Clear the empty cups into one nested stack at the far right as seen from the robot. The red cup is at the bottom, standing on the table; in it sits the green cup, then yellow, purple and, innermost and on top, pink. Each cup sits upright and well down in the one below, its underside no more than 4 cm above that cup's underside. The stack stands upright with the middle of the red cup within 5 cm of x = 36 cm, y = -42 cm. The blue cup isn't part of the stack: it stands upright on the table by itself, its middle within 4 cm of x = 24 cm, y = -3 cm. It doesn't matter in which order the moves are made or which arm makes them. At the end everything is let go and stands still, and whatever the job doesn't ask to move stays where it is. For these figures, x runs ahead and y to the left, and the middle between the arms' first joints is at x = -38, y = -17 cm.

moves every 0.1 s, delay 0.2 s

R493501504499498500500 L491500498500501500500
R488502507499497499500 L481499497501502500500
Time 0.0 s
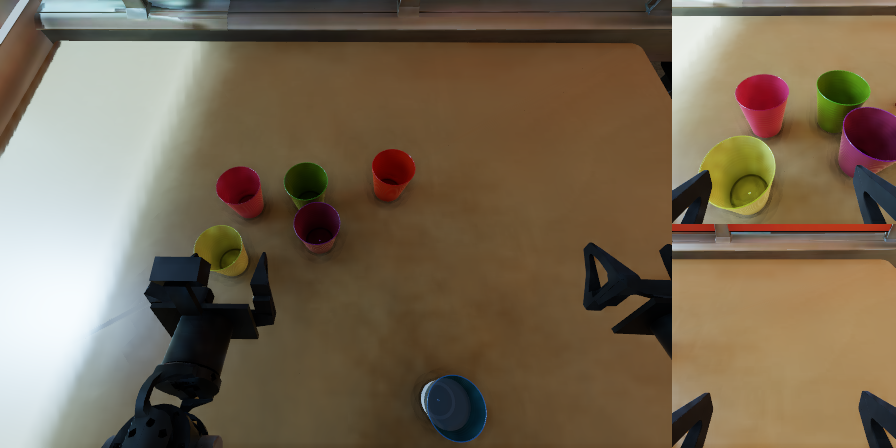C566 R593594286502536593600500498089e585585127 L467600283501541591600499500089e472584125

R471505517497492499500 L461499493500505500500
R458506525496489499500 L448499490500507501500
R449506532495486498500 L439499489500507502500
R448505534495486497500 L441502488500507502500
R448506535495486498500 L442502488500508501500
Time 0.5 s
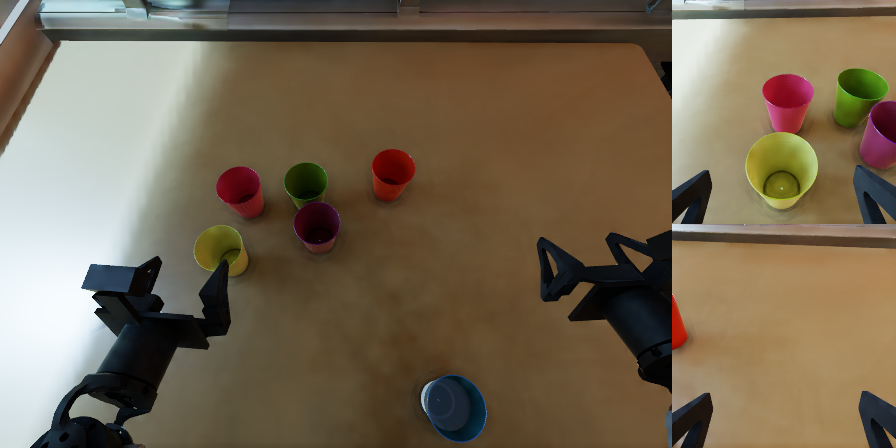C566 R578599291491542590600500510089e586588135 L452599280508540591600499492089e461582123

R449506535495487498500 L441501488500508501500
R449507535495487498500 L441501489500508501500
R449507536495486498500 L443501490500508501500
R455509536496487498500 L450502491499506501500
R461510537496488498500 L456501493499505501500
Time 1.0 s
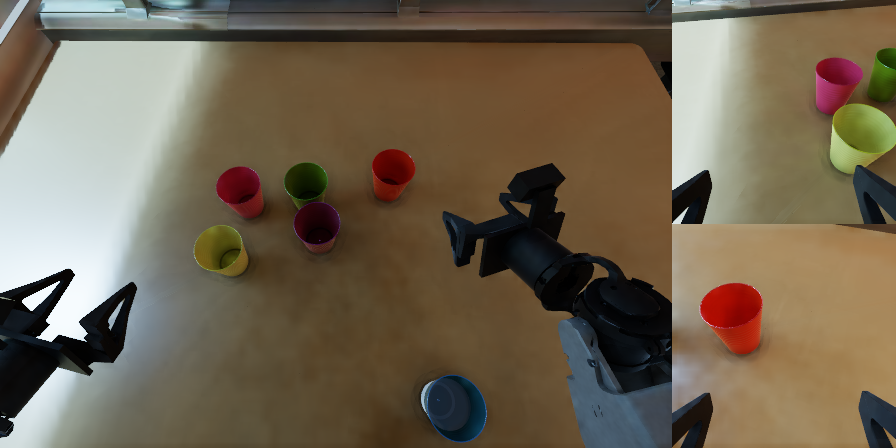C566 R549604306471552580594500534089e588594157 L424600274521539589597499477089e440575121

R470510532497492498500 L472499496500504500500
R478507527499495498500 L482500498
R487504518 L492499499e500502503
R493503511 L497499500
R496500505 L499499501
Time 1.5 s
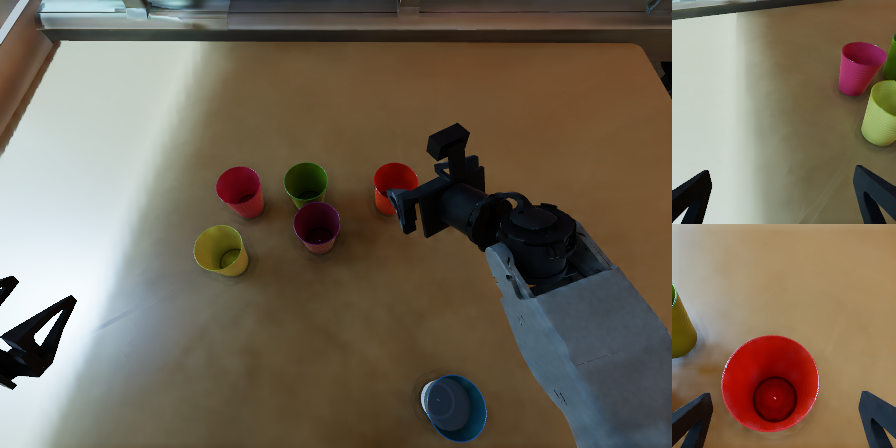C566 R532610320460558571587500549089e587594178 L408600272527541587596499471089e429570122

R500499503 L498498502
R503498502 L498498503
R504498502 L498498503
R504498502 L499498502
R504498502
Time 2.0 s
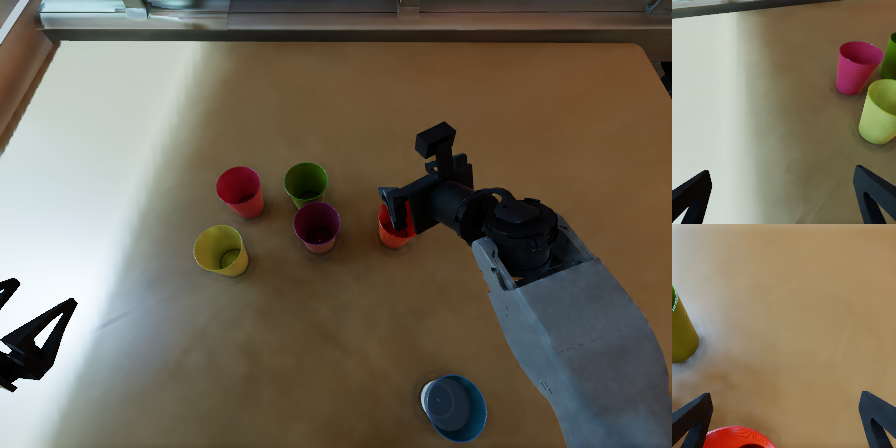C566 R529612321460559570587500550089e585594181 L408600271527540587596499471089e430571121

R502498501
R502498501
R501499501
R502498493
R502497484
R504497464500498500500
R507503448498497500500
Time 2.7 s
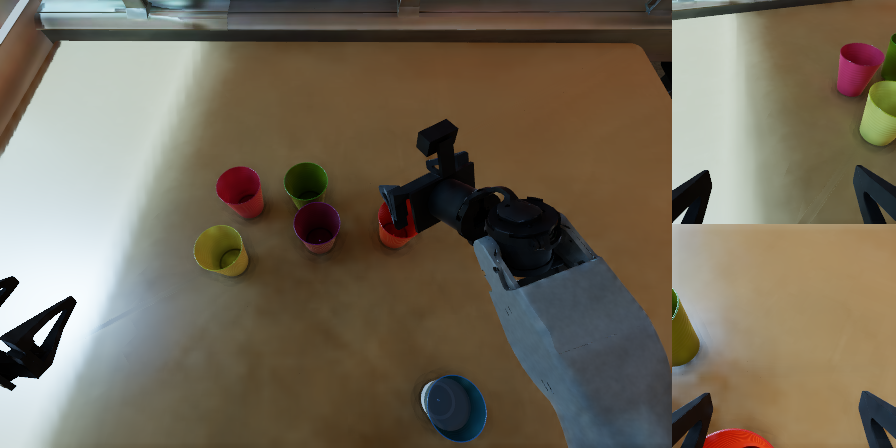C566 R529609321459557571587500550089e586594179 L408600271527540587596499471089e430571122

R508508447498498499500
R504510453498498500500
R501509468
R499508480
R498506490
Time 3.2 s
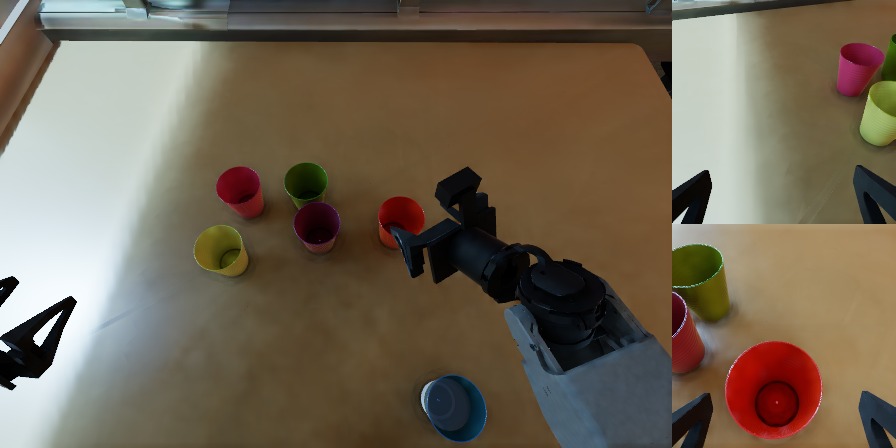C566 R532609301457557570585500552089e592594163 L408600271527540587596499471089e430571122

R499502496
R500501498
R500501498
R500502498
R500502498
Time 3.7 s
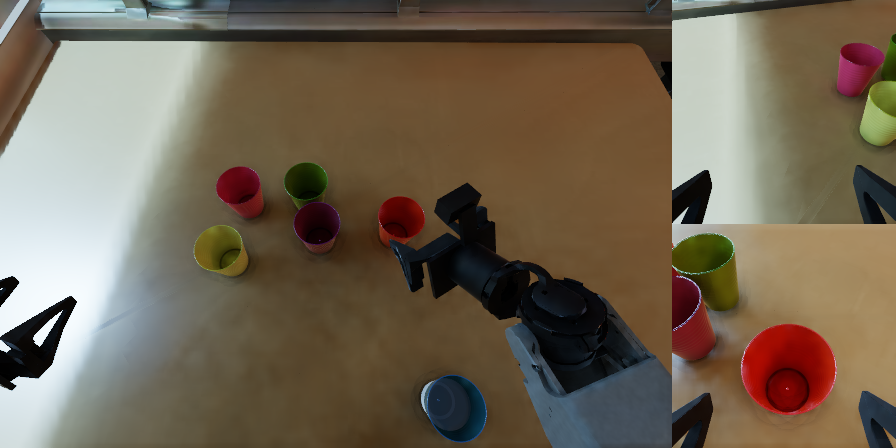C566 R532610298457557570585501552089e593594159 L408600271527540587596499471089e430571122

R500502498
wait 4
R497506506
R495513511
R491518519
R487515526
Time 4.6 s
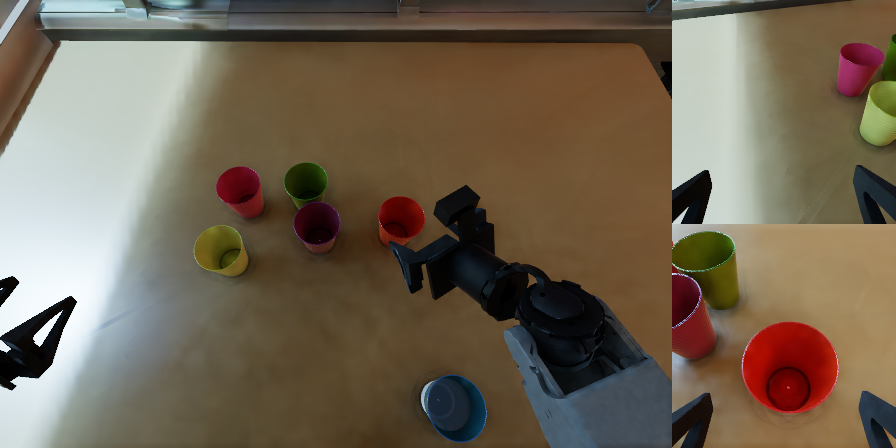C566 R532612298457558569585501553089e592594160 L408600271527540587596499471089e430571122

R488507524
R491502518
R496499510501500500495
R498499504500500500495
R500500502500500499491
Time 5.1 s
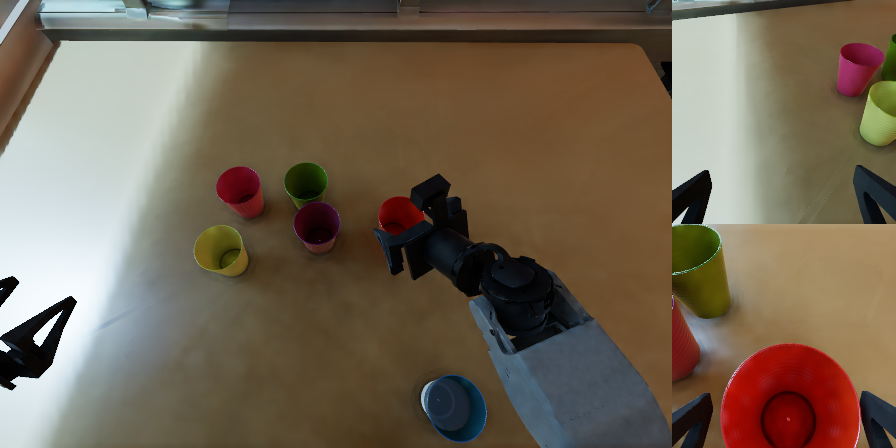C566 R527618306457558569585501553088e588595167 L408600271527540587596499471089e430571122

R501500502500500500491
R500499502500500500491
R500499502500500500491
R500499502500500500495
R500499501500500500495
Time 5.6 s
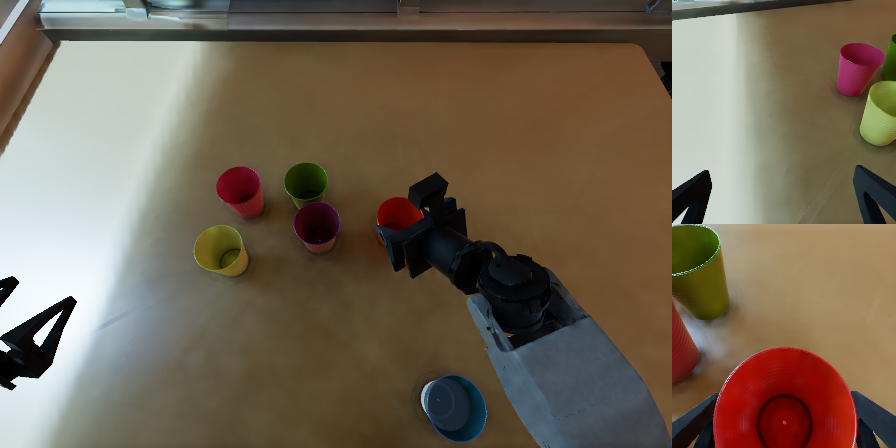C566 R527618307457558569585500553076e588595167 L408600271527540587596499471089e430571122

R500500501500500500495
R500500500500500500505
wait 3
R502491501
R503481502
R516465513
R528454523
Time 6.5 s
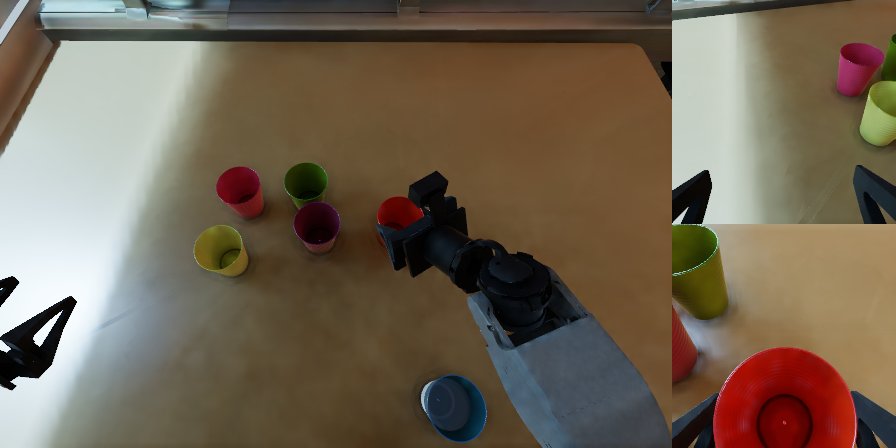C566 R527617307457559569585500552076e589595169 L408600271527540587596499471089e430571122

R548467538502503499500
R559486546502504499500
R560504545
R560508543500502499500
R560506544
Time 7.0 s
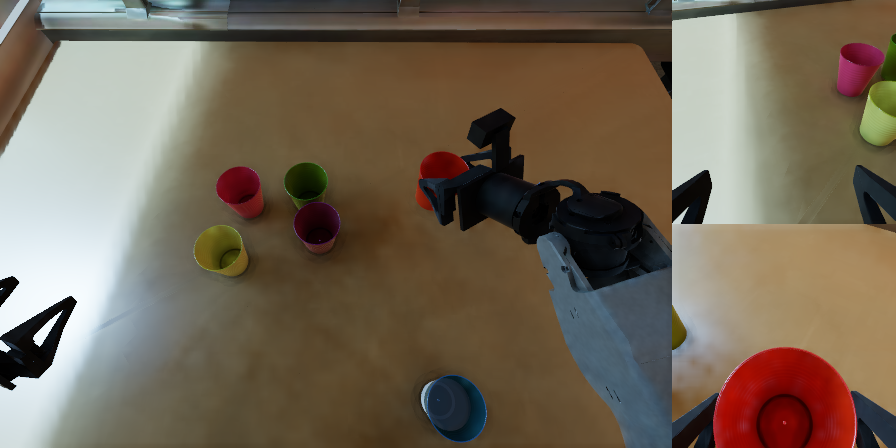C566 R545605321458558570586501550076e596593180 L408600271527540587596499471089e430571122

R560503546501503499500
R559502546
R560502546501503500500
R554507541
R550513537
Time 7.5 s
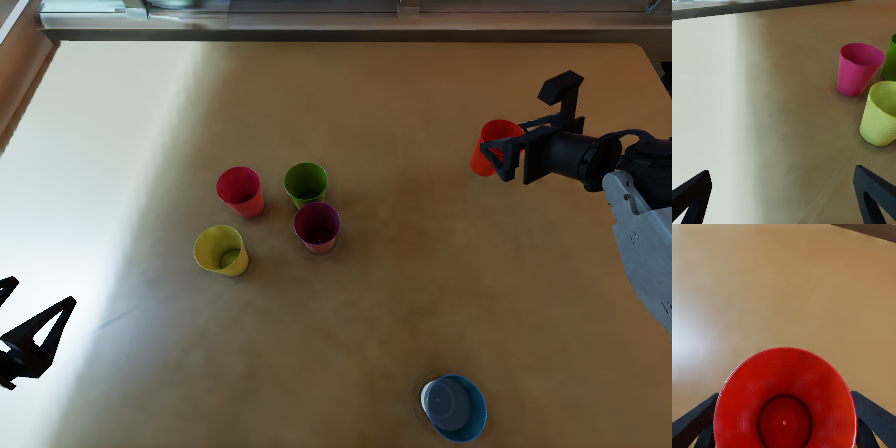C566 R573609342461558572588501547076e607589195 L408600271527540587596499471089e430571122

R534518525
R523520517
R511516509
R503513504
R500506501500500500515
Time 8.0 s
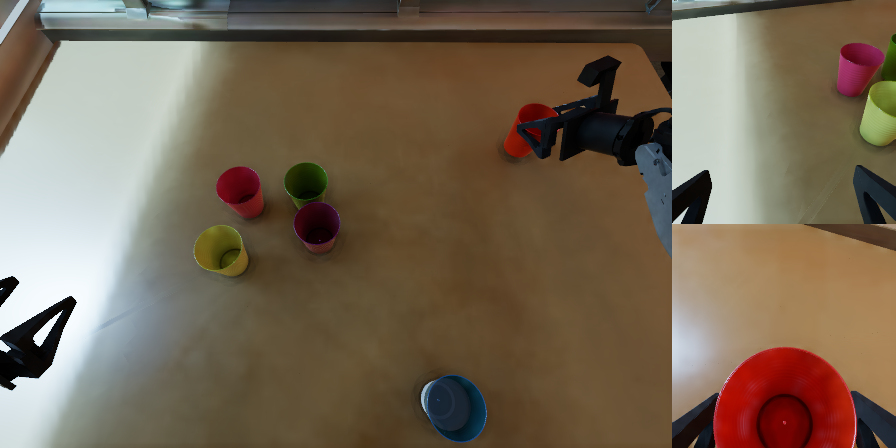C566 R594616355463558573589500545076e614584207 L408600271527540587596499471089e430571122

R499501501500500500515
R499501500500500500511
hold
hold
hold
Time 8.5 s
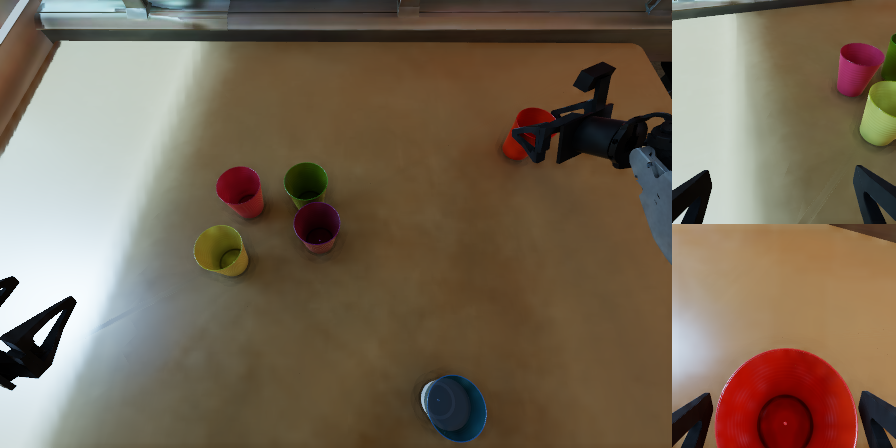C566 R594618356463558573589500545089e614583208 L408600271527540587596499471089e430571122

R499491500
R499482500
R491464496
R482452492
R461465481500500500500
R445488472
R432508463
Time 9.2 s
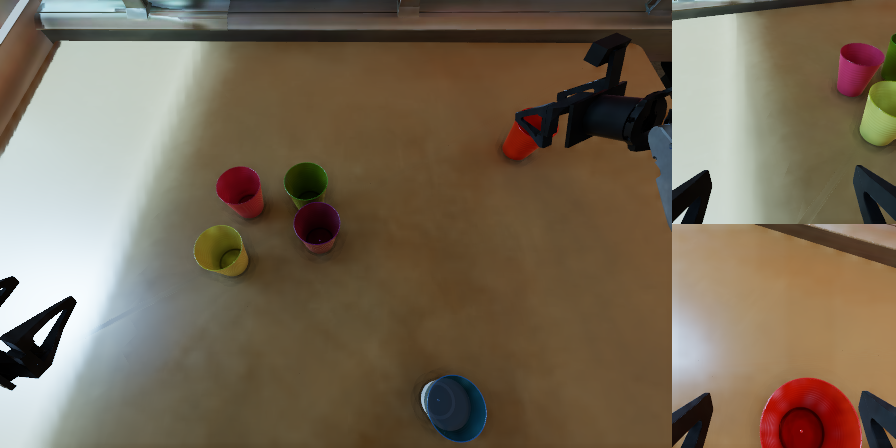C566 R588603355463558573589500545089e612584206 L408600271527540587596499471089e430571122

R424514459497498501500
R431508463
R437501467
R437500468499501501500
R436501467
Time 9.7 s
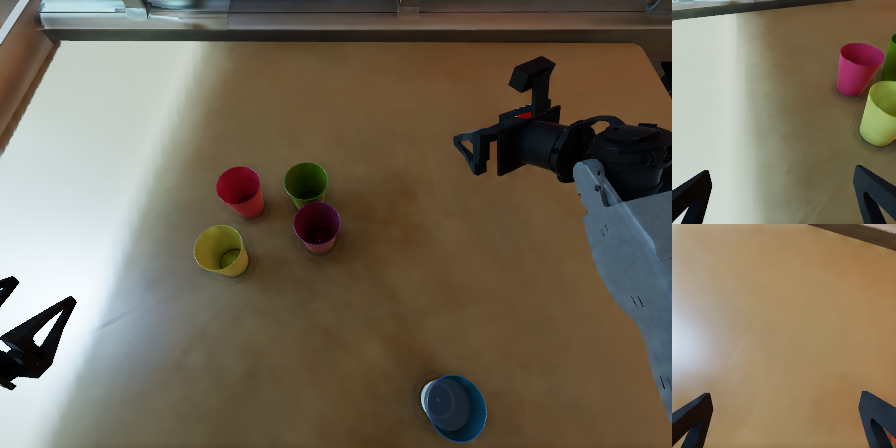C566 R557604339463559572589500546089e598591195 L408600271527540587596499471089e430571122

R433504465
R432503464
R436503466498500500500
R437503467
R438505472
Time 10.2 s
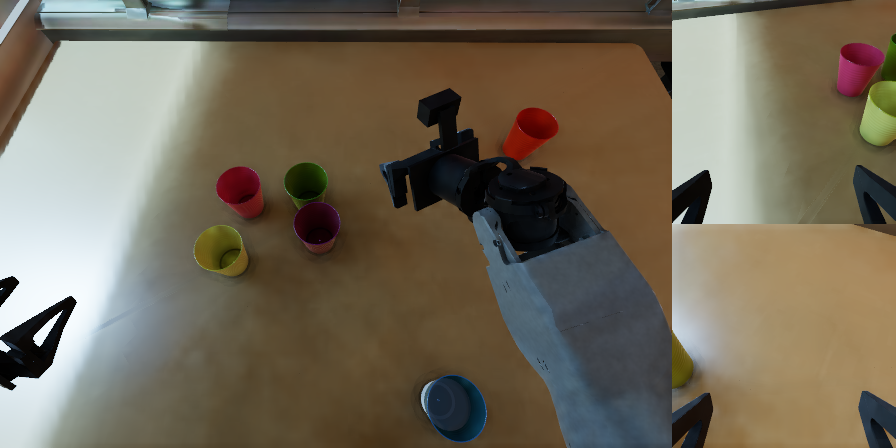C566 R526603324464560572589499545089e580594185 L408600271527540587596499471089e430571122

R463505484e487499494 Le499500500
R488504494e508501504 Le499500500
R485507495499501498500
R493505500500503497500e500500505 Le499500500
R470507493
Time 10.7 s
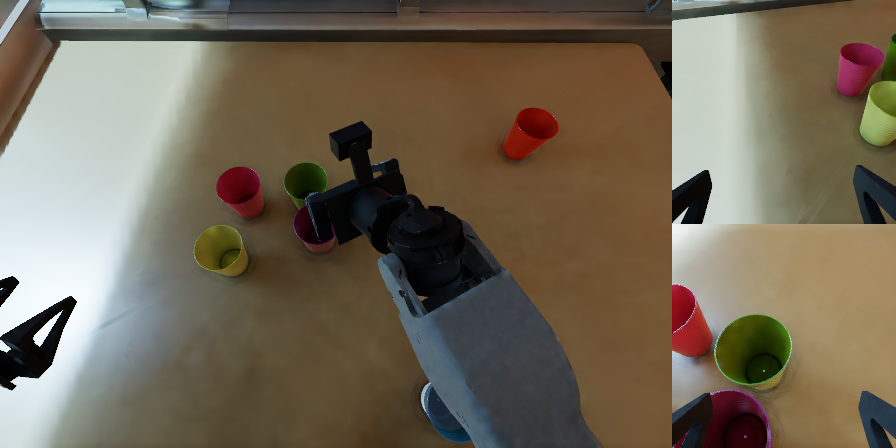C566 R504605314463561570589501545089e569593180 L408600271527540587596499471089e430571122

R477502495e500499506 Le500500500
R484507501499501499500
R485506501498500498500
R488507501497500497500
R491502499e499499508
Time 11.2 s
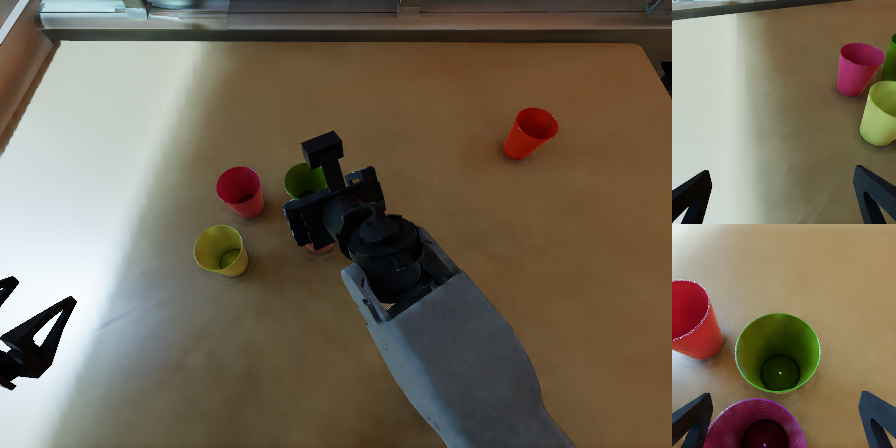C566 R495608313465563570589500545089e567593182 L408600271527540587596499471089e430571122

R496499500e504500506
R501499502
R506501502
R504501501
hold
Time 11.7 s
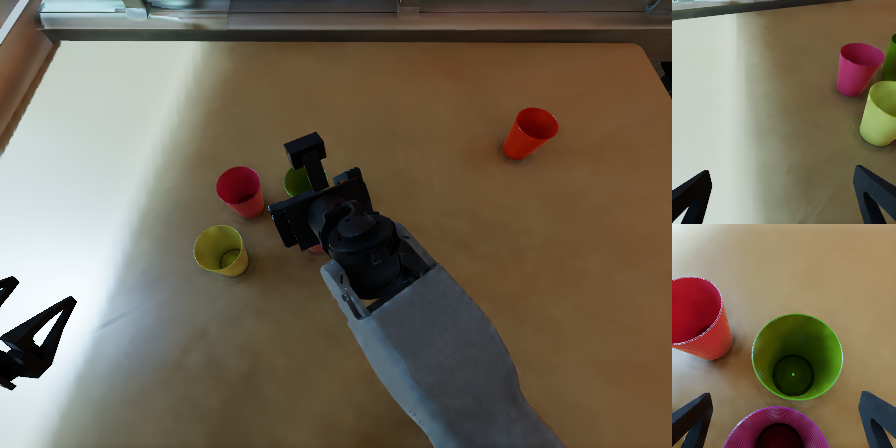C566 R491609312465565568589501545089e566592184 L408600271527540587596499471089e430571122

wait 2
R500504505500502500500
R498508509500504500500
R495514516500505500500
R489515520500505501500e492496519
R487511522e498495526
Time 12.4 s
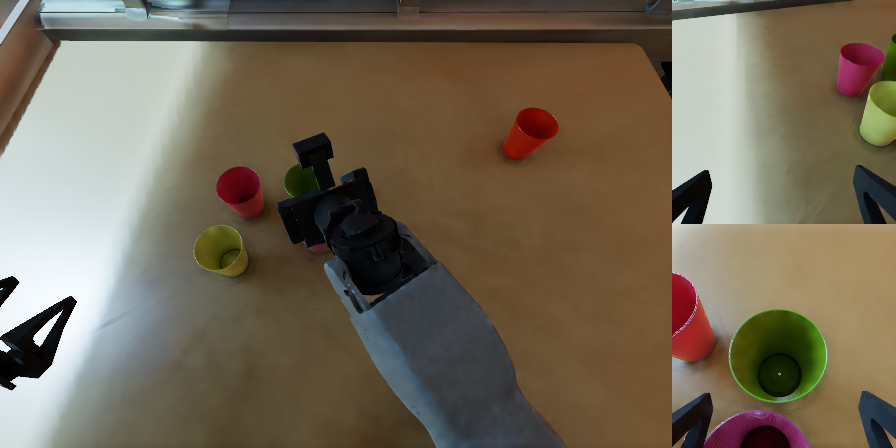C566 R493613315469565569591499541089e565592185 L408600271527540587596499471089e430571122

R488507523
R496504519
R496503512
R496501504500500500495e512499514
R495499500500499501495e515500513
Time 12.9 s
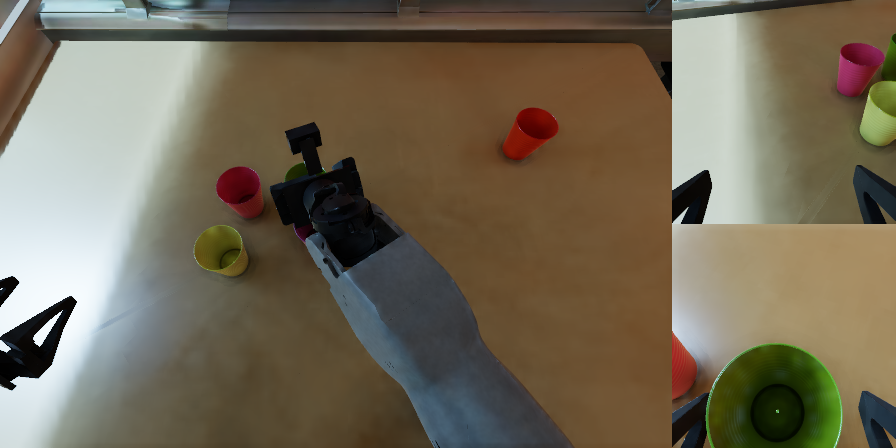C566 R490618324472565571593499538089e563590194 L408600271527540587596499471089e430571122

R498497501501498500491
R508499506501501499491
R502499502500501500491
R498499500500500501491
R498499500500500500491
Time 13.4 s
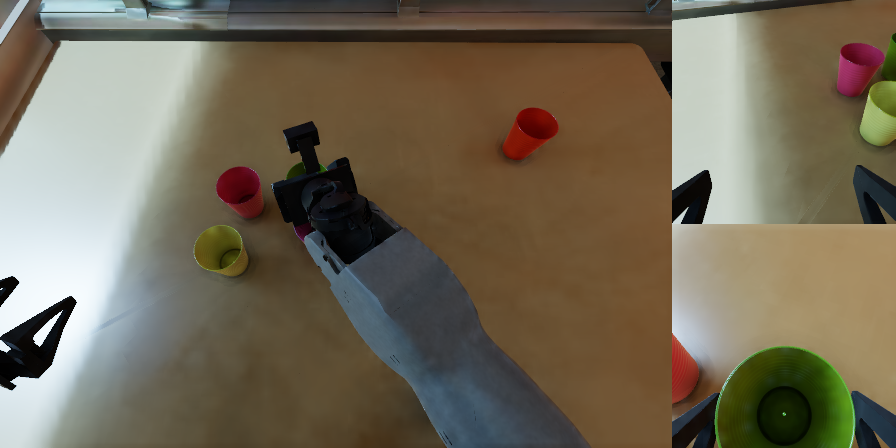C566 R489618325471565570592500538077e566590197 L408600271527540587596499471089e430571122

R499500500500500500495
R499500499500500500495
R499500500500500500495
R500500500500500500505
hold
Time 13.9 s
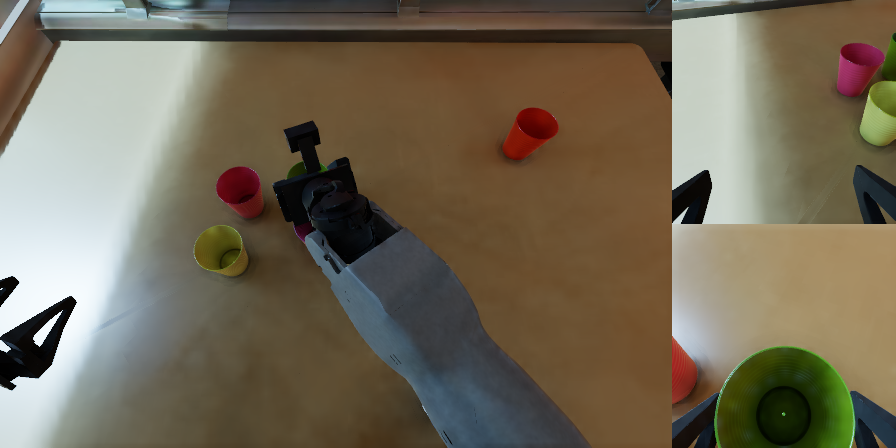C566 R489618325471565570592500538076e566590197 L408600271527540587596499471089e430571122

R501491500501500501500
R503483501502500501500
R516466504
R528455508502499501500e528500513
R549462515e546500517
R567475523503499498500
R577486525502500498500
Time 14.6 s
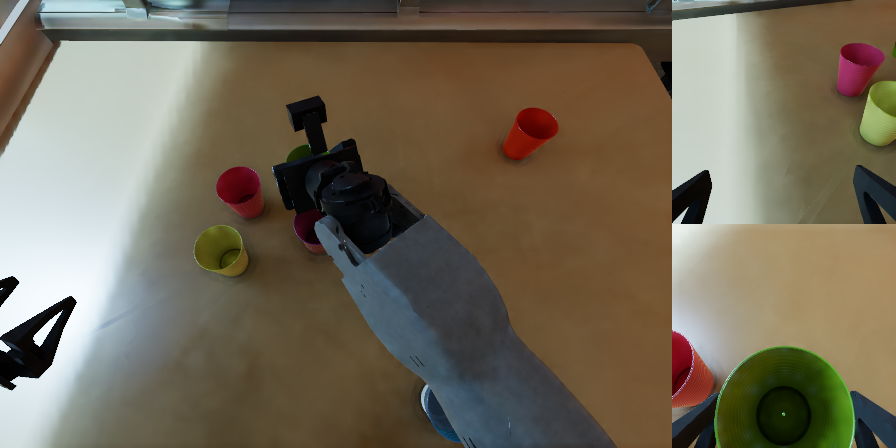C566 R492604325467562571592503540076e571590199 L408600271527540587596499471089e430571122

R573491522
R569491520501499499500
R568490520e560487513
R569488520500498499500e562483514
R573486522e562480514
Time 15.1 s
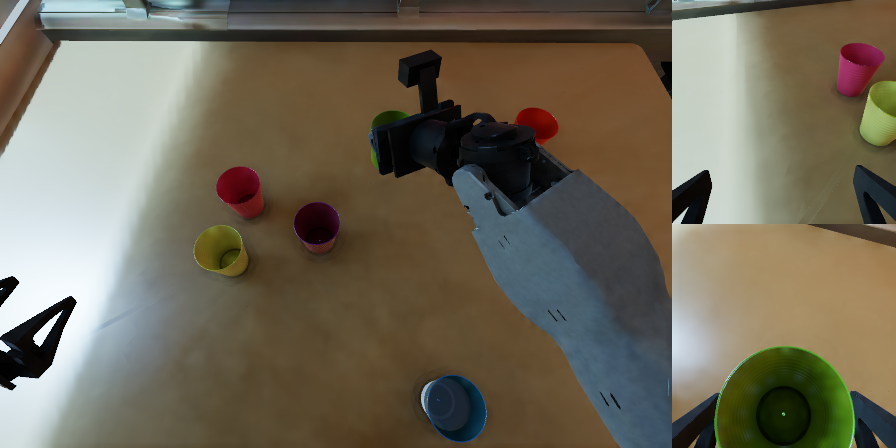C566 R526598336467562572591501541076e597588205 L408600271527540587596499471089e430571122

R580486525
R580486525501500498500
R574490523500499498500
R572493521
R568497520499499498500e548469509
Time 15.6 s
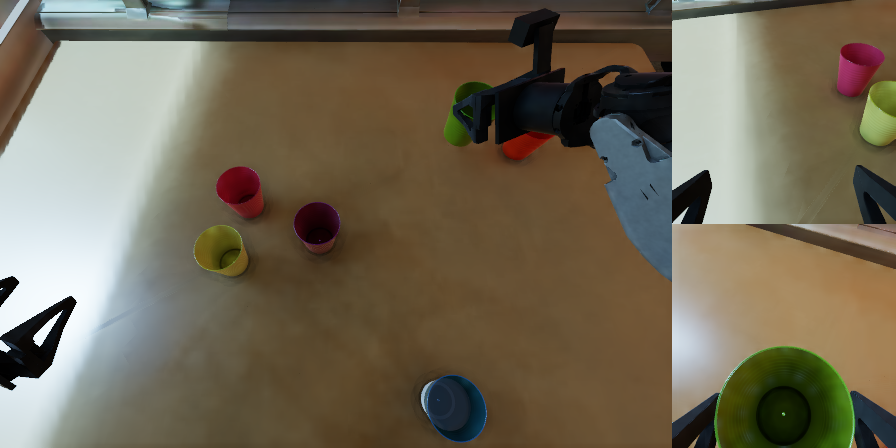C566 R558592345465562570590501544076e622579210 L408600271527540587596499471089e430571122

R566499519e545468509
R557500517
R551499516500502498500
R532500510499501498500
R515500505
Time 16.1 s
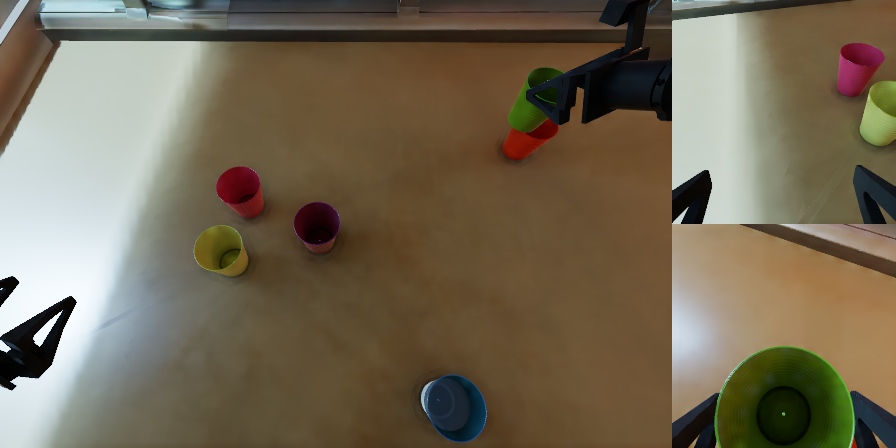C566 R588593354465564569589501545076e641567213 L408600271527540587596499471089e430571122

R504499502
R503499501e506494502
Re506494502
R502498500
R505496502
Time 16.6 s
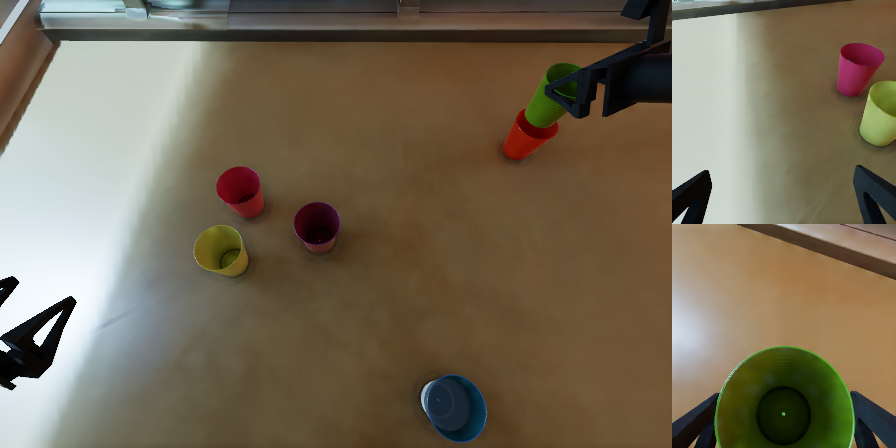C566 R592594355465565568589501545076e644564215 L408600271527540587596499471089e430571122

R503496502
hold
hold
hold
hold
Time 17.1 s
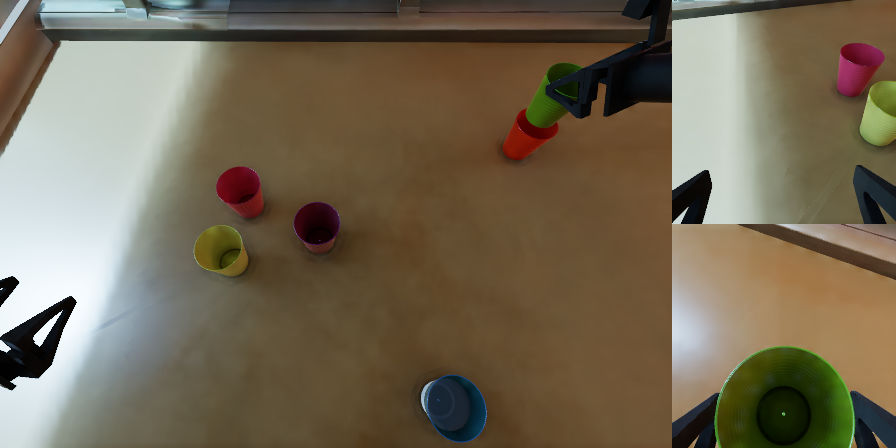C566 R593593355466565568589500545076e645564215 L408600271527540587596499471089e430571122

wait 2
R501509500
R502518500
R502531498
R501539497
R499539496
R496536495
R496525497
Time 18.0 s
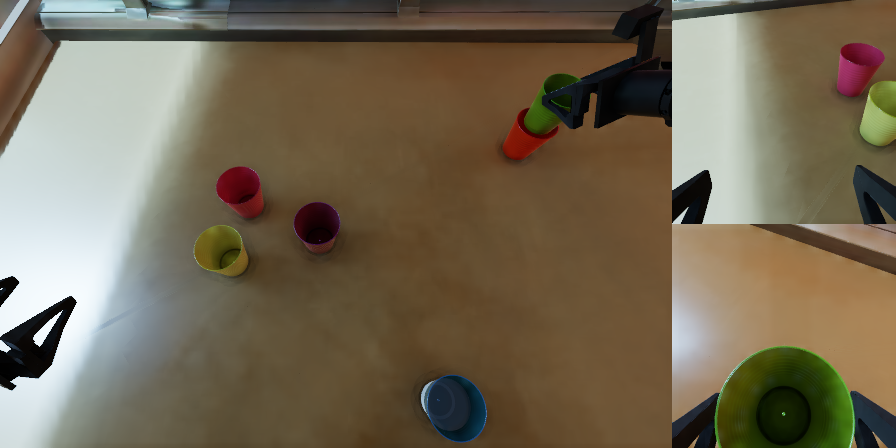C566 R596602357467564570590499544076e644564214 L408600271527540587596499471089e430571122

R497517498
R498509498499500500515
R498505498499500500515
R498503498499500500511
R498503498
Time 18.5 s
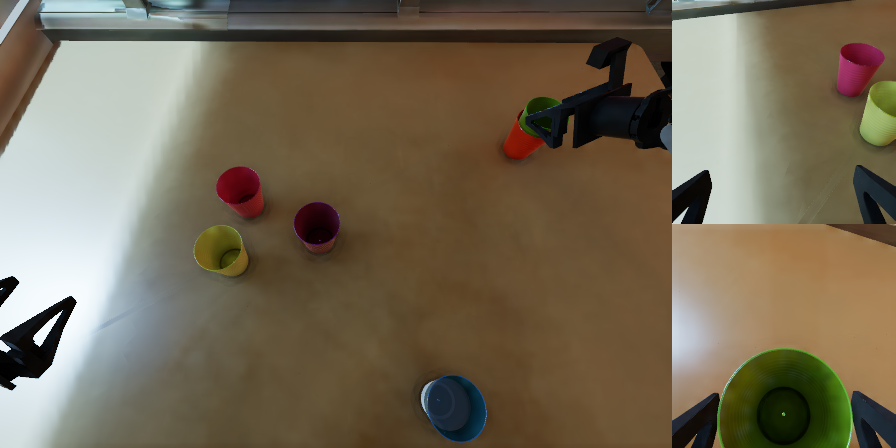C566 R595610356467564569590499544083e642566214 L408600271527540587596499471089e430571122

R498503498e503498501
R498503498
R499502499
hold
hold
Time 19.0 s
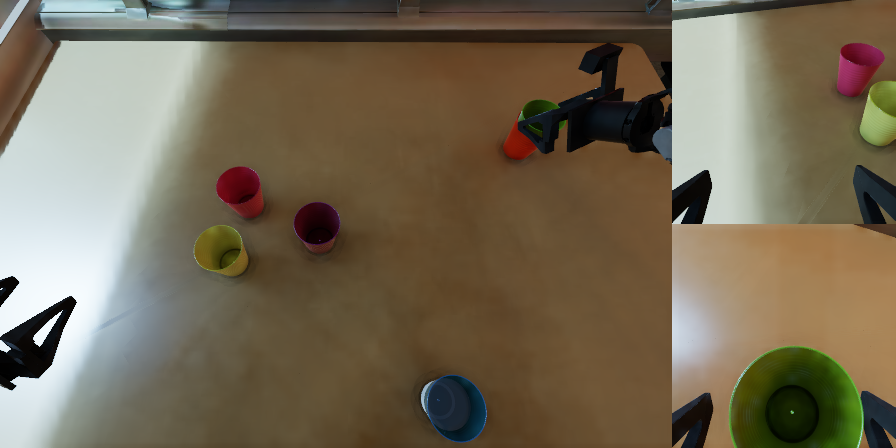C566 R593612355466565568589500545089e642566214 L408600271527540587596499471089e430571122

hold
hold
R500490499
R500480499
R488464493501498501500
R478453489501497501500
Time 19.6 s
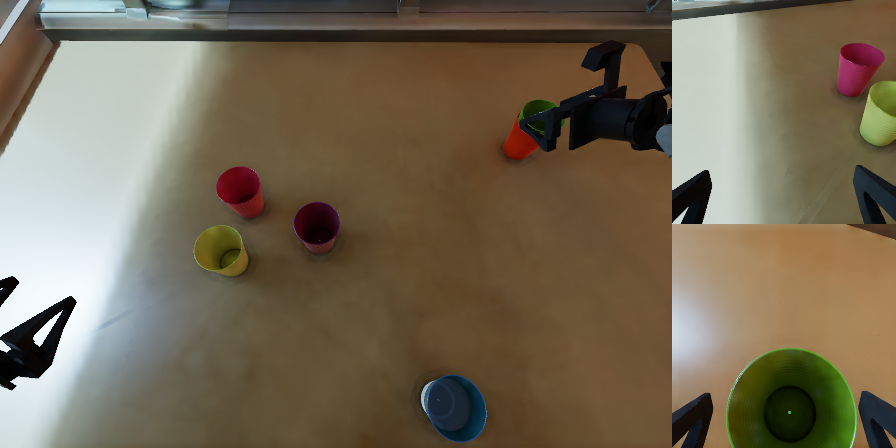C566 R594610355466565568589500545089e642566214 L408600271527540587596499471089e430571122

R455469476501494501500
R440493466501492501500
R430512457500491501500
R426519453498491501500
R430512457499492501500
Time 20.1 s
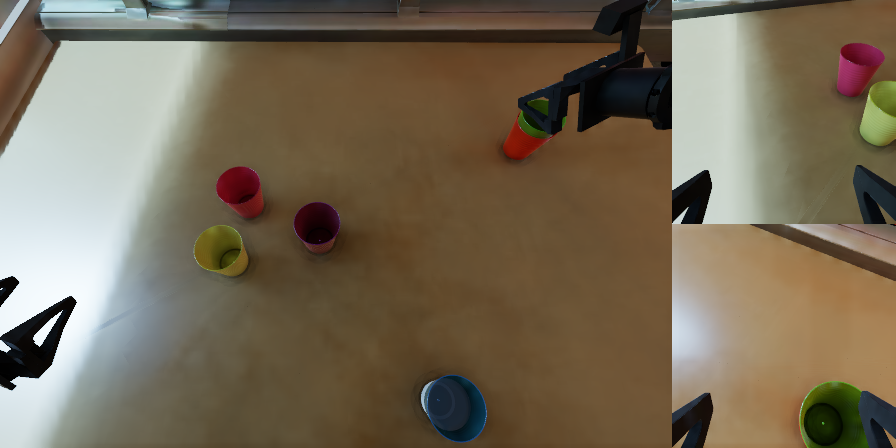C566 R578594348461562568586499551089e644566212 L408600271527540587596499471089e430571122

R432504461501492502500
R433502463502492502500e485511496
R433504462501492502500e484511498
R432506460500492502500
R433502463501492502500
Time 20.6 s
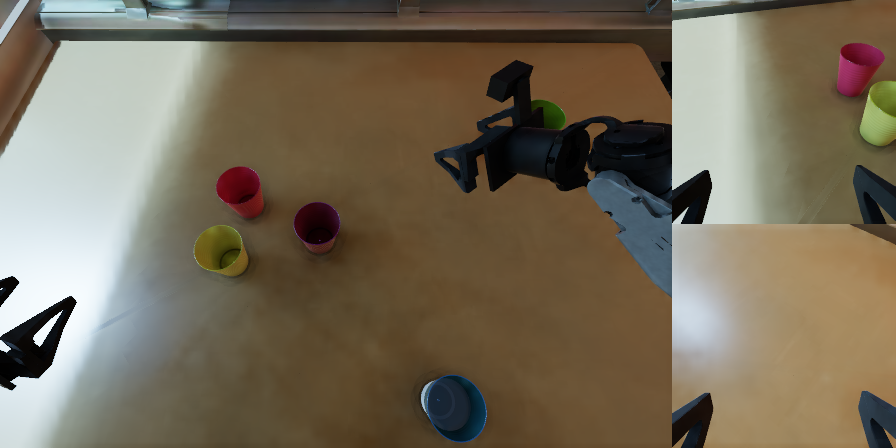C566 R545600328451562561578499562089e635574207 L408600271527540587596499471089e430571122

R432502462501492502500
R431504460500492502500
R432504460500492502500
R432503461501492502500e470511504
R432503462501492501500e469509505
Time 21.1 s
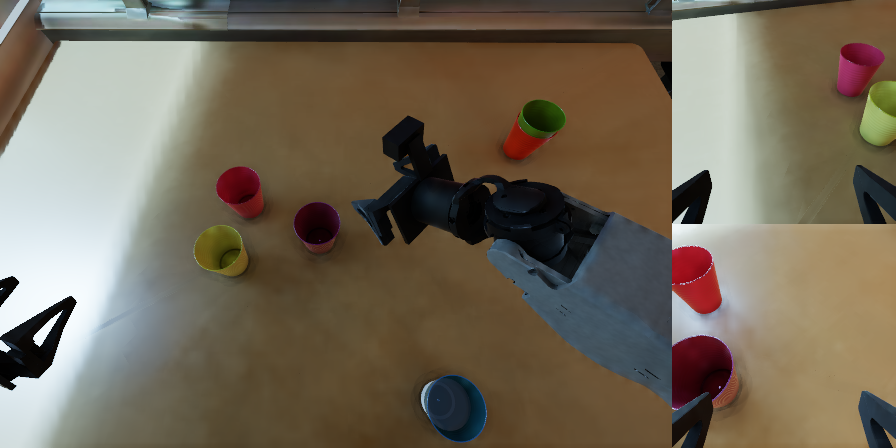C566 R513602310442560555569500572089e624580207 L408600271527540587596499471089e430571122

R432502463501492501500
R434501472502493502500
R435505475501493502500
R446510481500496501500
R455509488
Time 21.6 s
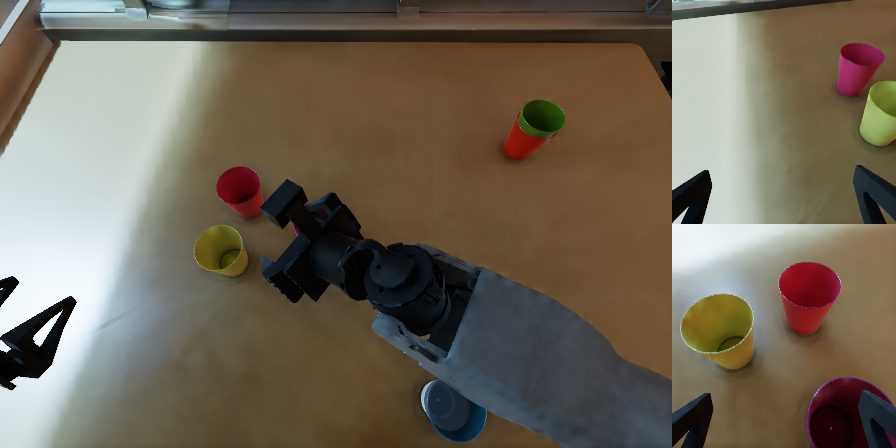C566 R480605292435559547558500581089e608585208 L408600271527540587596499471089e430571122

R469506494
R480505496
R492503498e497499504
R498503500e502498504
hold
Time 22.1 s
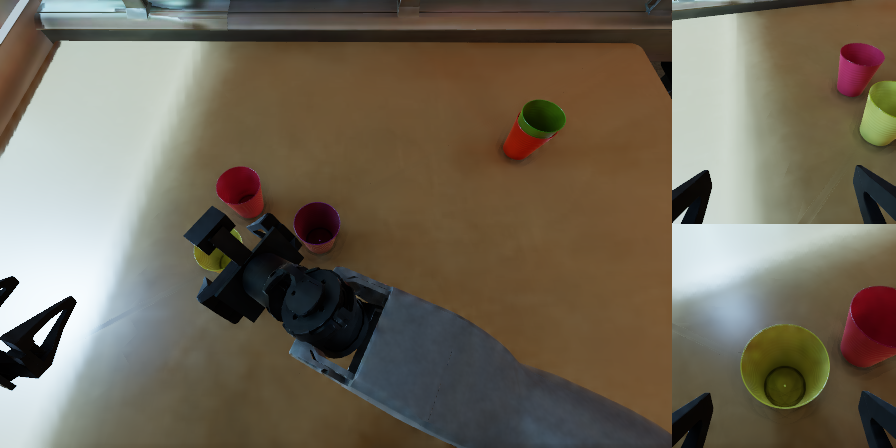C566 R463609286433558546556500583089e595587209 L408600271527540587596499471089e430571122

R501499502
hold
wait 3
R497504503
R494509505
R489516509
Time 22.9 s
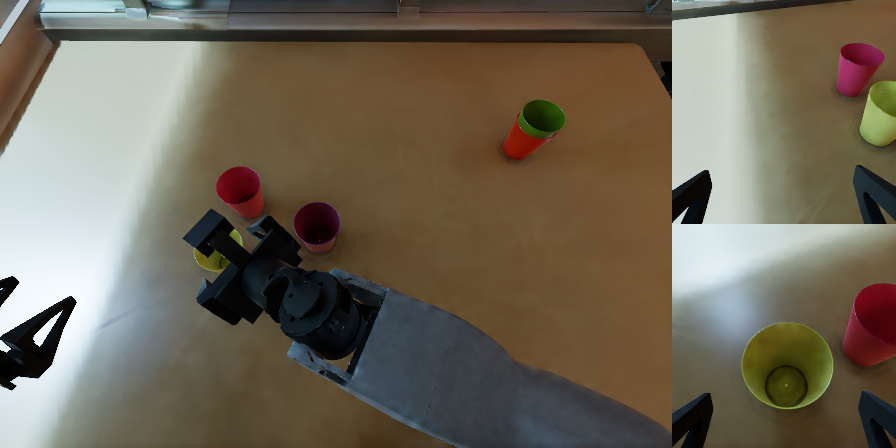C566 R463609286433558546556500583089e594586210 L408600271527540587596499471089e430571122

R483518511
R478513510
R479509511
R485504509
R489502505
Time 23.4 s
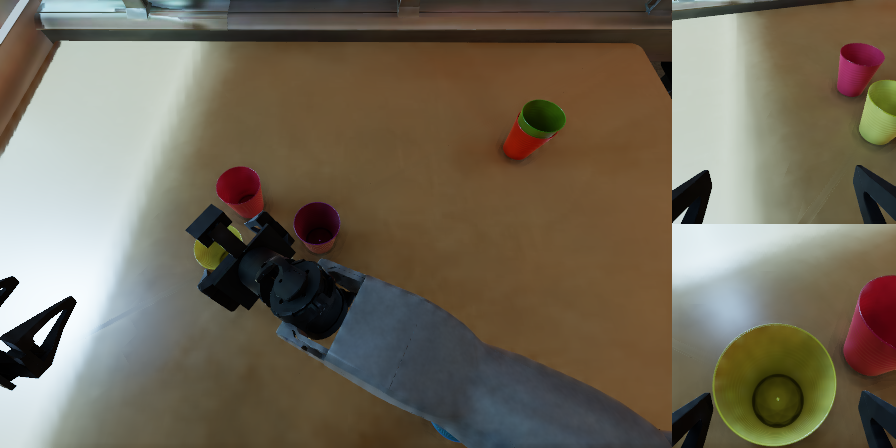C566 R458617292434559546557500582089e589586213 L408600271527540587596499471089e430571122

R494501501500499500495
R496501498500499500495
R498501498500500500491
R498500499500500500491
R499501498500500500491e502499503
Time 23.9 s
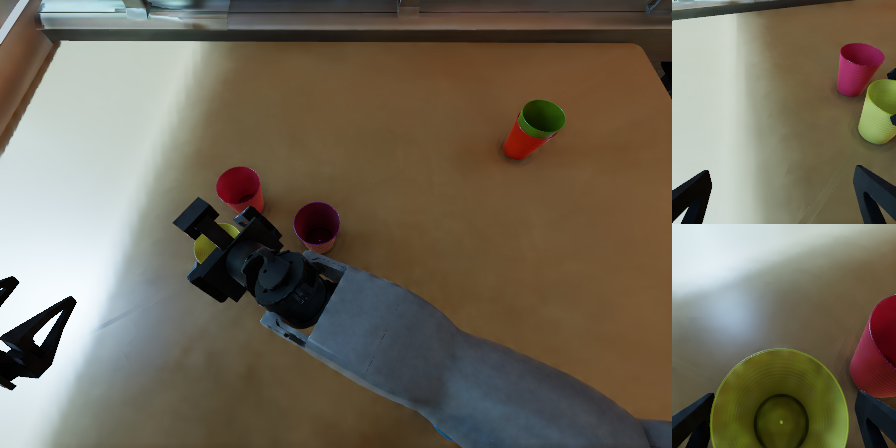C566 R454617294433558546557500582083e585585215 L408600271527540587596499471089e430571122

R500502498500500500491
R499501499500499500491
R500500501500500500495
R500501500500500500495
R501501500500500500495
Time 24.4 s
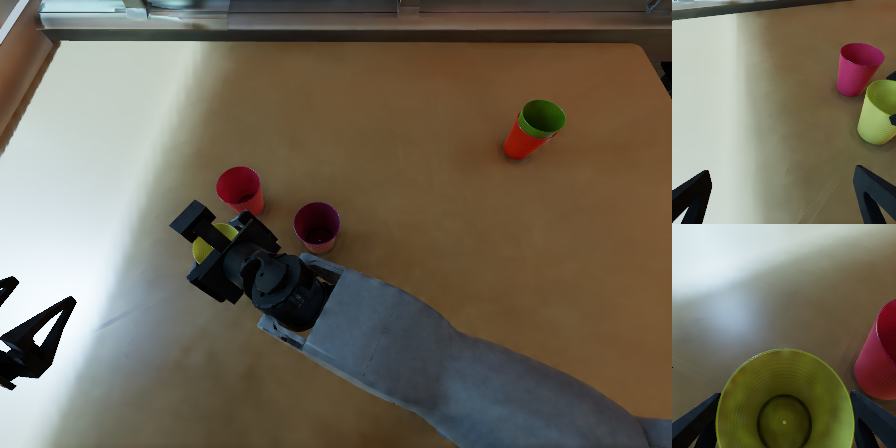C566 R453617293433558546556500583076e585585216 L408600271527540587596499471089e430571122

R501500500500500500505
R504491502
R507483503
R515462507500502500500
R522444513501504501500
R531436517502505501500
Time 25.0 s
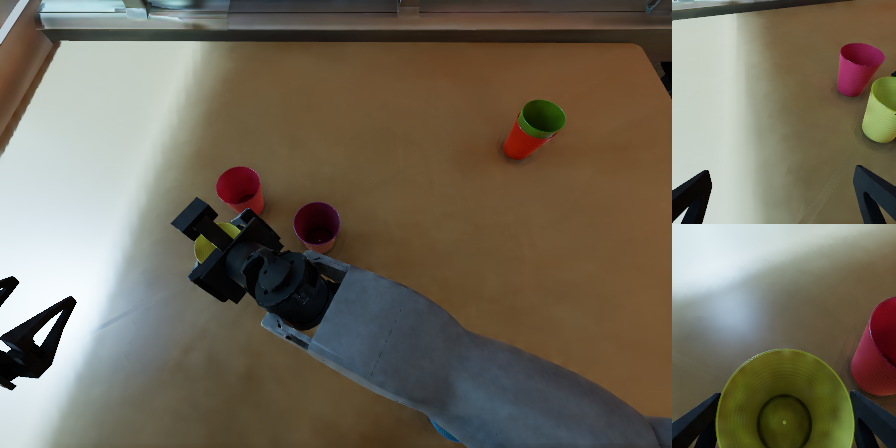C566 R456614293433559546557500582076e587585216 L408600271527540587596499471089e430571122

R538442517501506501500
R551464521500507500500
R561481525500507500500e543492503
R567498526499507499500e550489502
R571502528500507498500
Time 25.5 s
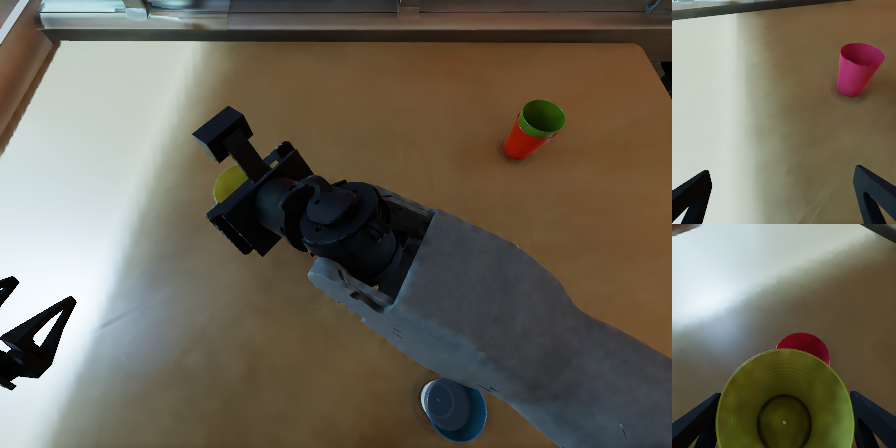C566 R474588304437556553565501576076e597583218 L408600271527540587596499471089e430571122

R571496532501508499500
R568494530501508500500
R565498526500507500500
R565501525500507500500e544481498
R565502524499506500500e544479498
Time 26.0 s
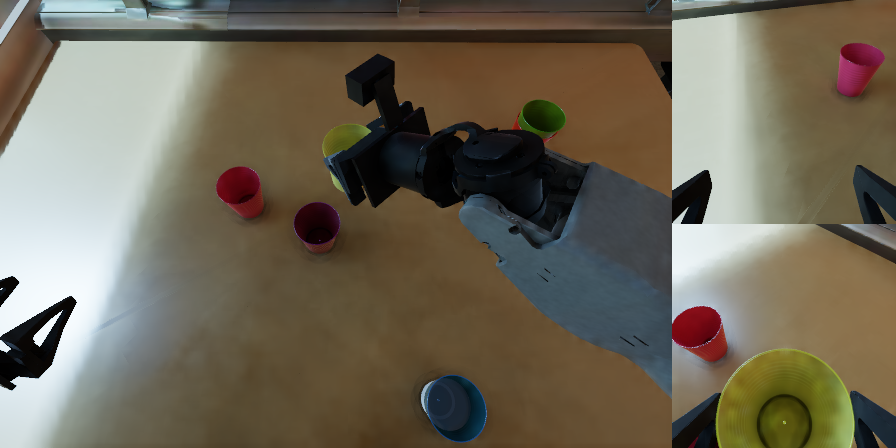C566 R509587320446558561575499566076e619577217 L408600271527540587596499471089e430571122

R570499528500507499500
R573493534502509499500
R569495531501508499500
R565500527499506500500e531479498
R566499528499507500500e529479498
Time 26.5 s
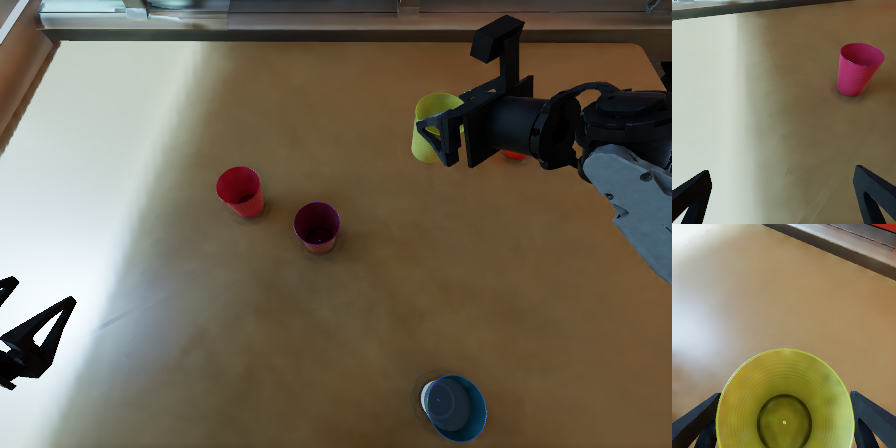C566 R541586333454557568582500557076e637569215 L408600271527540587596499471089e430571122

R569496531501508499500
R570495532501508499500
R565500528500506500500
R561502526500504500500
R551503522
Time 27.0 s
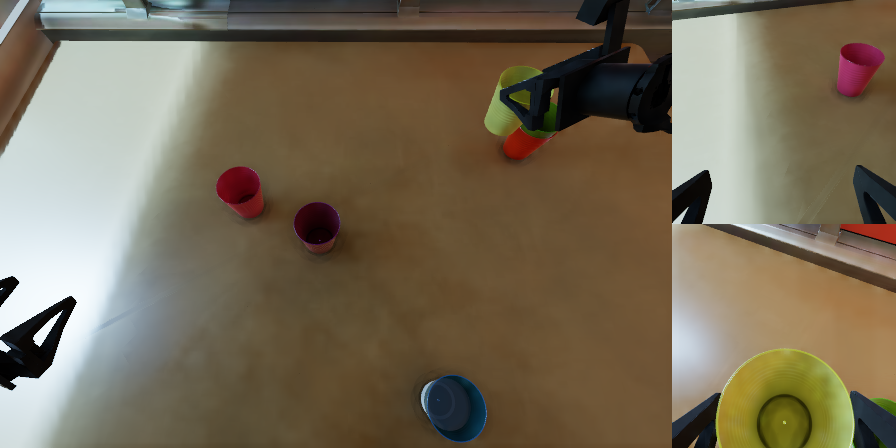C566 R573586347462558572588500547076e648561214 L408600271527540587596499471089e430571122

R543501520
R528500514
R517498509
R505498503
hold
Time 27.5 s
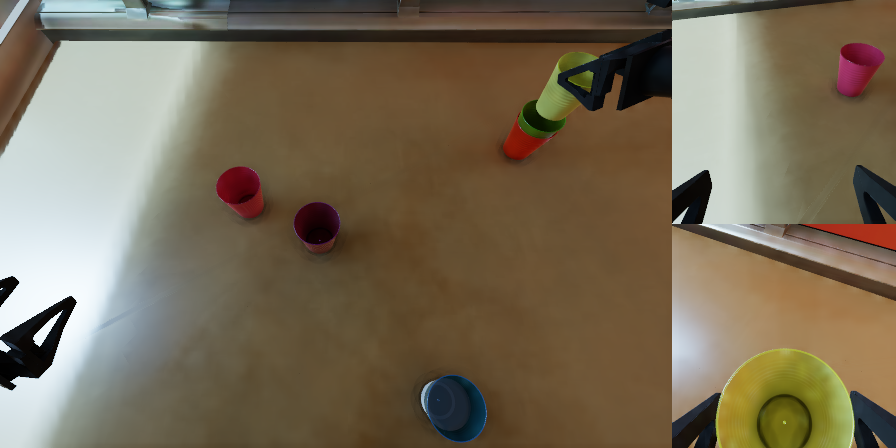C566 R595587356465559573590500544076e654554215 L408600271527540587596499471089e430571122

R497500500
R497500500
R497500500
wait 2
R498509500
R497518500
R497532499
R498540499
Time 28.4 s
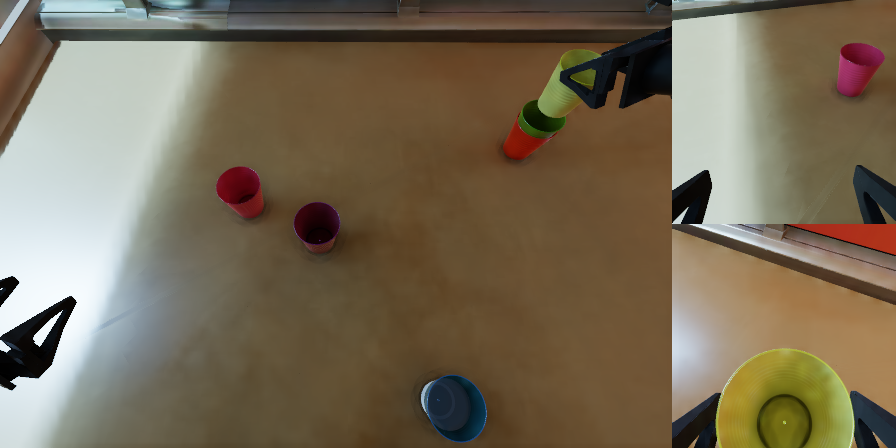C566 R595588356464557574590500544076e654554215 L408600271527540587596499471089e430571122

R499541497
R499537496
R500525497
R500517499
R501509499500500500515
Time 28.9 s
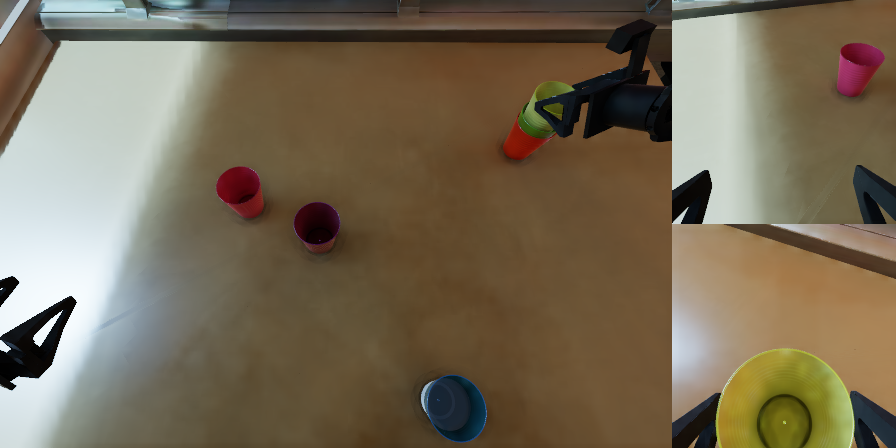C566 R595604356464558573590500544076e651558215 L408600271527540587596499471089e430571122

R500505499500500500515
R500503499499500500511e497504498
R500502499
R500504498
R500505497
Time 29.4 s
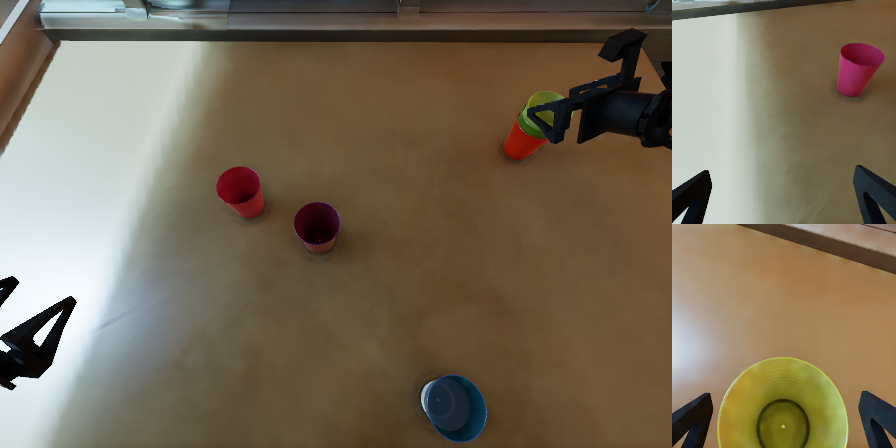C566 R594605357464557573589499545089e649559215 L408600271527540587596499471089e430571122

R501505497
R501503499
hold
hold
hold
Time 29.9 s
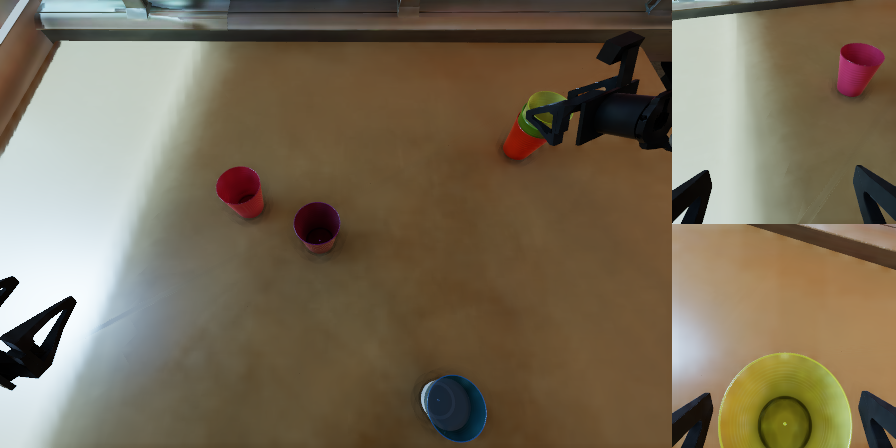C566 R594607356464558573590500545089e649560215 L408600271527540587596499471089e430571122

hold
R499490500
R499481500
R490464494
R482453488501499500500
R464469475502496500500
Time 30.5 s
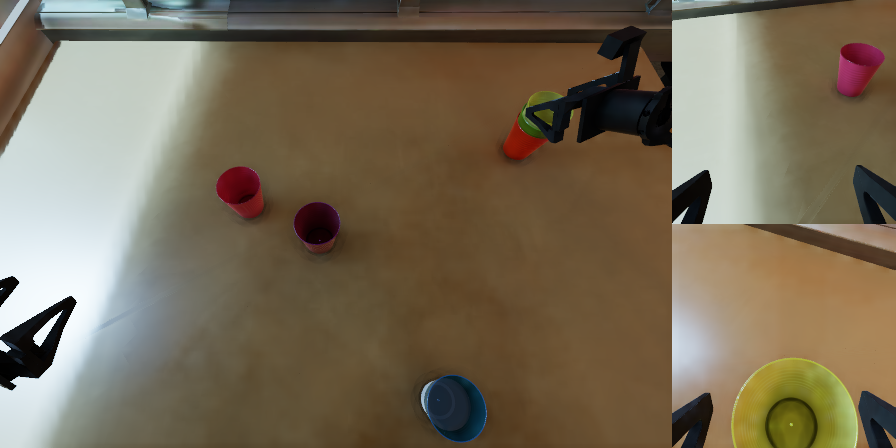C566 R592603355463559572589501545089e649560214 L408600271527540587596499471089e430571122

R450495463501494500500
R440517453499493500500
R436522450497493500500e485524481
R437514454499493500500e483524483
R439507458500494501500
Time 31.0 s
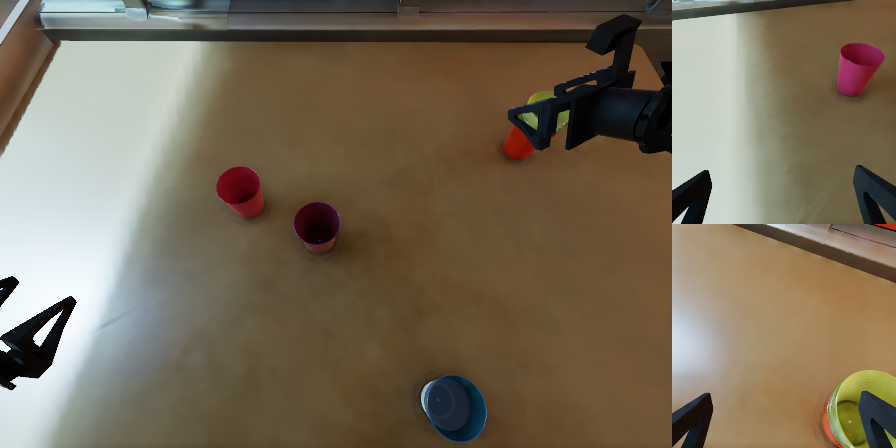C566 R574595342459558571586499550089e650561209 L408600271527540587596499471089e430571122

R440507458500494501500
R440508458500494501500
R440510457500494501500
R439510456500494501500
R439508457500493501500
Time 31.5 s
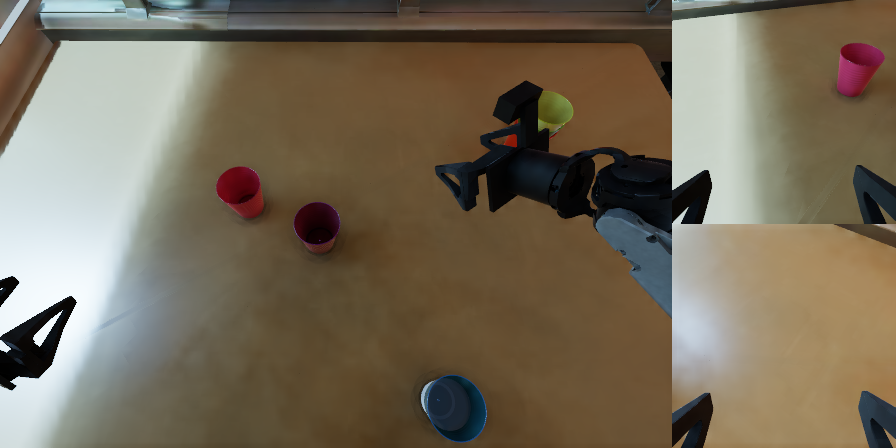C566 R545599321452558566581499559089e642571204 L408600271527540587596499471089e430571122

R440508459500494500500
R442510465500495500500
R442511469500495501500
R451512478500496501500
R461513487
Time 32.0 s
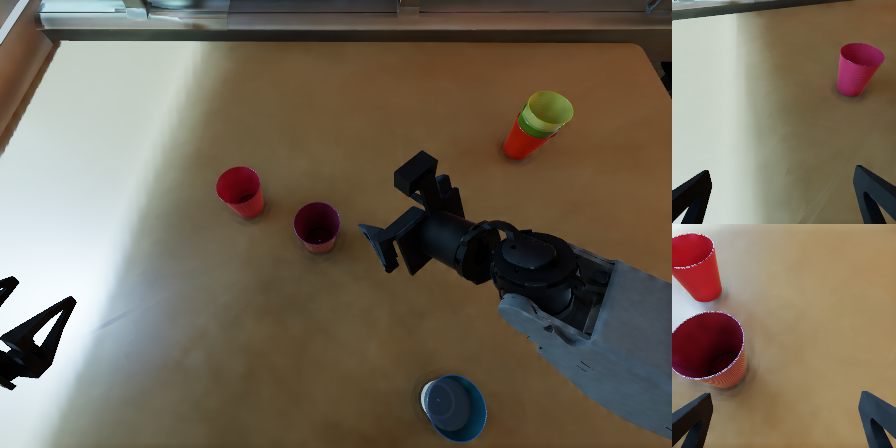C566 R516605302446558561574499567089e630579201 L408600271527540587596499471089e430571122

R476509495
R484505498
R494502500
R499501501
hold
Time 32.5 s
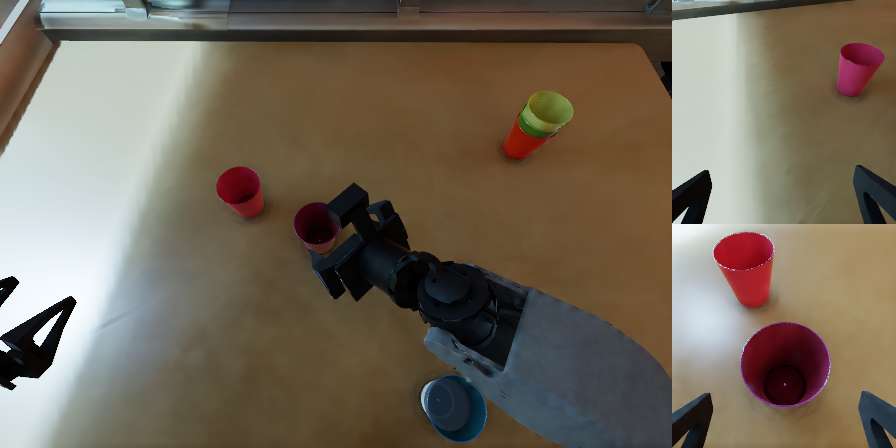C566 R500609296444558559572500569089e619584201 L408600271527540587596499471089e430571122

hold
R497505503
R495509506
R490515510
R484515514
R482510517
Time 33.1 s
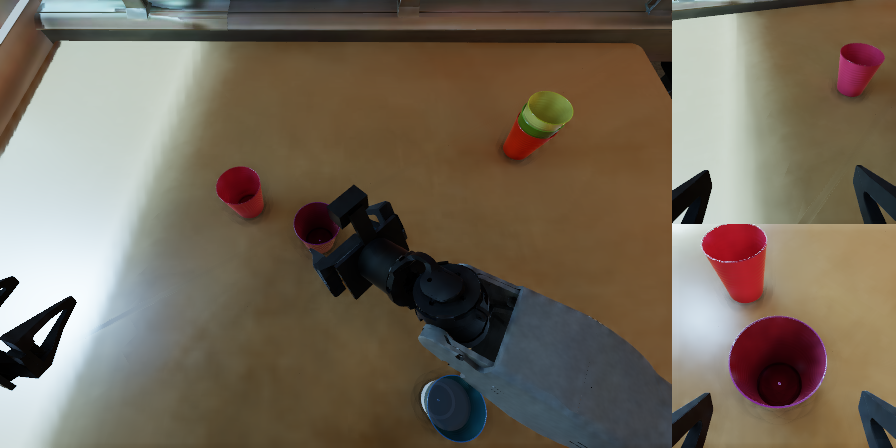C566 R501613297445559560573499568089e618584201 L408600271527540587596499471089e430571122

R483507517
R488502513
R491501509
R495499505500500501495
R497499502500500501495
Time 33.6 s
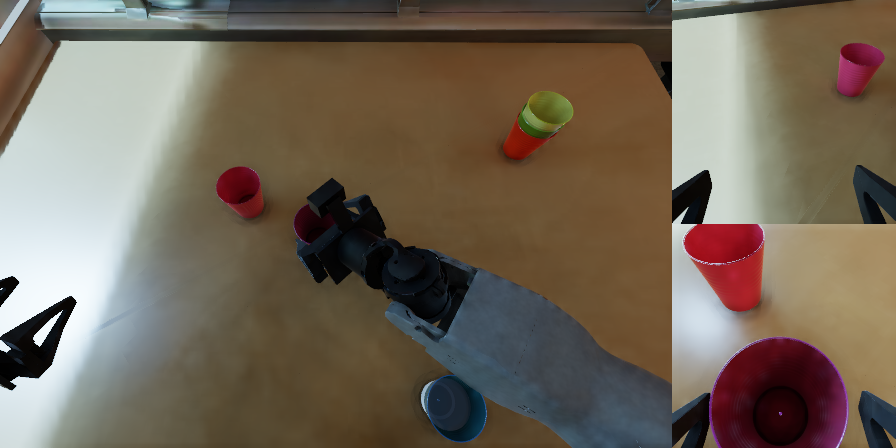C566 R494618303445558560573500568089e611585205 L408600271527540587596499471089e430571122

R500499501500500500491
R499499501500499500491
R499499501500499500491
R500498502500500500491
R500499501500500500491
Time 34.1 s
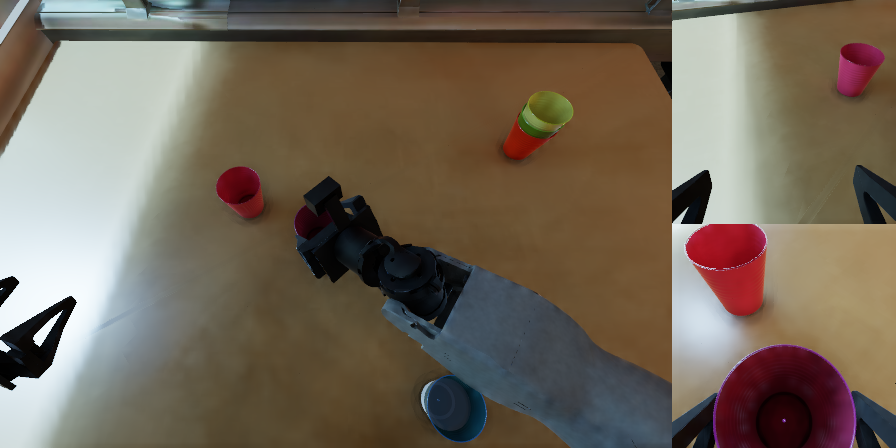C566 R493618304444558559573500568077e610585206 L408600271527540587596499471089e430571122

R500499500500500500495
R500499500500500500495
R501490501500500500495
R503482502500500500505
R514462508501501501500
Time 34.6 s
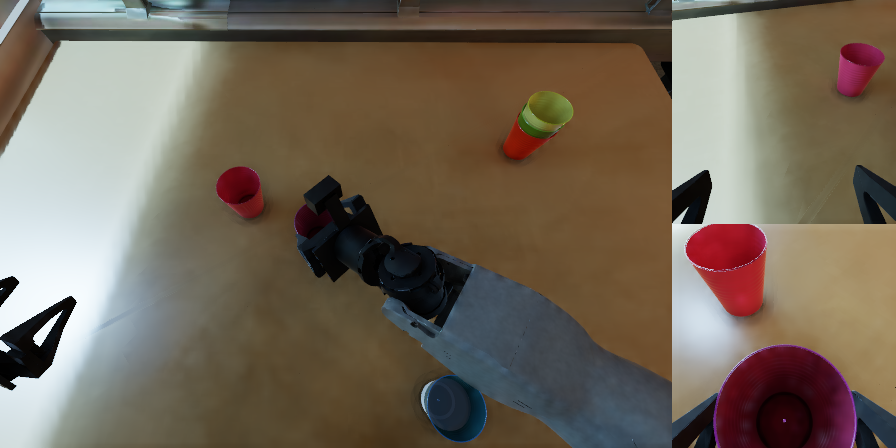C566 R493618304444558559573500569076e611585206 L408600271527540587596499471089e430571122

R526448516501503500500
R547455527502505500500
R558468532502506500500
R565483531500506499500
R566487530499506498500
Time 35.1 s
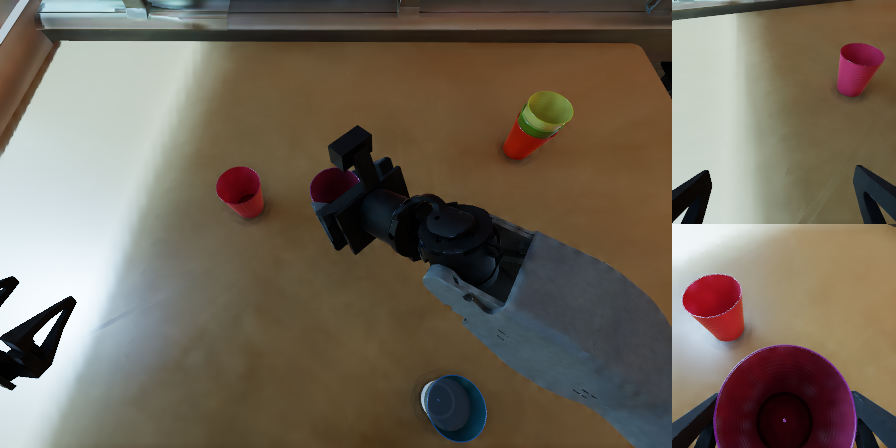C566 R504599311446557562575501566076e617582209 L408600271527540587596499471089e430571122

R564486529499505499500e538479505
R563482531500505499500e538477507
R566480534501506499500
R568479536502507499500
R565483533501506500500
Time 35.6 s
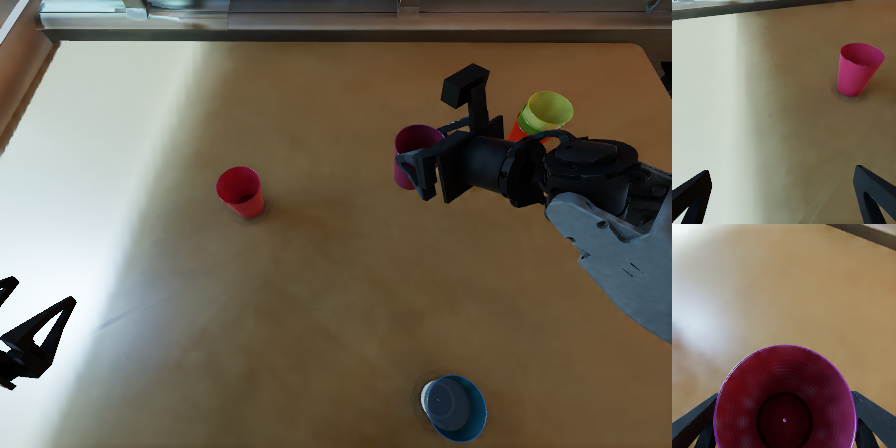C566 R535592325452559566581501558076e633573210 L408600271527540587596499471089e430571122

R565485531500506499500
R565487532500506499500
R566486533500506499500e526475506
R565491533500506500500e524475506
R564495532501505499500
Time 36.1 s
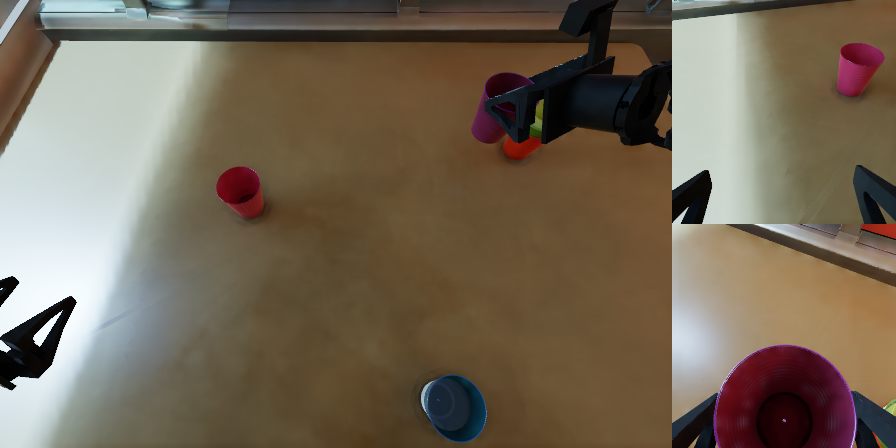C566 R566584341459558570587501550076e646564212 L408600271527540587596499471089e430571122

R553500526501503499500
R542502521
R528501514
R516499509
R506500503
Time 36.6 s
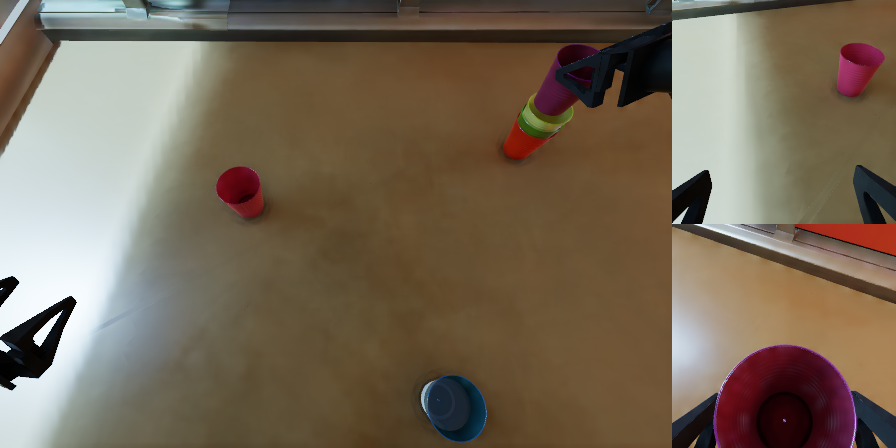C566 R592584354464558573590500545076e654555214 L408600271527540587596499471089e430571122

R501501501
hold
hold
hold
hold
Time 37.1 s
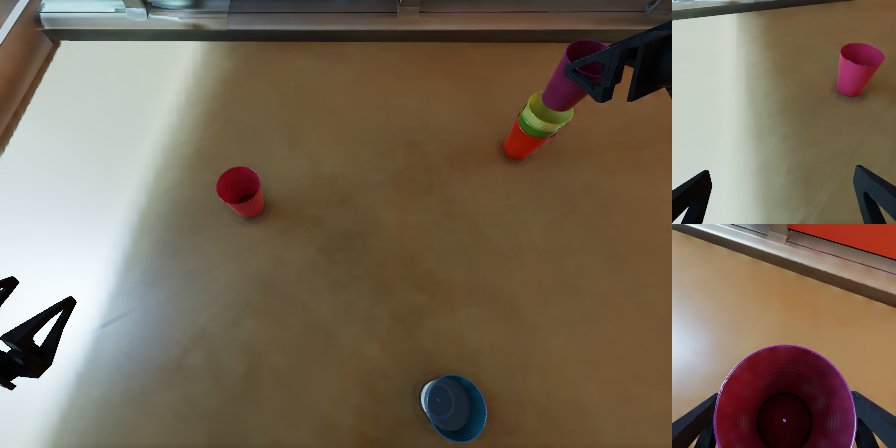C566 R594584355464558573589500545076e655554215 L408600271527540587596499471089e430571122

R501508501
R501518500
R501531499
R498538498
R498540497
R498536496
R498524498
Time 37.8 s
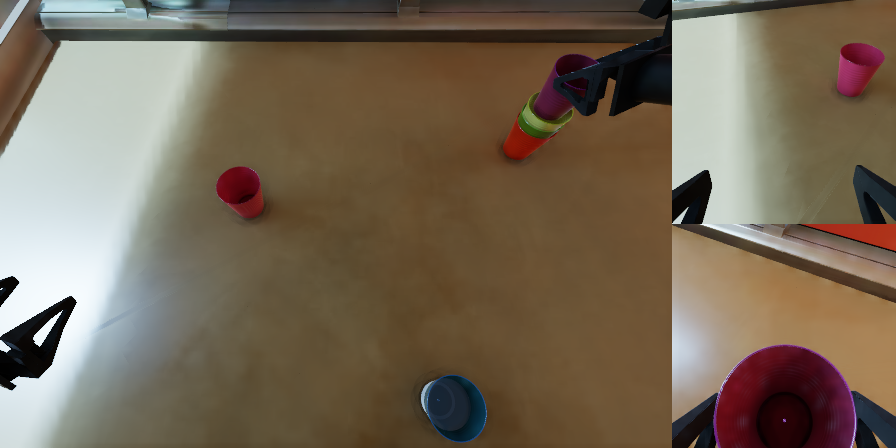C566 R595593357464557574589499545076e653556215 L408600271527540587596499471089e430571122

R500515499
R499509499500500500515
R499505499500500500515
R499503499499500500511
R500502499
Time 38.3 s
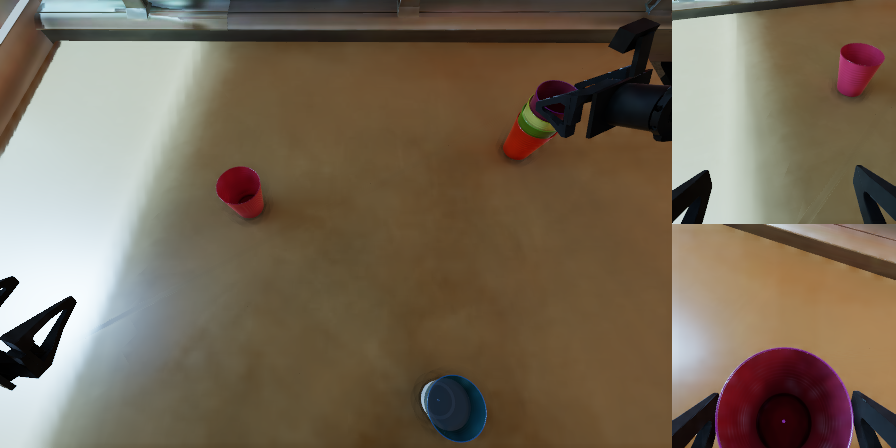C566 R595602356464558573589499545083e651558214 L408600271527540587596499471089e430571122

R500502498
R500503498
R500502499
hold
R500492499
R500484499
R490466497
R482453494501499500500
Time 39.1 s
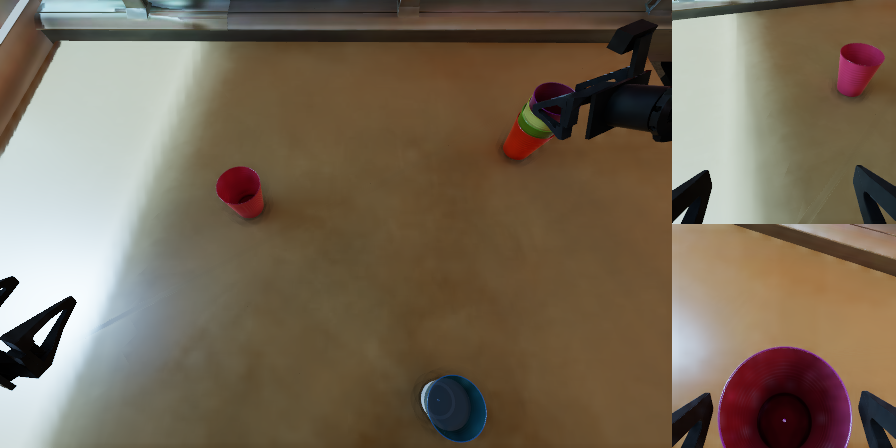C566 R594602355463559572589500545089e651558214 L408600271527540587596499471089e430571122

R461468487502496501500
R443490481501494500500
R434509476500494500500
R425516470499492501500e473524499
R427513471499492501500
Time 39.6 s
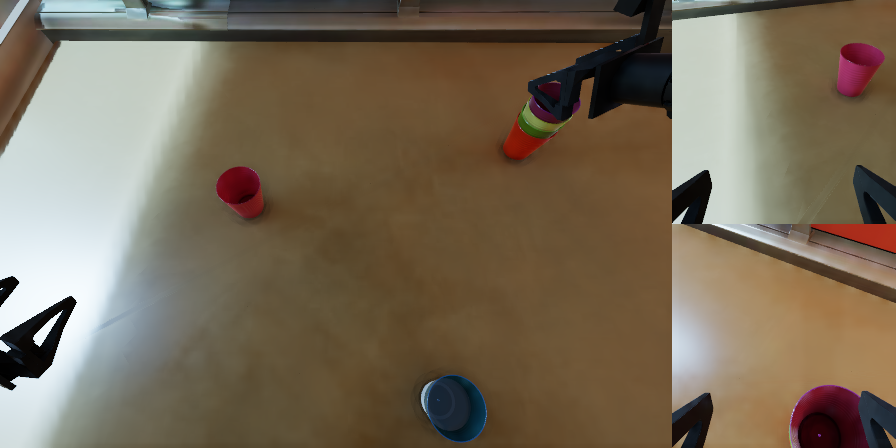C566 R580588351461557572588499548089e650559215 L408600271527540587596499471089e430571122

R432511475500494501500
R432508476500494501500
R434506476500494501500
R433507475500494501500
R432508475500493501500
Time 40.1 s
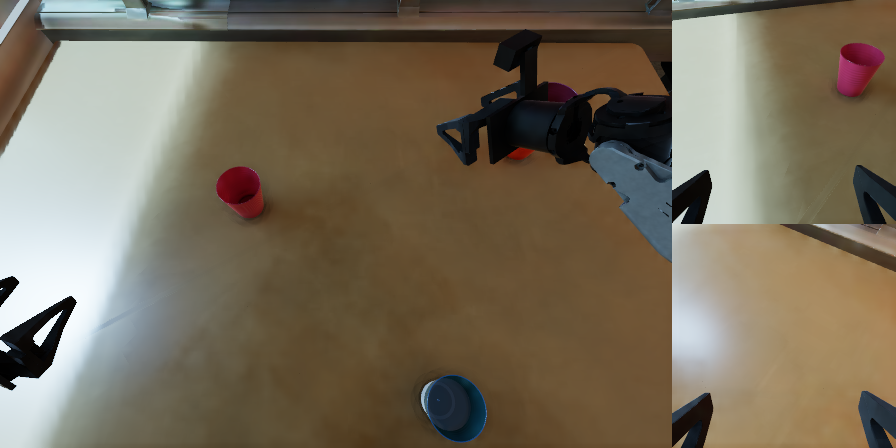C566 R546595338453558566581500558089e637569215 L408600271527540587596499471089e430571122

R432508475500493500500
R433508476500494500500
R432506477501494501500
R432504478501494501500
R433505479500494501500
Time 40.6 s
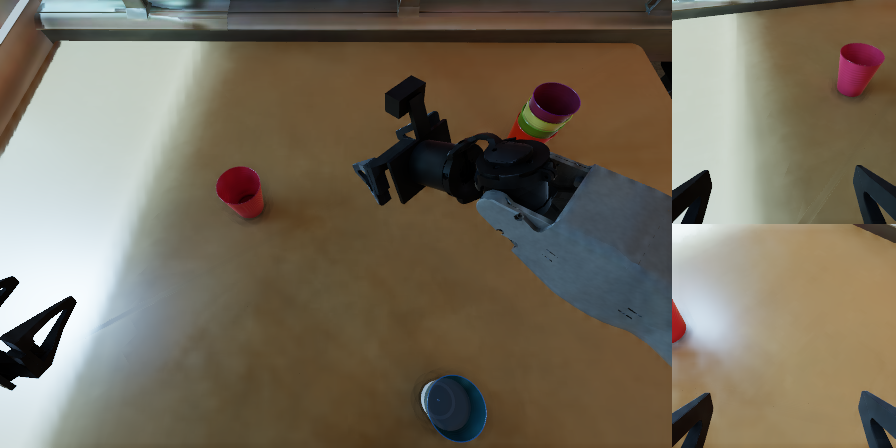C566 R514601325446559560574500567089e622576218 L408600271527540587596499471089e430571122

R433505480500494501500
R436507484501495500500
R439509488501495500500
R450509494501497501500
R460507499
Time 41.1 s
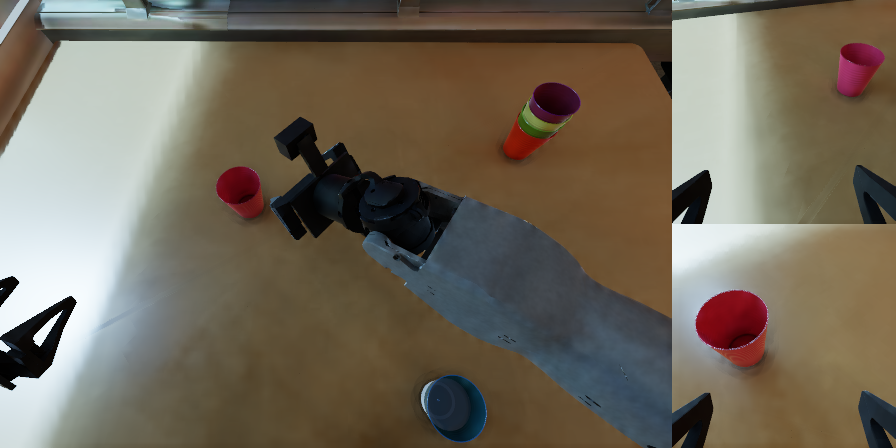C566 R482606314440559554567500574089e603580221 L408600271527540587596499471089e430571122

R474504501
R485503503
R495501503
R499499504
R500497503
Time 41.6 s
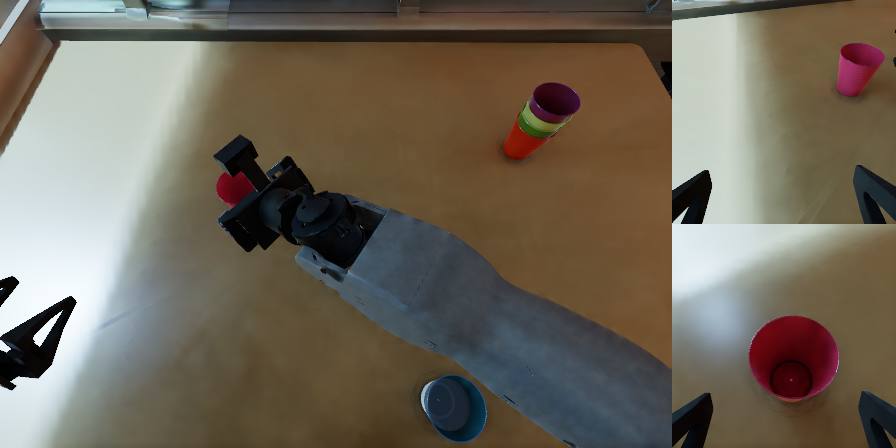C566 R466610312438558552565501576089e590581222 L408600271527540587596499471089e430571122

R501498503
R501498503
R501498503
R500499502
hold
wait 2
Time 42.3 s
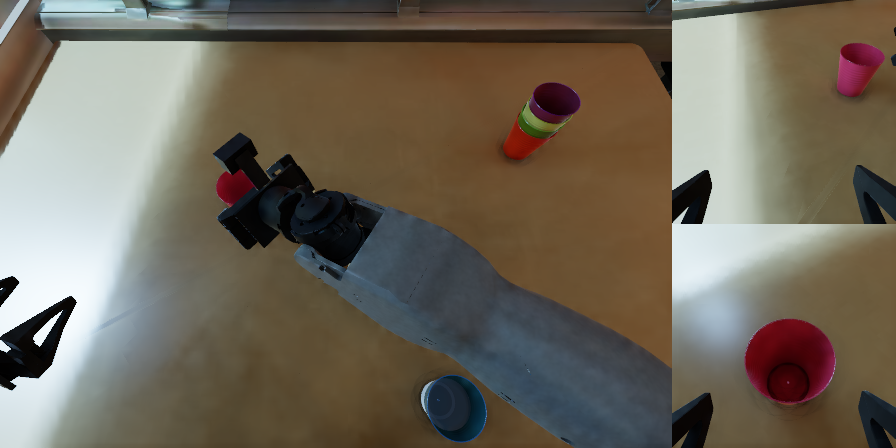C566 R466610313438558553565500576089e590581223 L408600271527540587596499471089e430571122

hold
R497504503
R494508507
R489514512
R482515513
R479513514
R480509514
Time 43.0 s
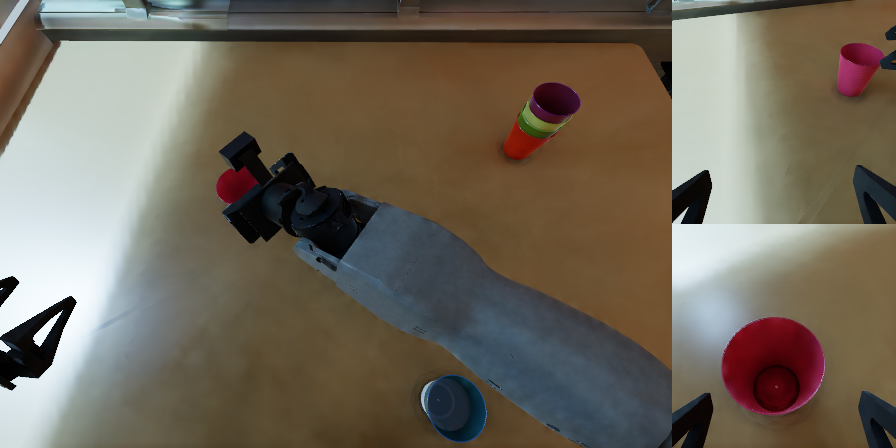C566 R466614317439558554566499575089e587580224 L408600271527540587596499471089e430571122

R485504510
R489502506
R493501501500499500495
R497502499499500500495
R499501498499500500491
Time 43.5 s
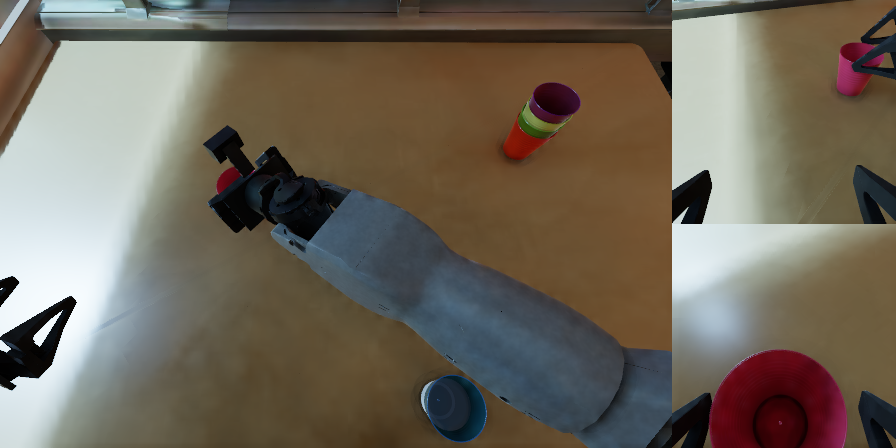C566 R459617322439558554566500575088e579578228 L408600271527540587596499471089e430571122

R499501498499500500491
R500502498500499500491
R500502498500499500491
R500501499499500500495
R499500499499500500495
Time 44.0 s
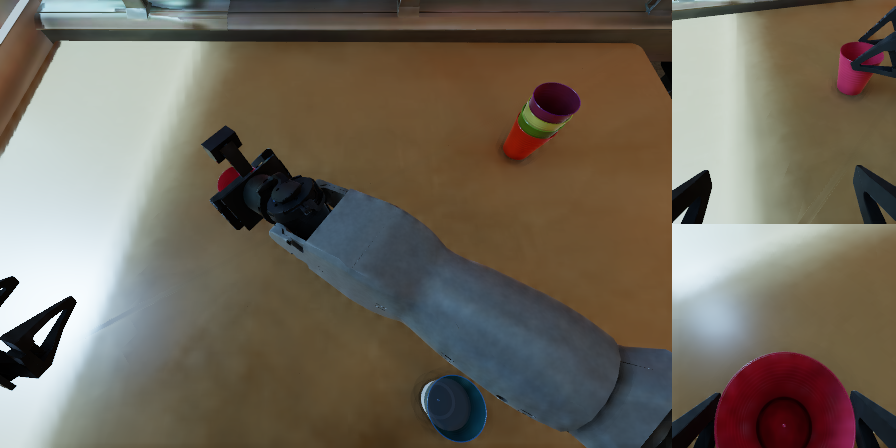C566 R458618322439558554566500575076e578578228 L408600271527540587596499471089e430571122

R500500499500500500495
R502492500500500500505 L508501497500502501500
R504483501 L516501494
R515463504500501501500 L535502487499505501500
R528450509501503500500 L553503481499508500500
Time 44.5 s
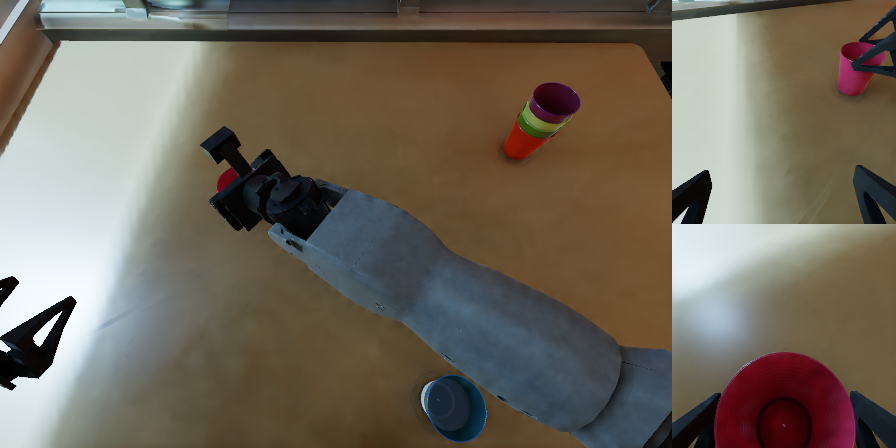C566 R458616321438558553565500576076e580578228 L409600271527540587595500470089e431571121

R550456517502505500500 L564504477498510500500
R563470519501506500500 L565504475498510501500e525496477
R571483519500507499500 L566503475498510501500e528498479
R574488519500508499500 L566503476499509500500
R571489515500507499500 L567503476498509500500
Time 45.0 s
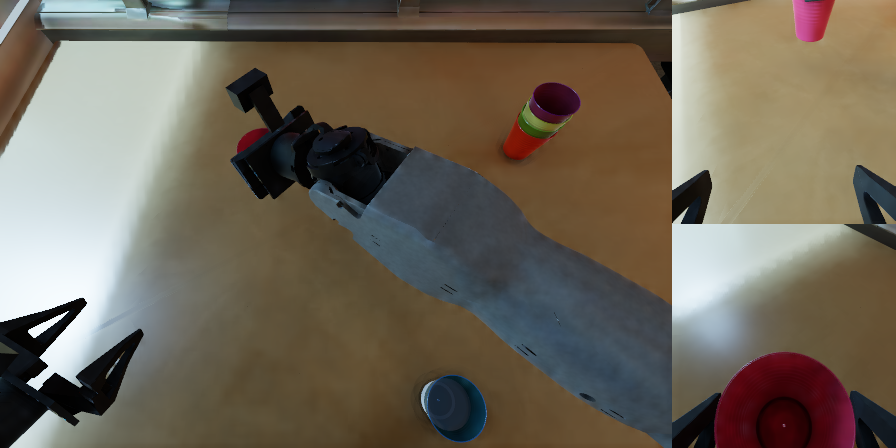C566 R476597327441557557570500572076e593577229 L435601262539543582590501457089e437568112

R569488514500506500500 L564503476498509501500
R569486516500506500500 L563501477499509501500e521494484
R572486517500506499500 L564502476498509501500e523495485
R571486517500506499500 L565502477498509500500
R570486516500506499500 L565501477499509500500
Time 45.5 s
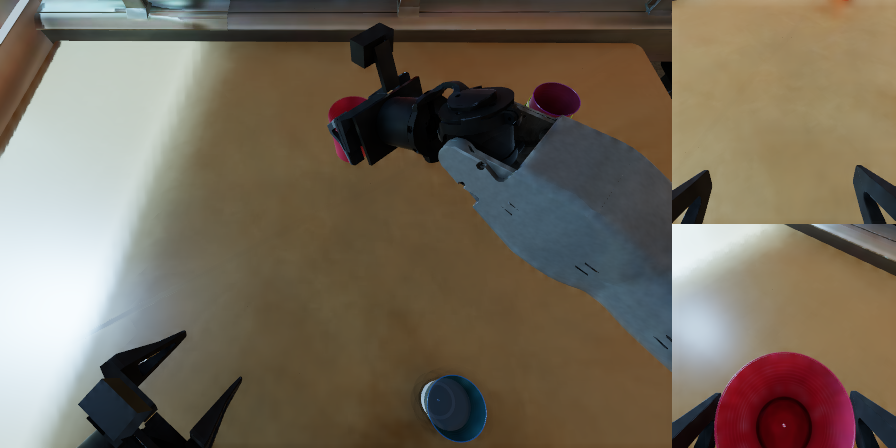C566 R510590336448557564578500563076e613575225 L468603251551546573582501442089e446565104

R569486516500506499500e544481495 L561502478499509501500
R569486515500506500500e544479495 L563502477498509501500
R572484518501507499500 L563502478498510501500
R572479521502507499500 L562502479499510502500
R570482519501506500500 L558506485499509502500
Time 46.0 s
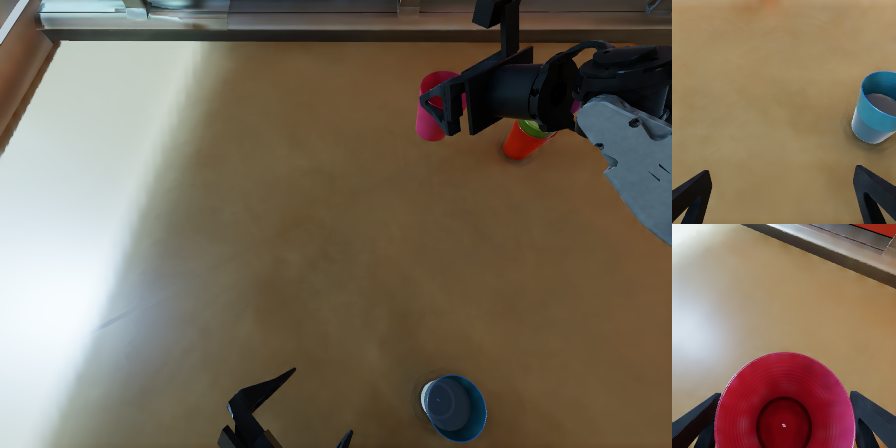C566 R543584343455559567584501555076e633568222 L501604239562548562571499429089e452563100

R569487517500506500500 L555508490500508501500
R569494517500506499500 L544509498501504500500
R567497517501505499500e531475494 L534513500e506511511
R555501514e527477496 L522510501e501508509
R547501512 L514506500
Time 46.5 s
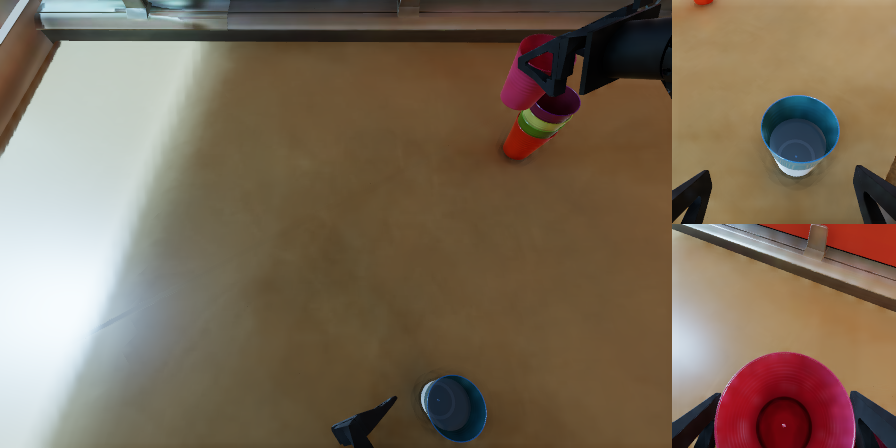C566 R576577352462558572589501546076e647559218 L529607232569549553561500421089e455566102

R532498510 L503504502
R518497507 L501502502
R506496504 Le492502505
R502497502 Le492502504
R500497501
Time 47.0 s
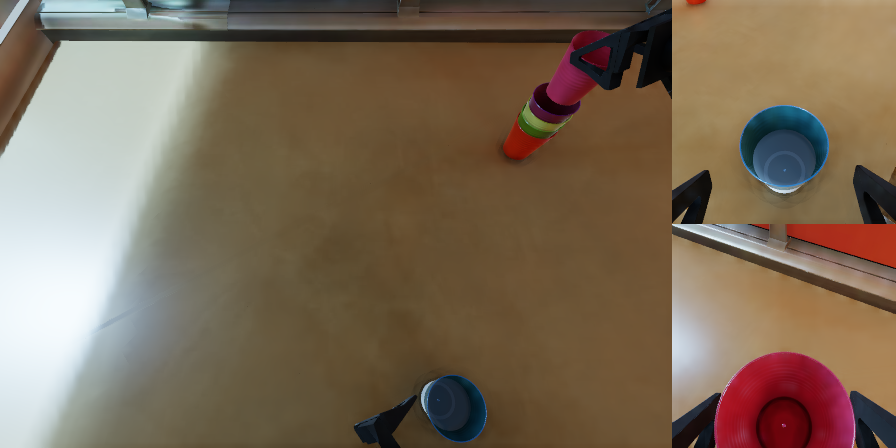C566 R594579356464559573590500544076e655552216 L534610233569549554562500421089e455568103

R500498502
R500498501
R500498501
R500498501
hold
hold
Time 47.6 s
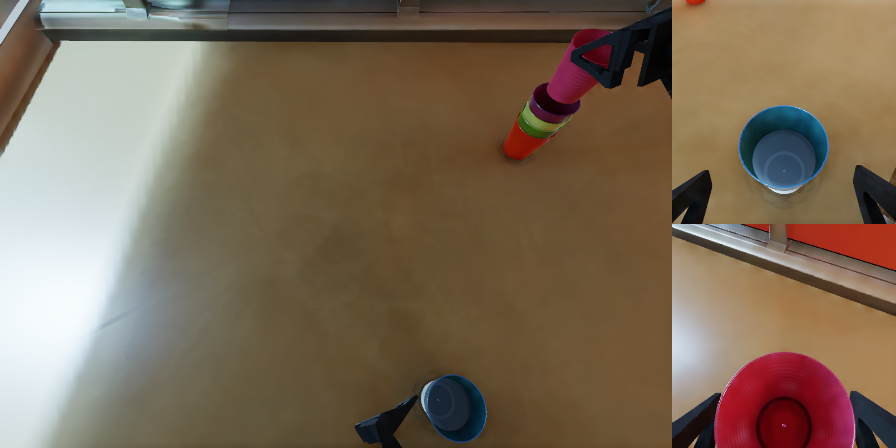C566 R594578356464558573590500544076e656552217 L534610233569549553561500421089e453568105

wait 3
Re500500500 Le491501504
Re500500501 Le483501508
R501508500 L503505501
R501508500e500501500 L502505502e486504511
R501508499e500500500 L502502501e481503512
R501513499 L504504502
R501510500e499502499 L502505502e485504512
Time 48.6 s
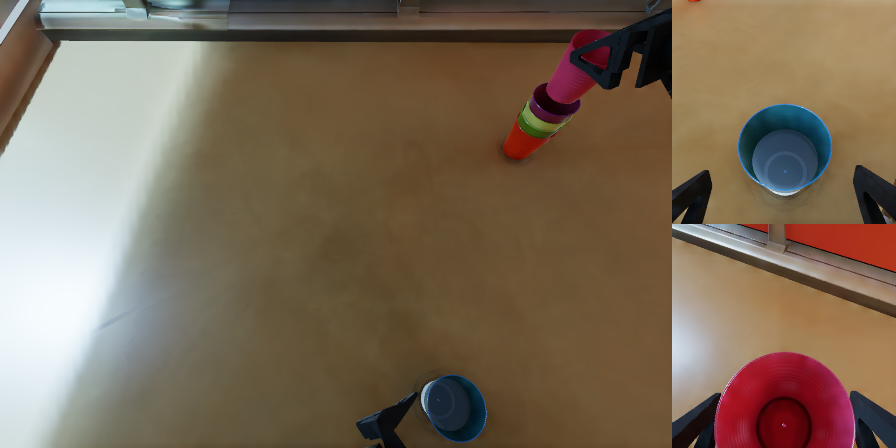C566 R594580357464558573590499545076e655552217 L535611233569549553562500421089e449569108

R501507499e499501499 L501502503e482503513
R501504499e500501499 Le477501514
R500503499e500501500 L498500500e476500515
R500518499 L506507506
R499517499e497504498 L507507504e492507515
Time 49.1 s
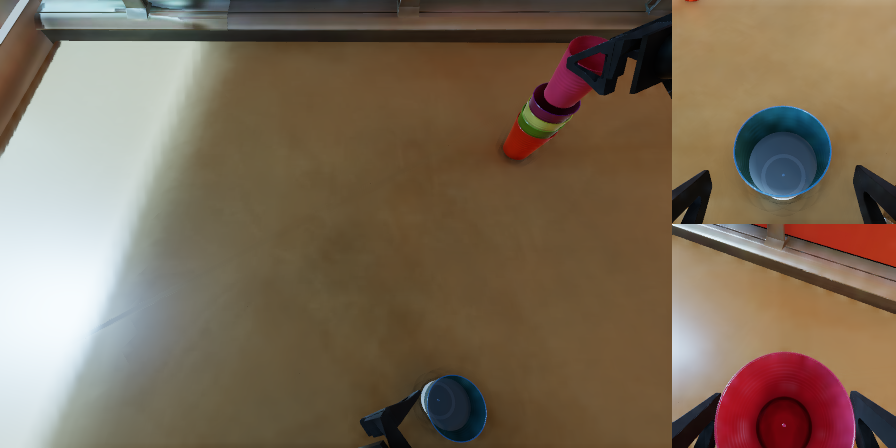C566 R595582357464558573590499544076e655552216 L535612234569549554562500421089e441570113

R500514497e498503499 L504504504e487504516
R499507497e500501499 Le479501516
R500517499 L505508505
R500516499e497505499 L505508506e492506517
R500512498e497504499 L503504505e488504517
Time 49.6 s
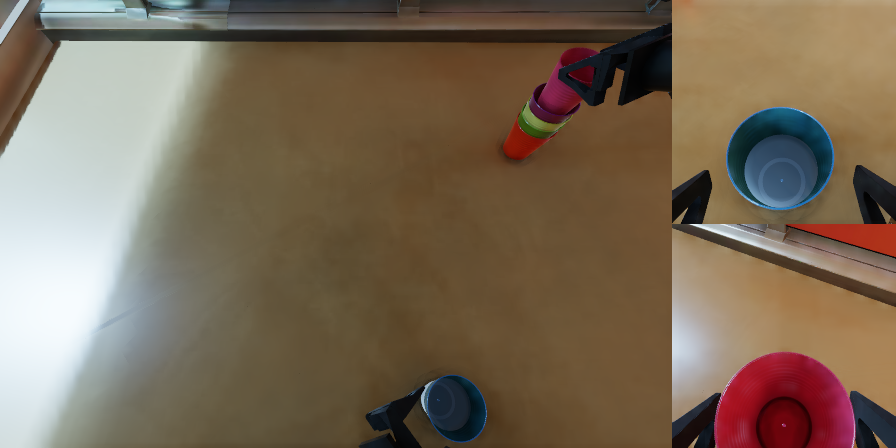C566 R594586357464557574590499544076e655553216 L538615235569549553561500421089e436572119

R499516498 L506504506
R499512499e497503499 L503504505e491504516
R500518499 L509505509
R500515498e498503499 L506504506e495505516
R500515498 L503505506
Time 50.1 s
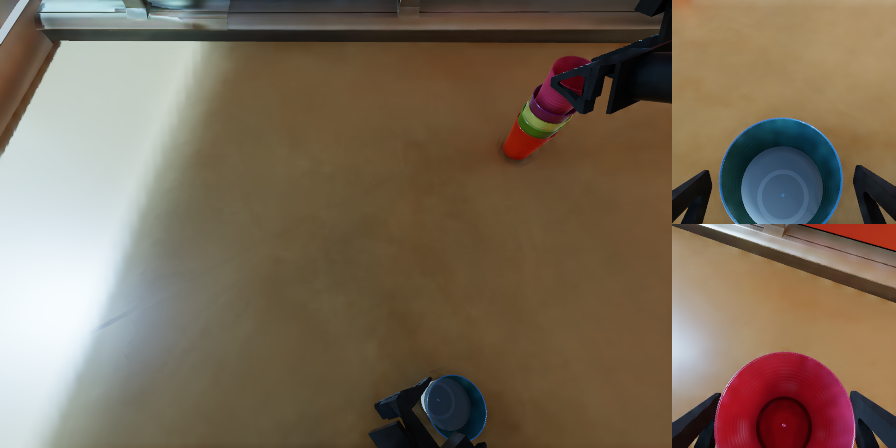C566 R594591357464557574590499544076e653555216 L541617237569549553561500421089e434575125

R500513498 L503503504
R499510498499500500515 L502503502499499501495
R500506498499500500515 L501503500499499501495
R500504498499500500511 L500500500500499500491
R500504499 L499500500500500500491
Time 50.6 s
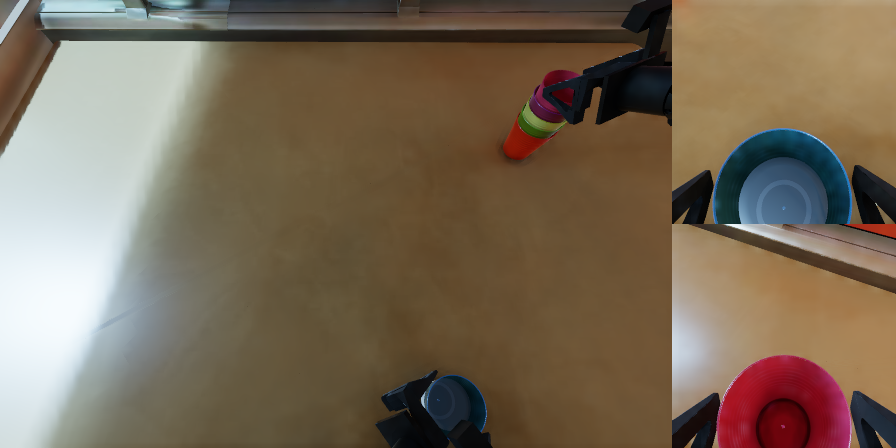C566 R594596357464557574590499544083e653556216 L543618239569550553561500421086e434577129

R503499494500500501500 L499501500500500500491
R505493489502500501500 L499501500500499500491
R510484479504500502500 L499501500500499500495
R517476472506500503500 L500501499500500500495
R520477472506501503500 L500501499500500500495
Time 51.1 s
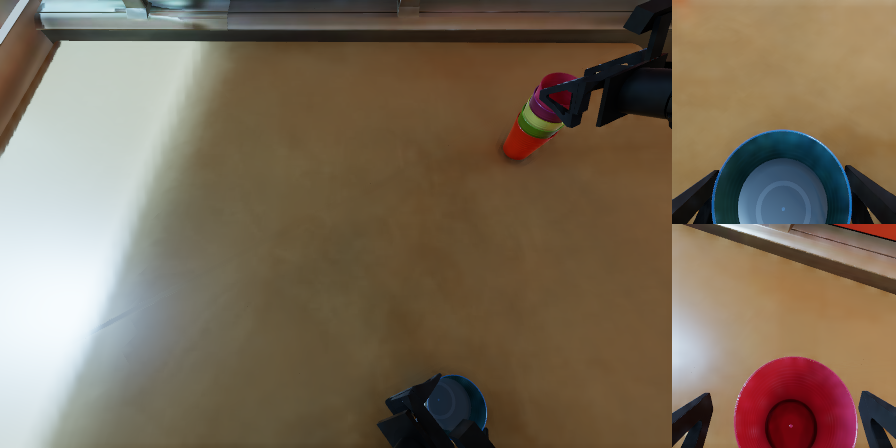C566 R593593355462555574589500545089e654555213 L543618239568550553561500421076e434577130

R517484474504501501500 L500501500499500500505
R509492481502500501500 L500500500
R503496487
R502500494
R501501497
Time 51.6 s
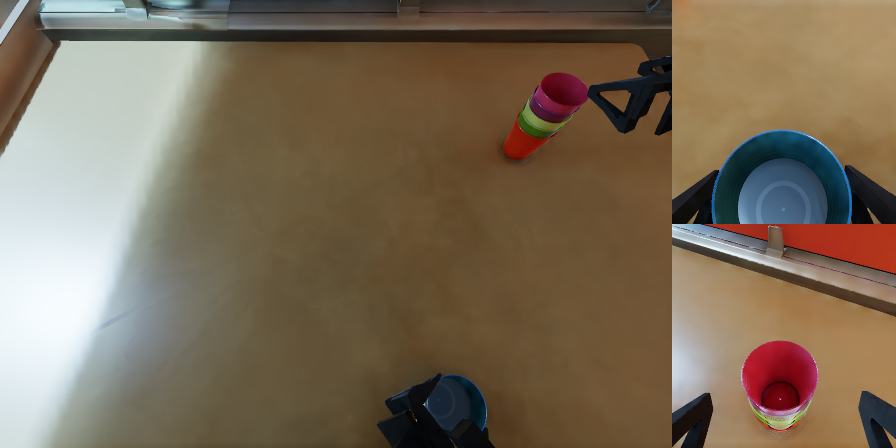C566 R601583345461547579590499544089e664550202 L543618239569550553562500421076e434577130

hold
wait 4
L499491501
L498481503
L492467515501498500500
L486454529502496499500
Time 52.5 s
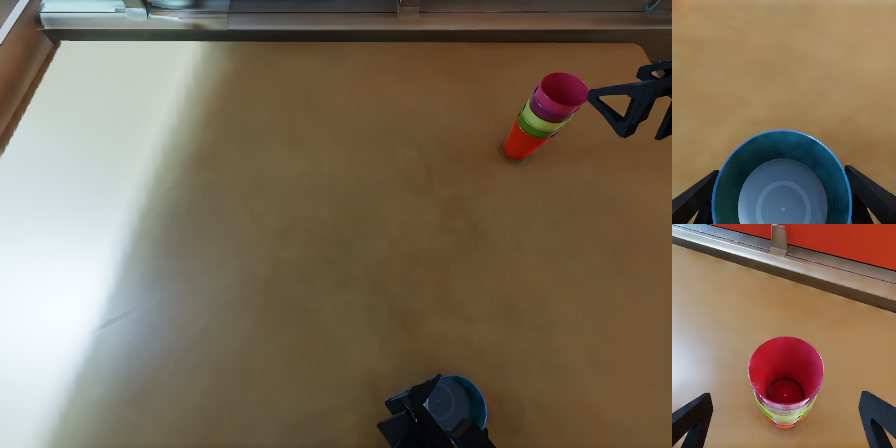C566 R600583344460547579589500545089e665550201 L543618239568551553562499421076e434577130

L479465546502494499500
L476481555503492499500
L474495559502491499500
L474500557501492499500
L474500558501492499500
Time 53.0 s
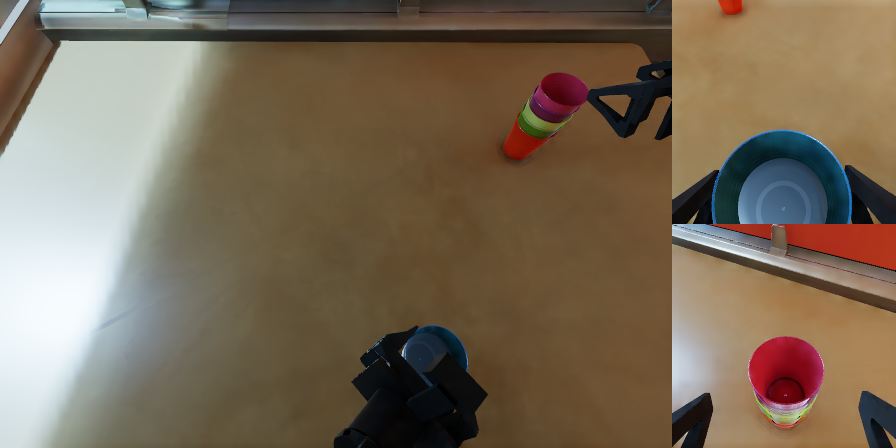C566 R600583344460547579589500545089e665550201 L533606257562551559569500427076e435580137

L473499559502492499500
L474498559502492499500
L475499558501492499500
L474499559501491499500
L474498559502492499500
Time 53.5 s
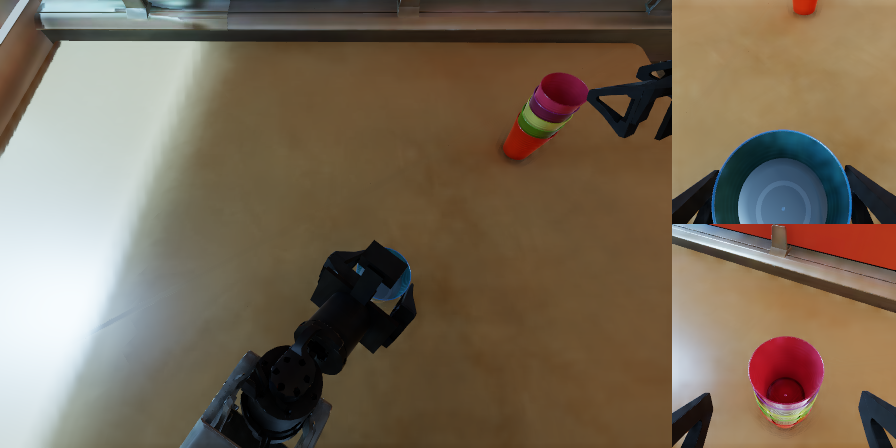C566 R600583344460547579589500545089e665550201 L519609284553552567578499438076e440587151

L474498559502492499500
L473498559502492499500
L475502556502492499500
L477507553502494500500
L484513540501497500500
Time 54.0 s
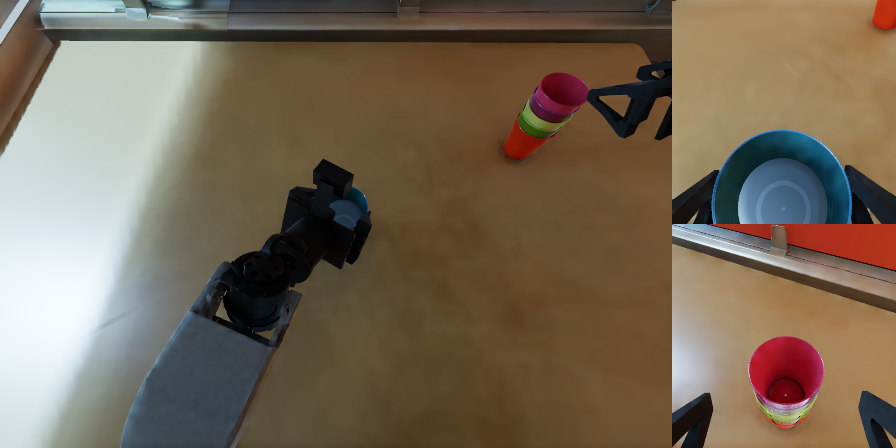C566 R600583344460547579589500545089e665550201 L505611311543552574586500450076e446590168

L488515530e507501522
L493513516
L499509509
L501504504501500499514
L501500503501500500514
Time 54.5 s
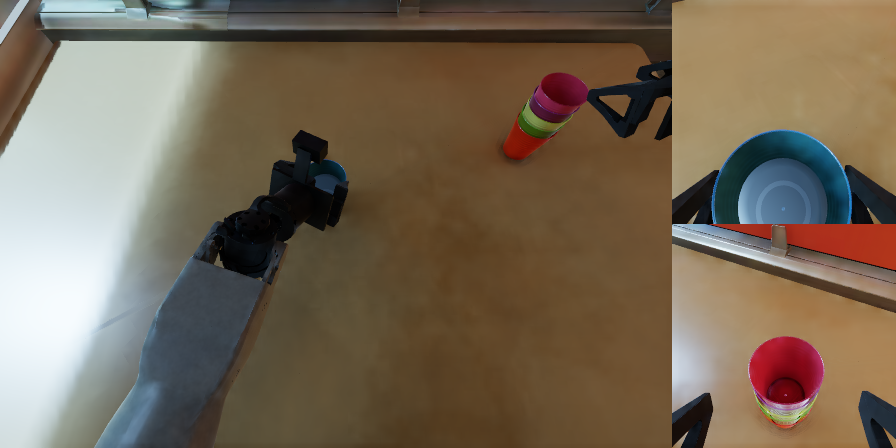C566 R600583344460547579589500545089e665550201 L497618326540551576589499454076e449591179

L501500501501500500510
hold
hold
hold
hold
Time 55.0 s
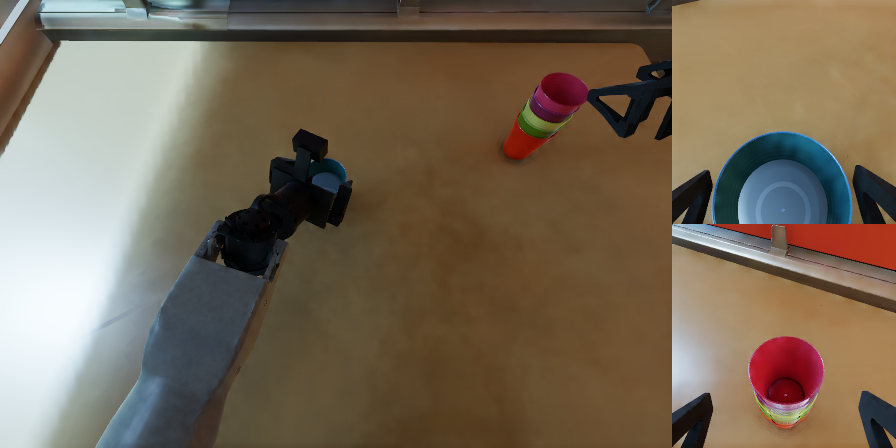C566 R600583344460547579589500545089e665550201 L498618327540550576589499454089e449591179

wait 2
L498495495501500499500
L496490490502500499500
L491481480504500498500
L486474471506500497500
L484476471506500497500
L488482473504500497500
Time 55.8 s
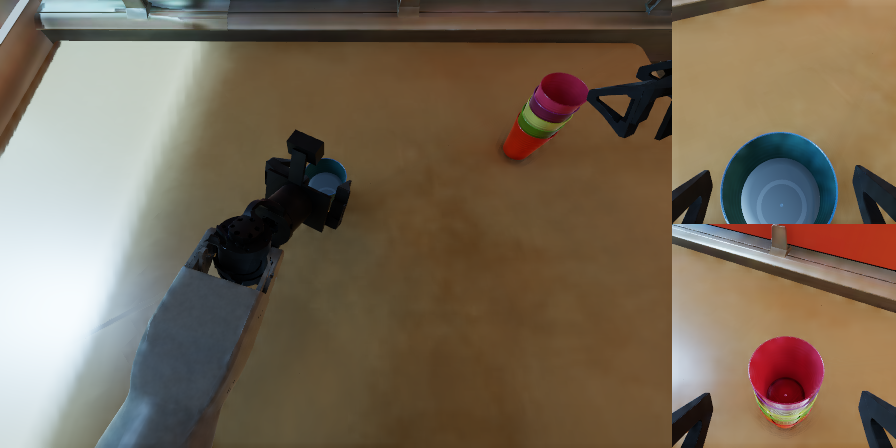C566 R600583344460547579589500545089e665550201 L496612323541545579589500454089e448591175

L494488481503501498500
L497492487
L498496494
L498497498
hold
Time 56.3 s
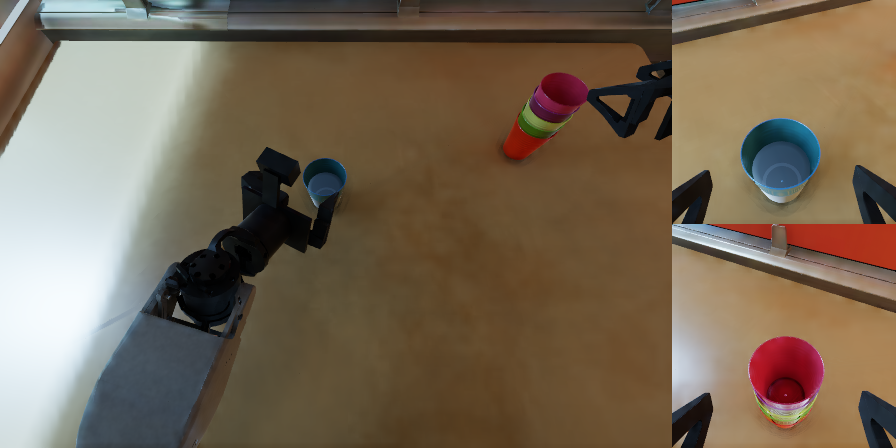C566 R600583344460547579589500545089e665550201 L492605314543539582589500454089e444590164

hold
hold
hold
hold
hold
hold
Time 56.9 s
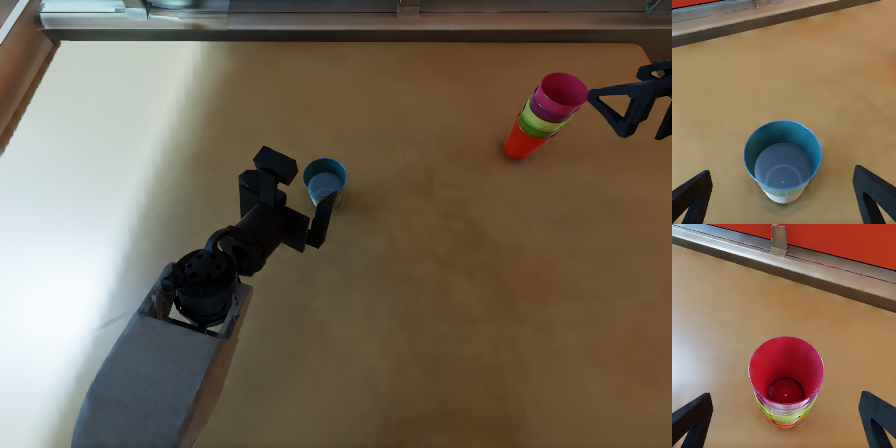C566 R600583344460547579589500545089e665550201 L491604314543539582589500454089e443590164

hold
hold
hold
hold
hold
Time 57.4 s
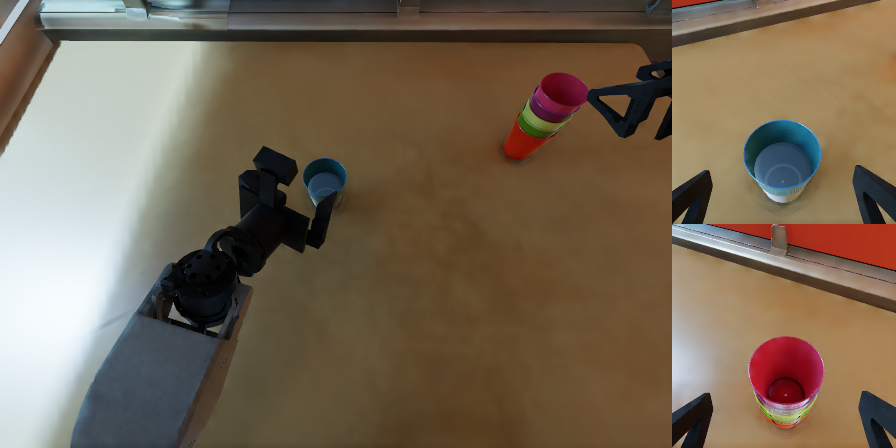C566 R600583344460547579589500545089e665550201 L491604314543539582589500453089e443589164

hold
hold
hold
hold
hold
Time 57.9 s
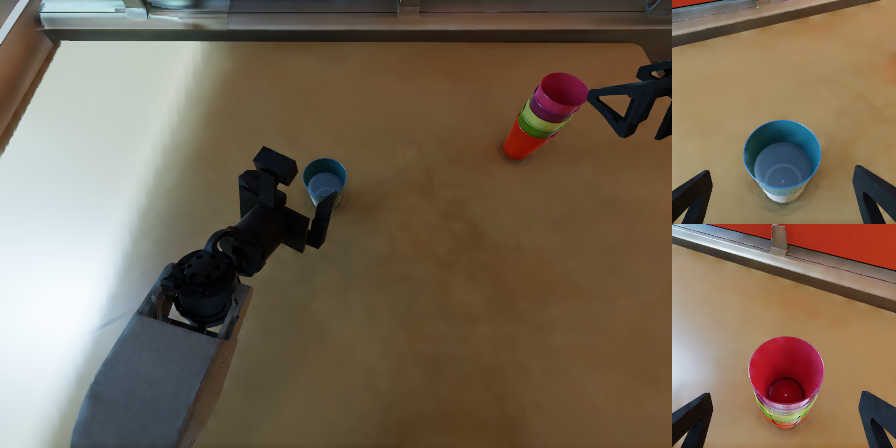C566 R600583344460547579589500545089e665550201 L491604314543539582589500453089e443589164

done
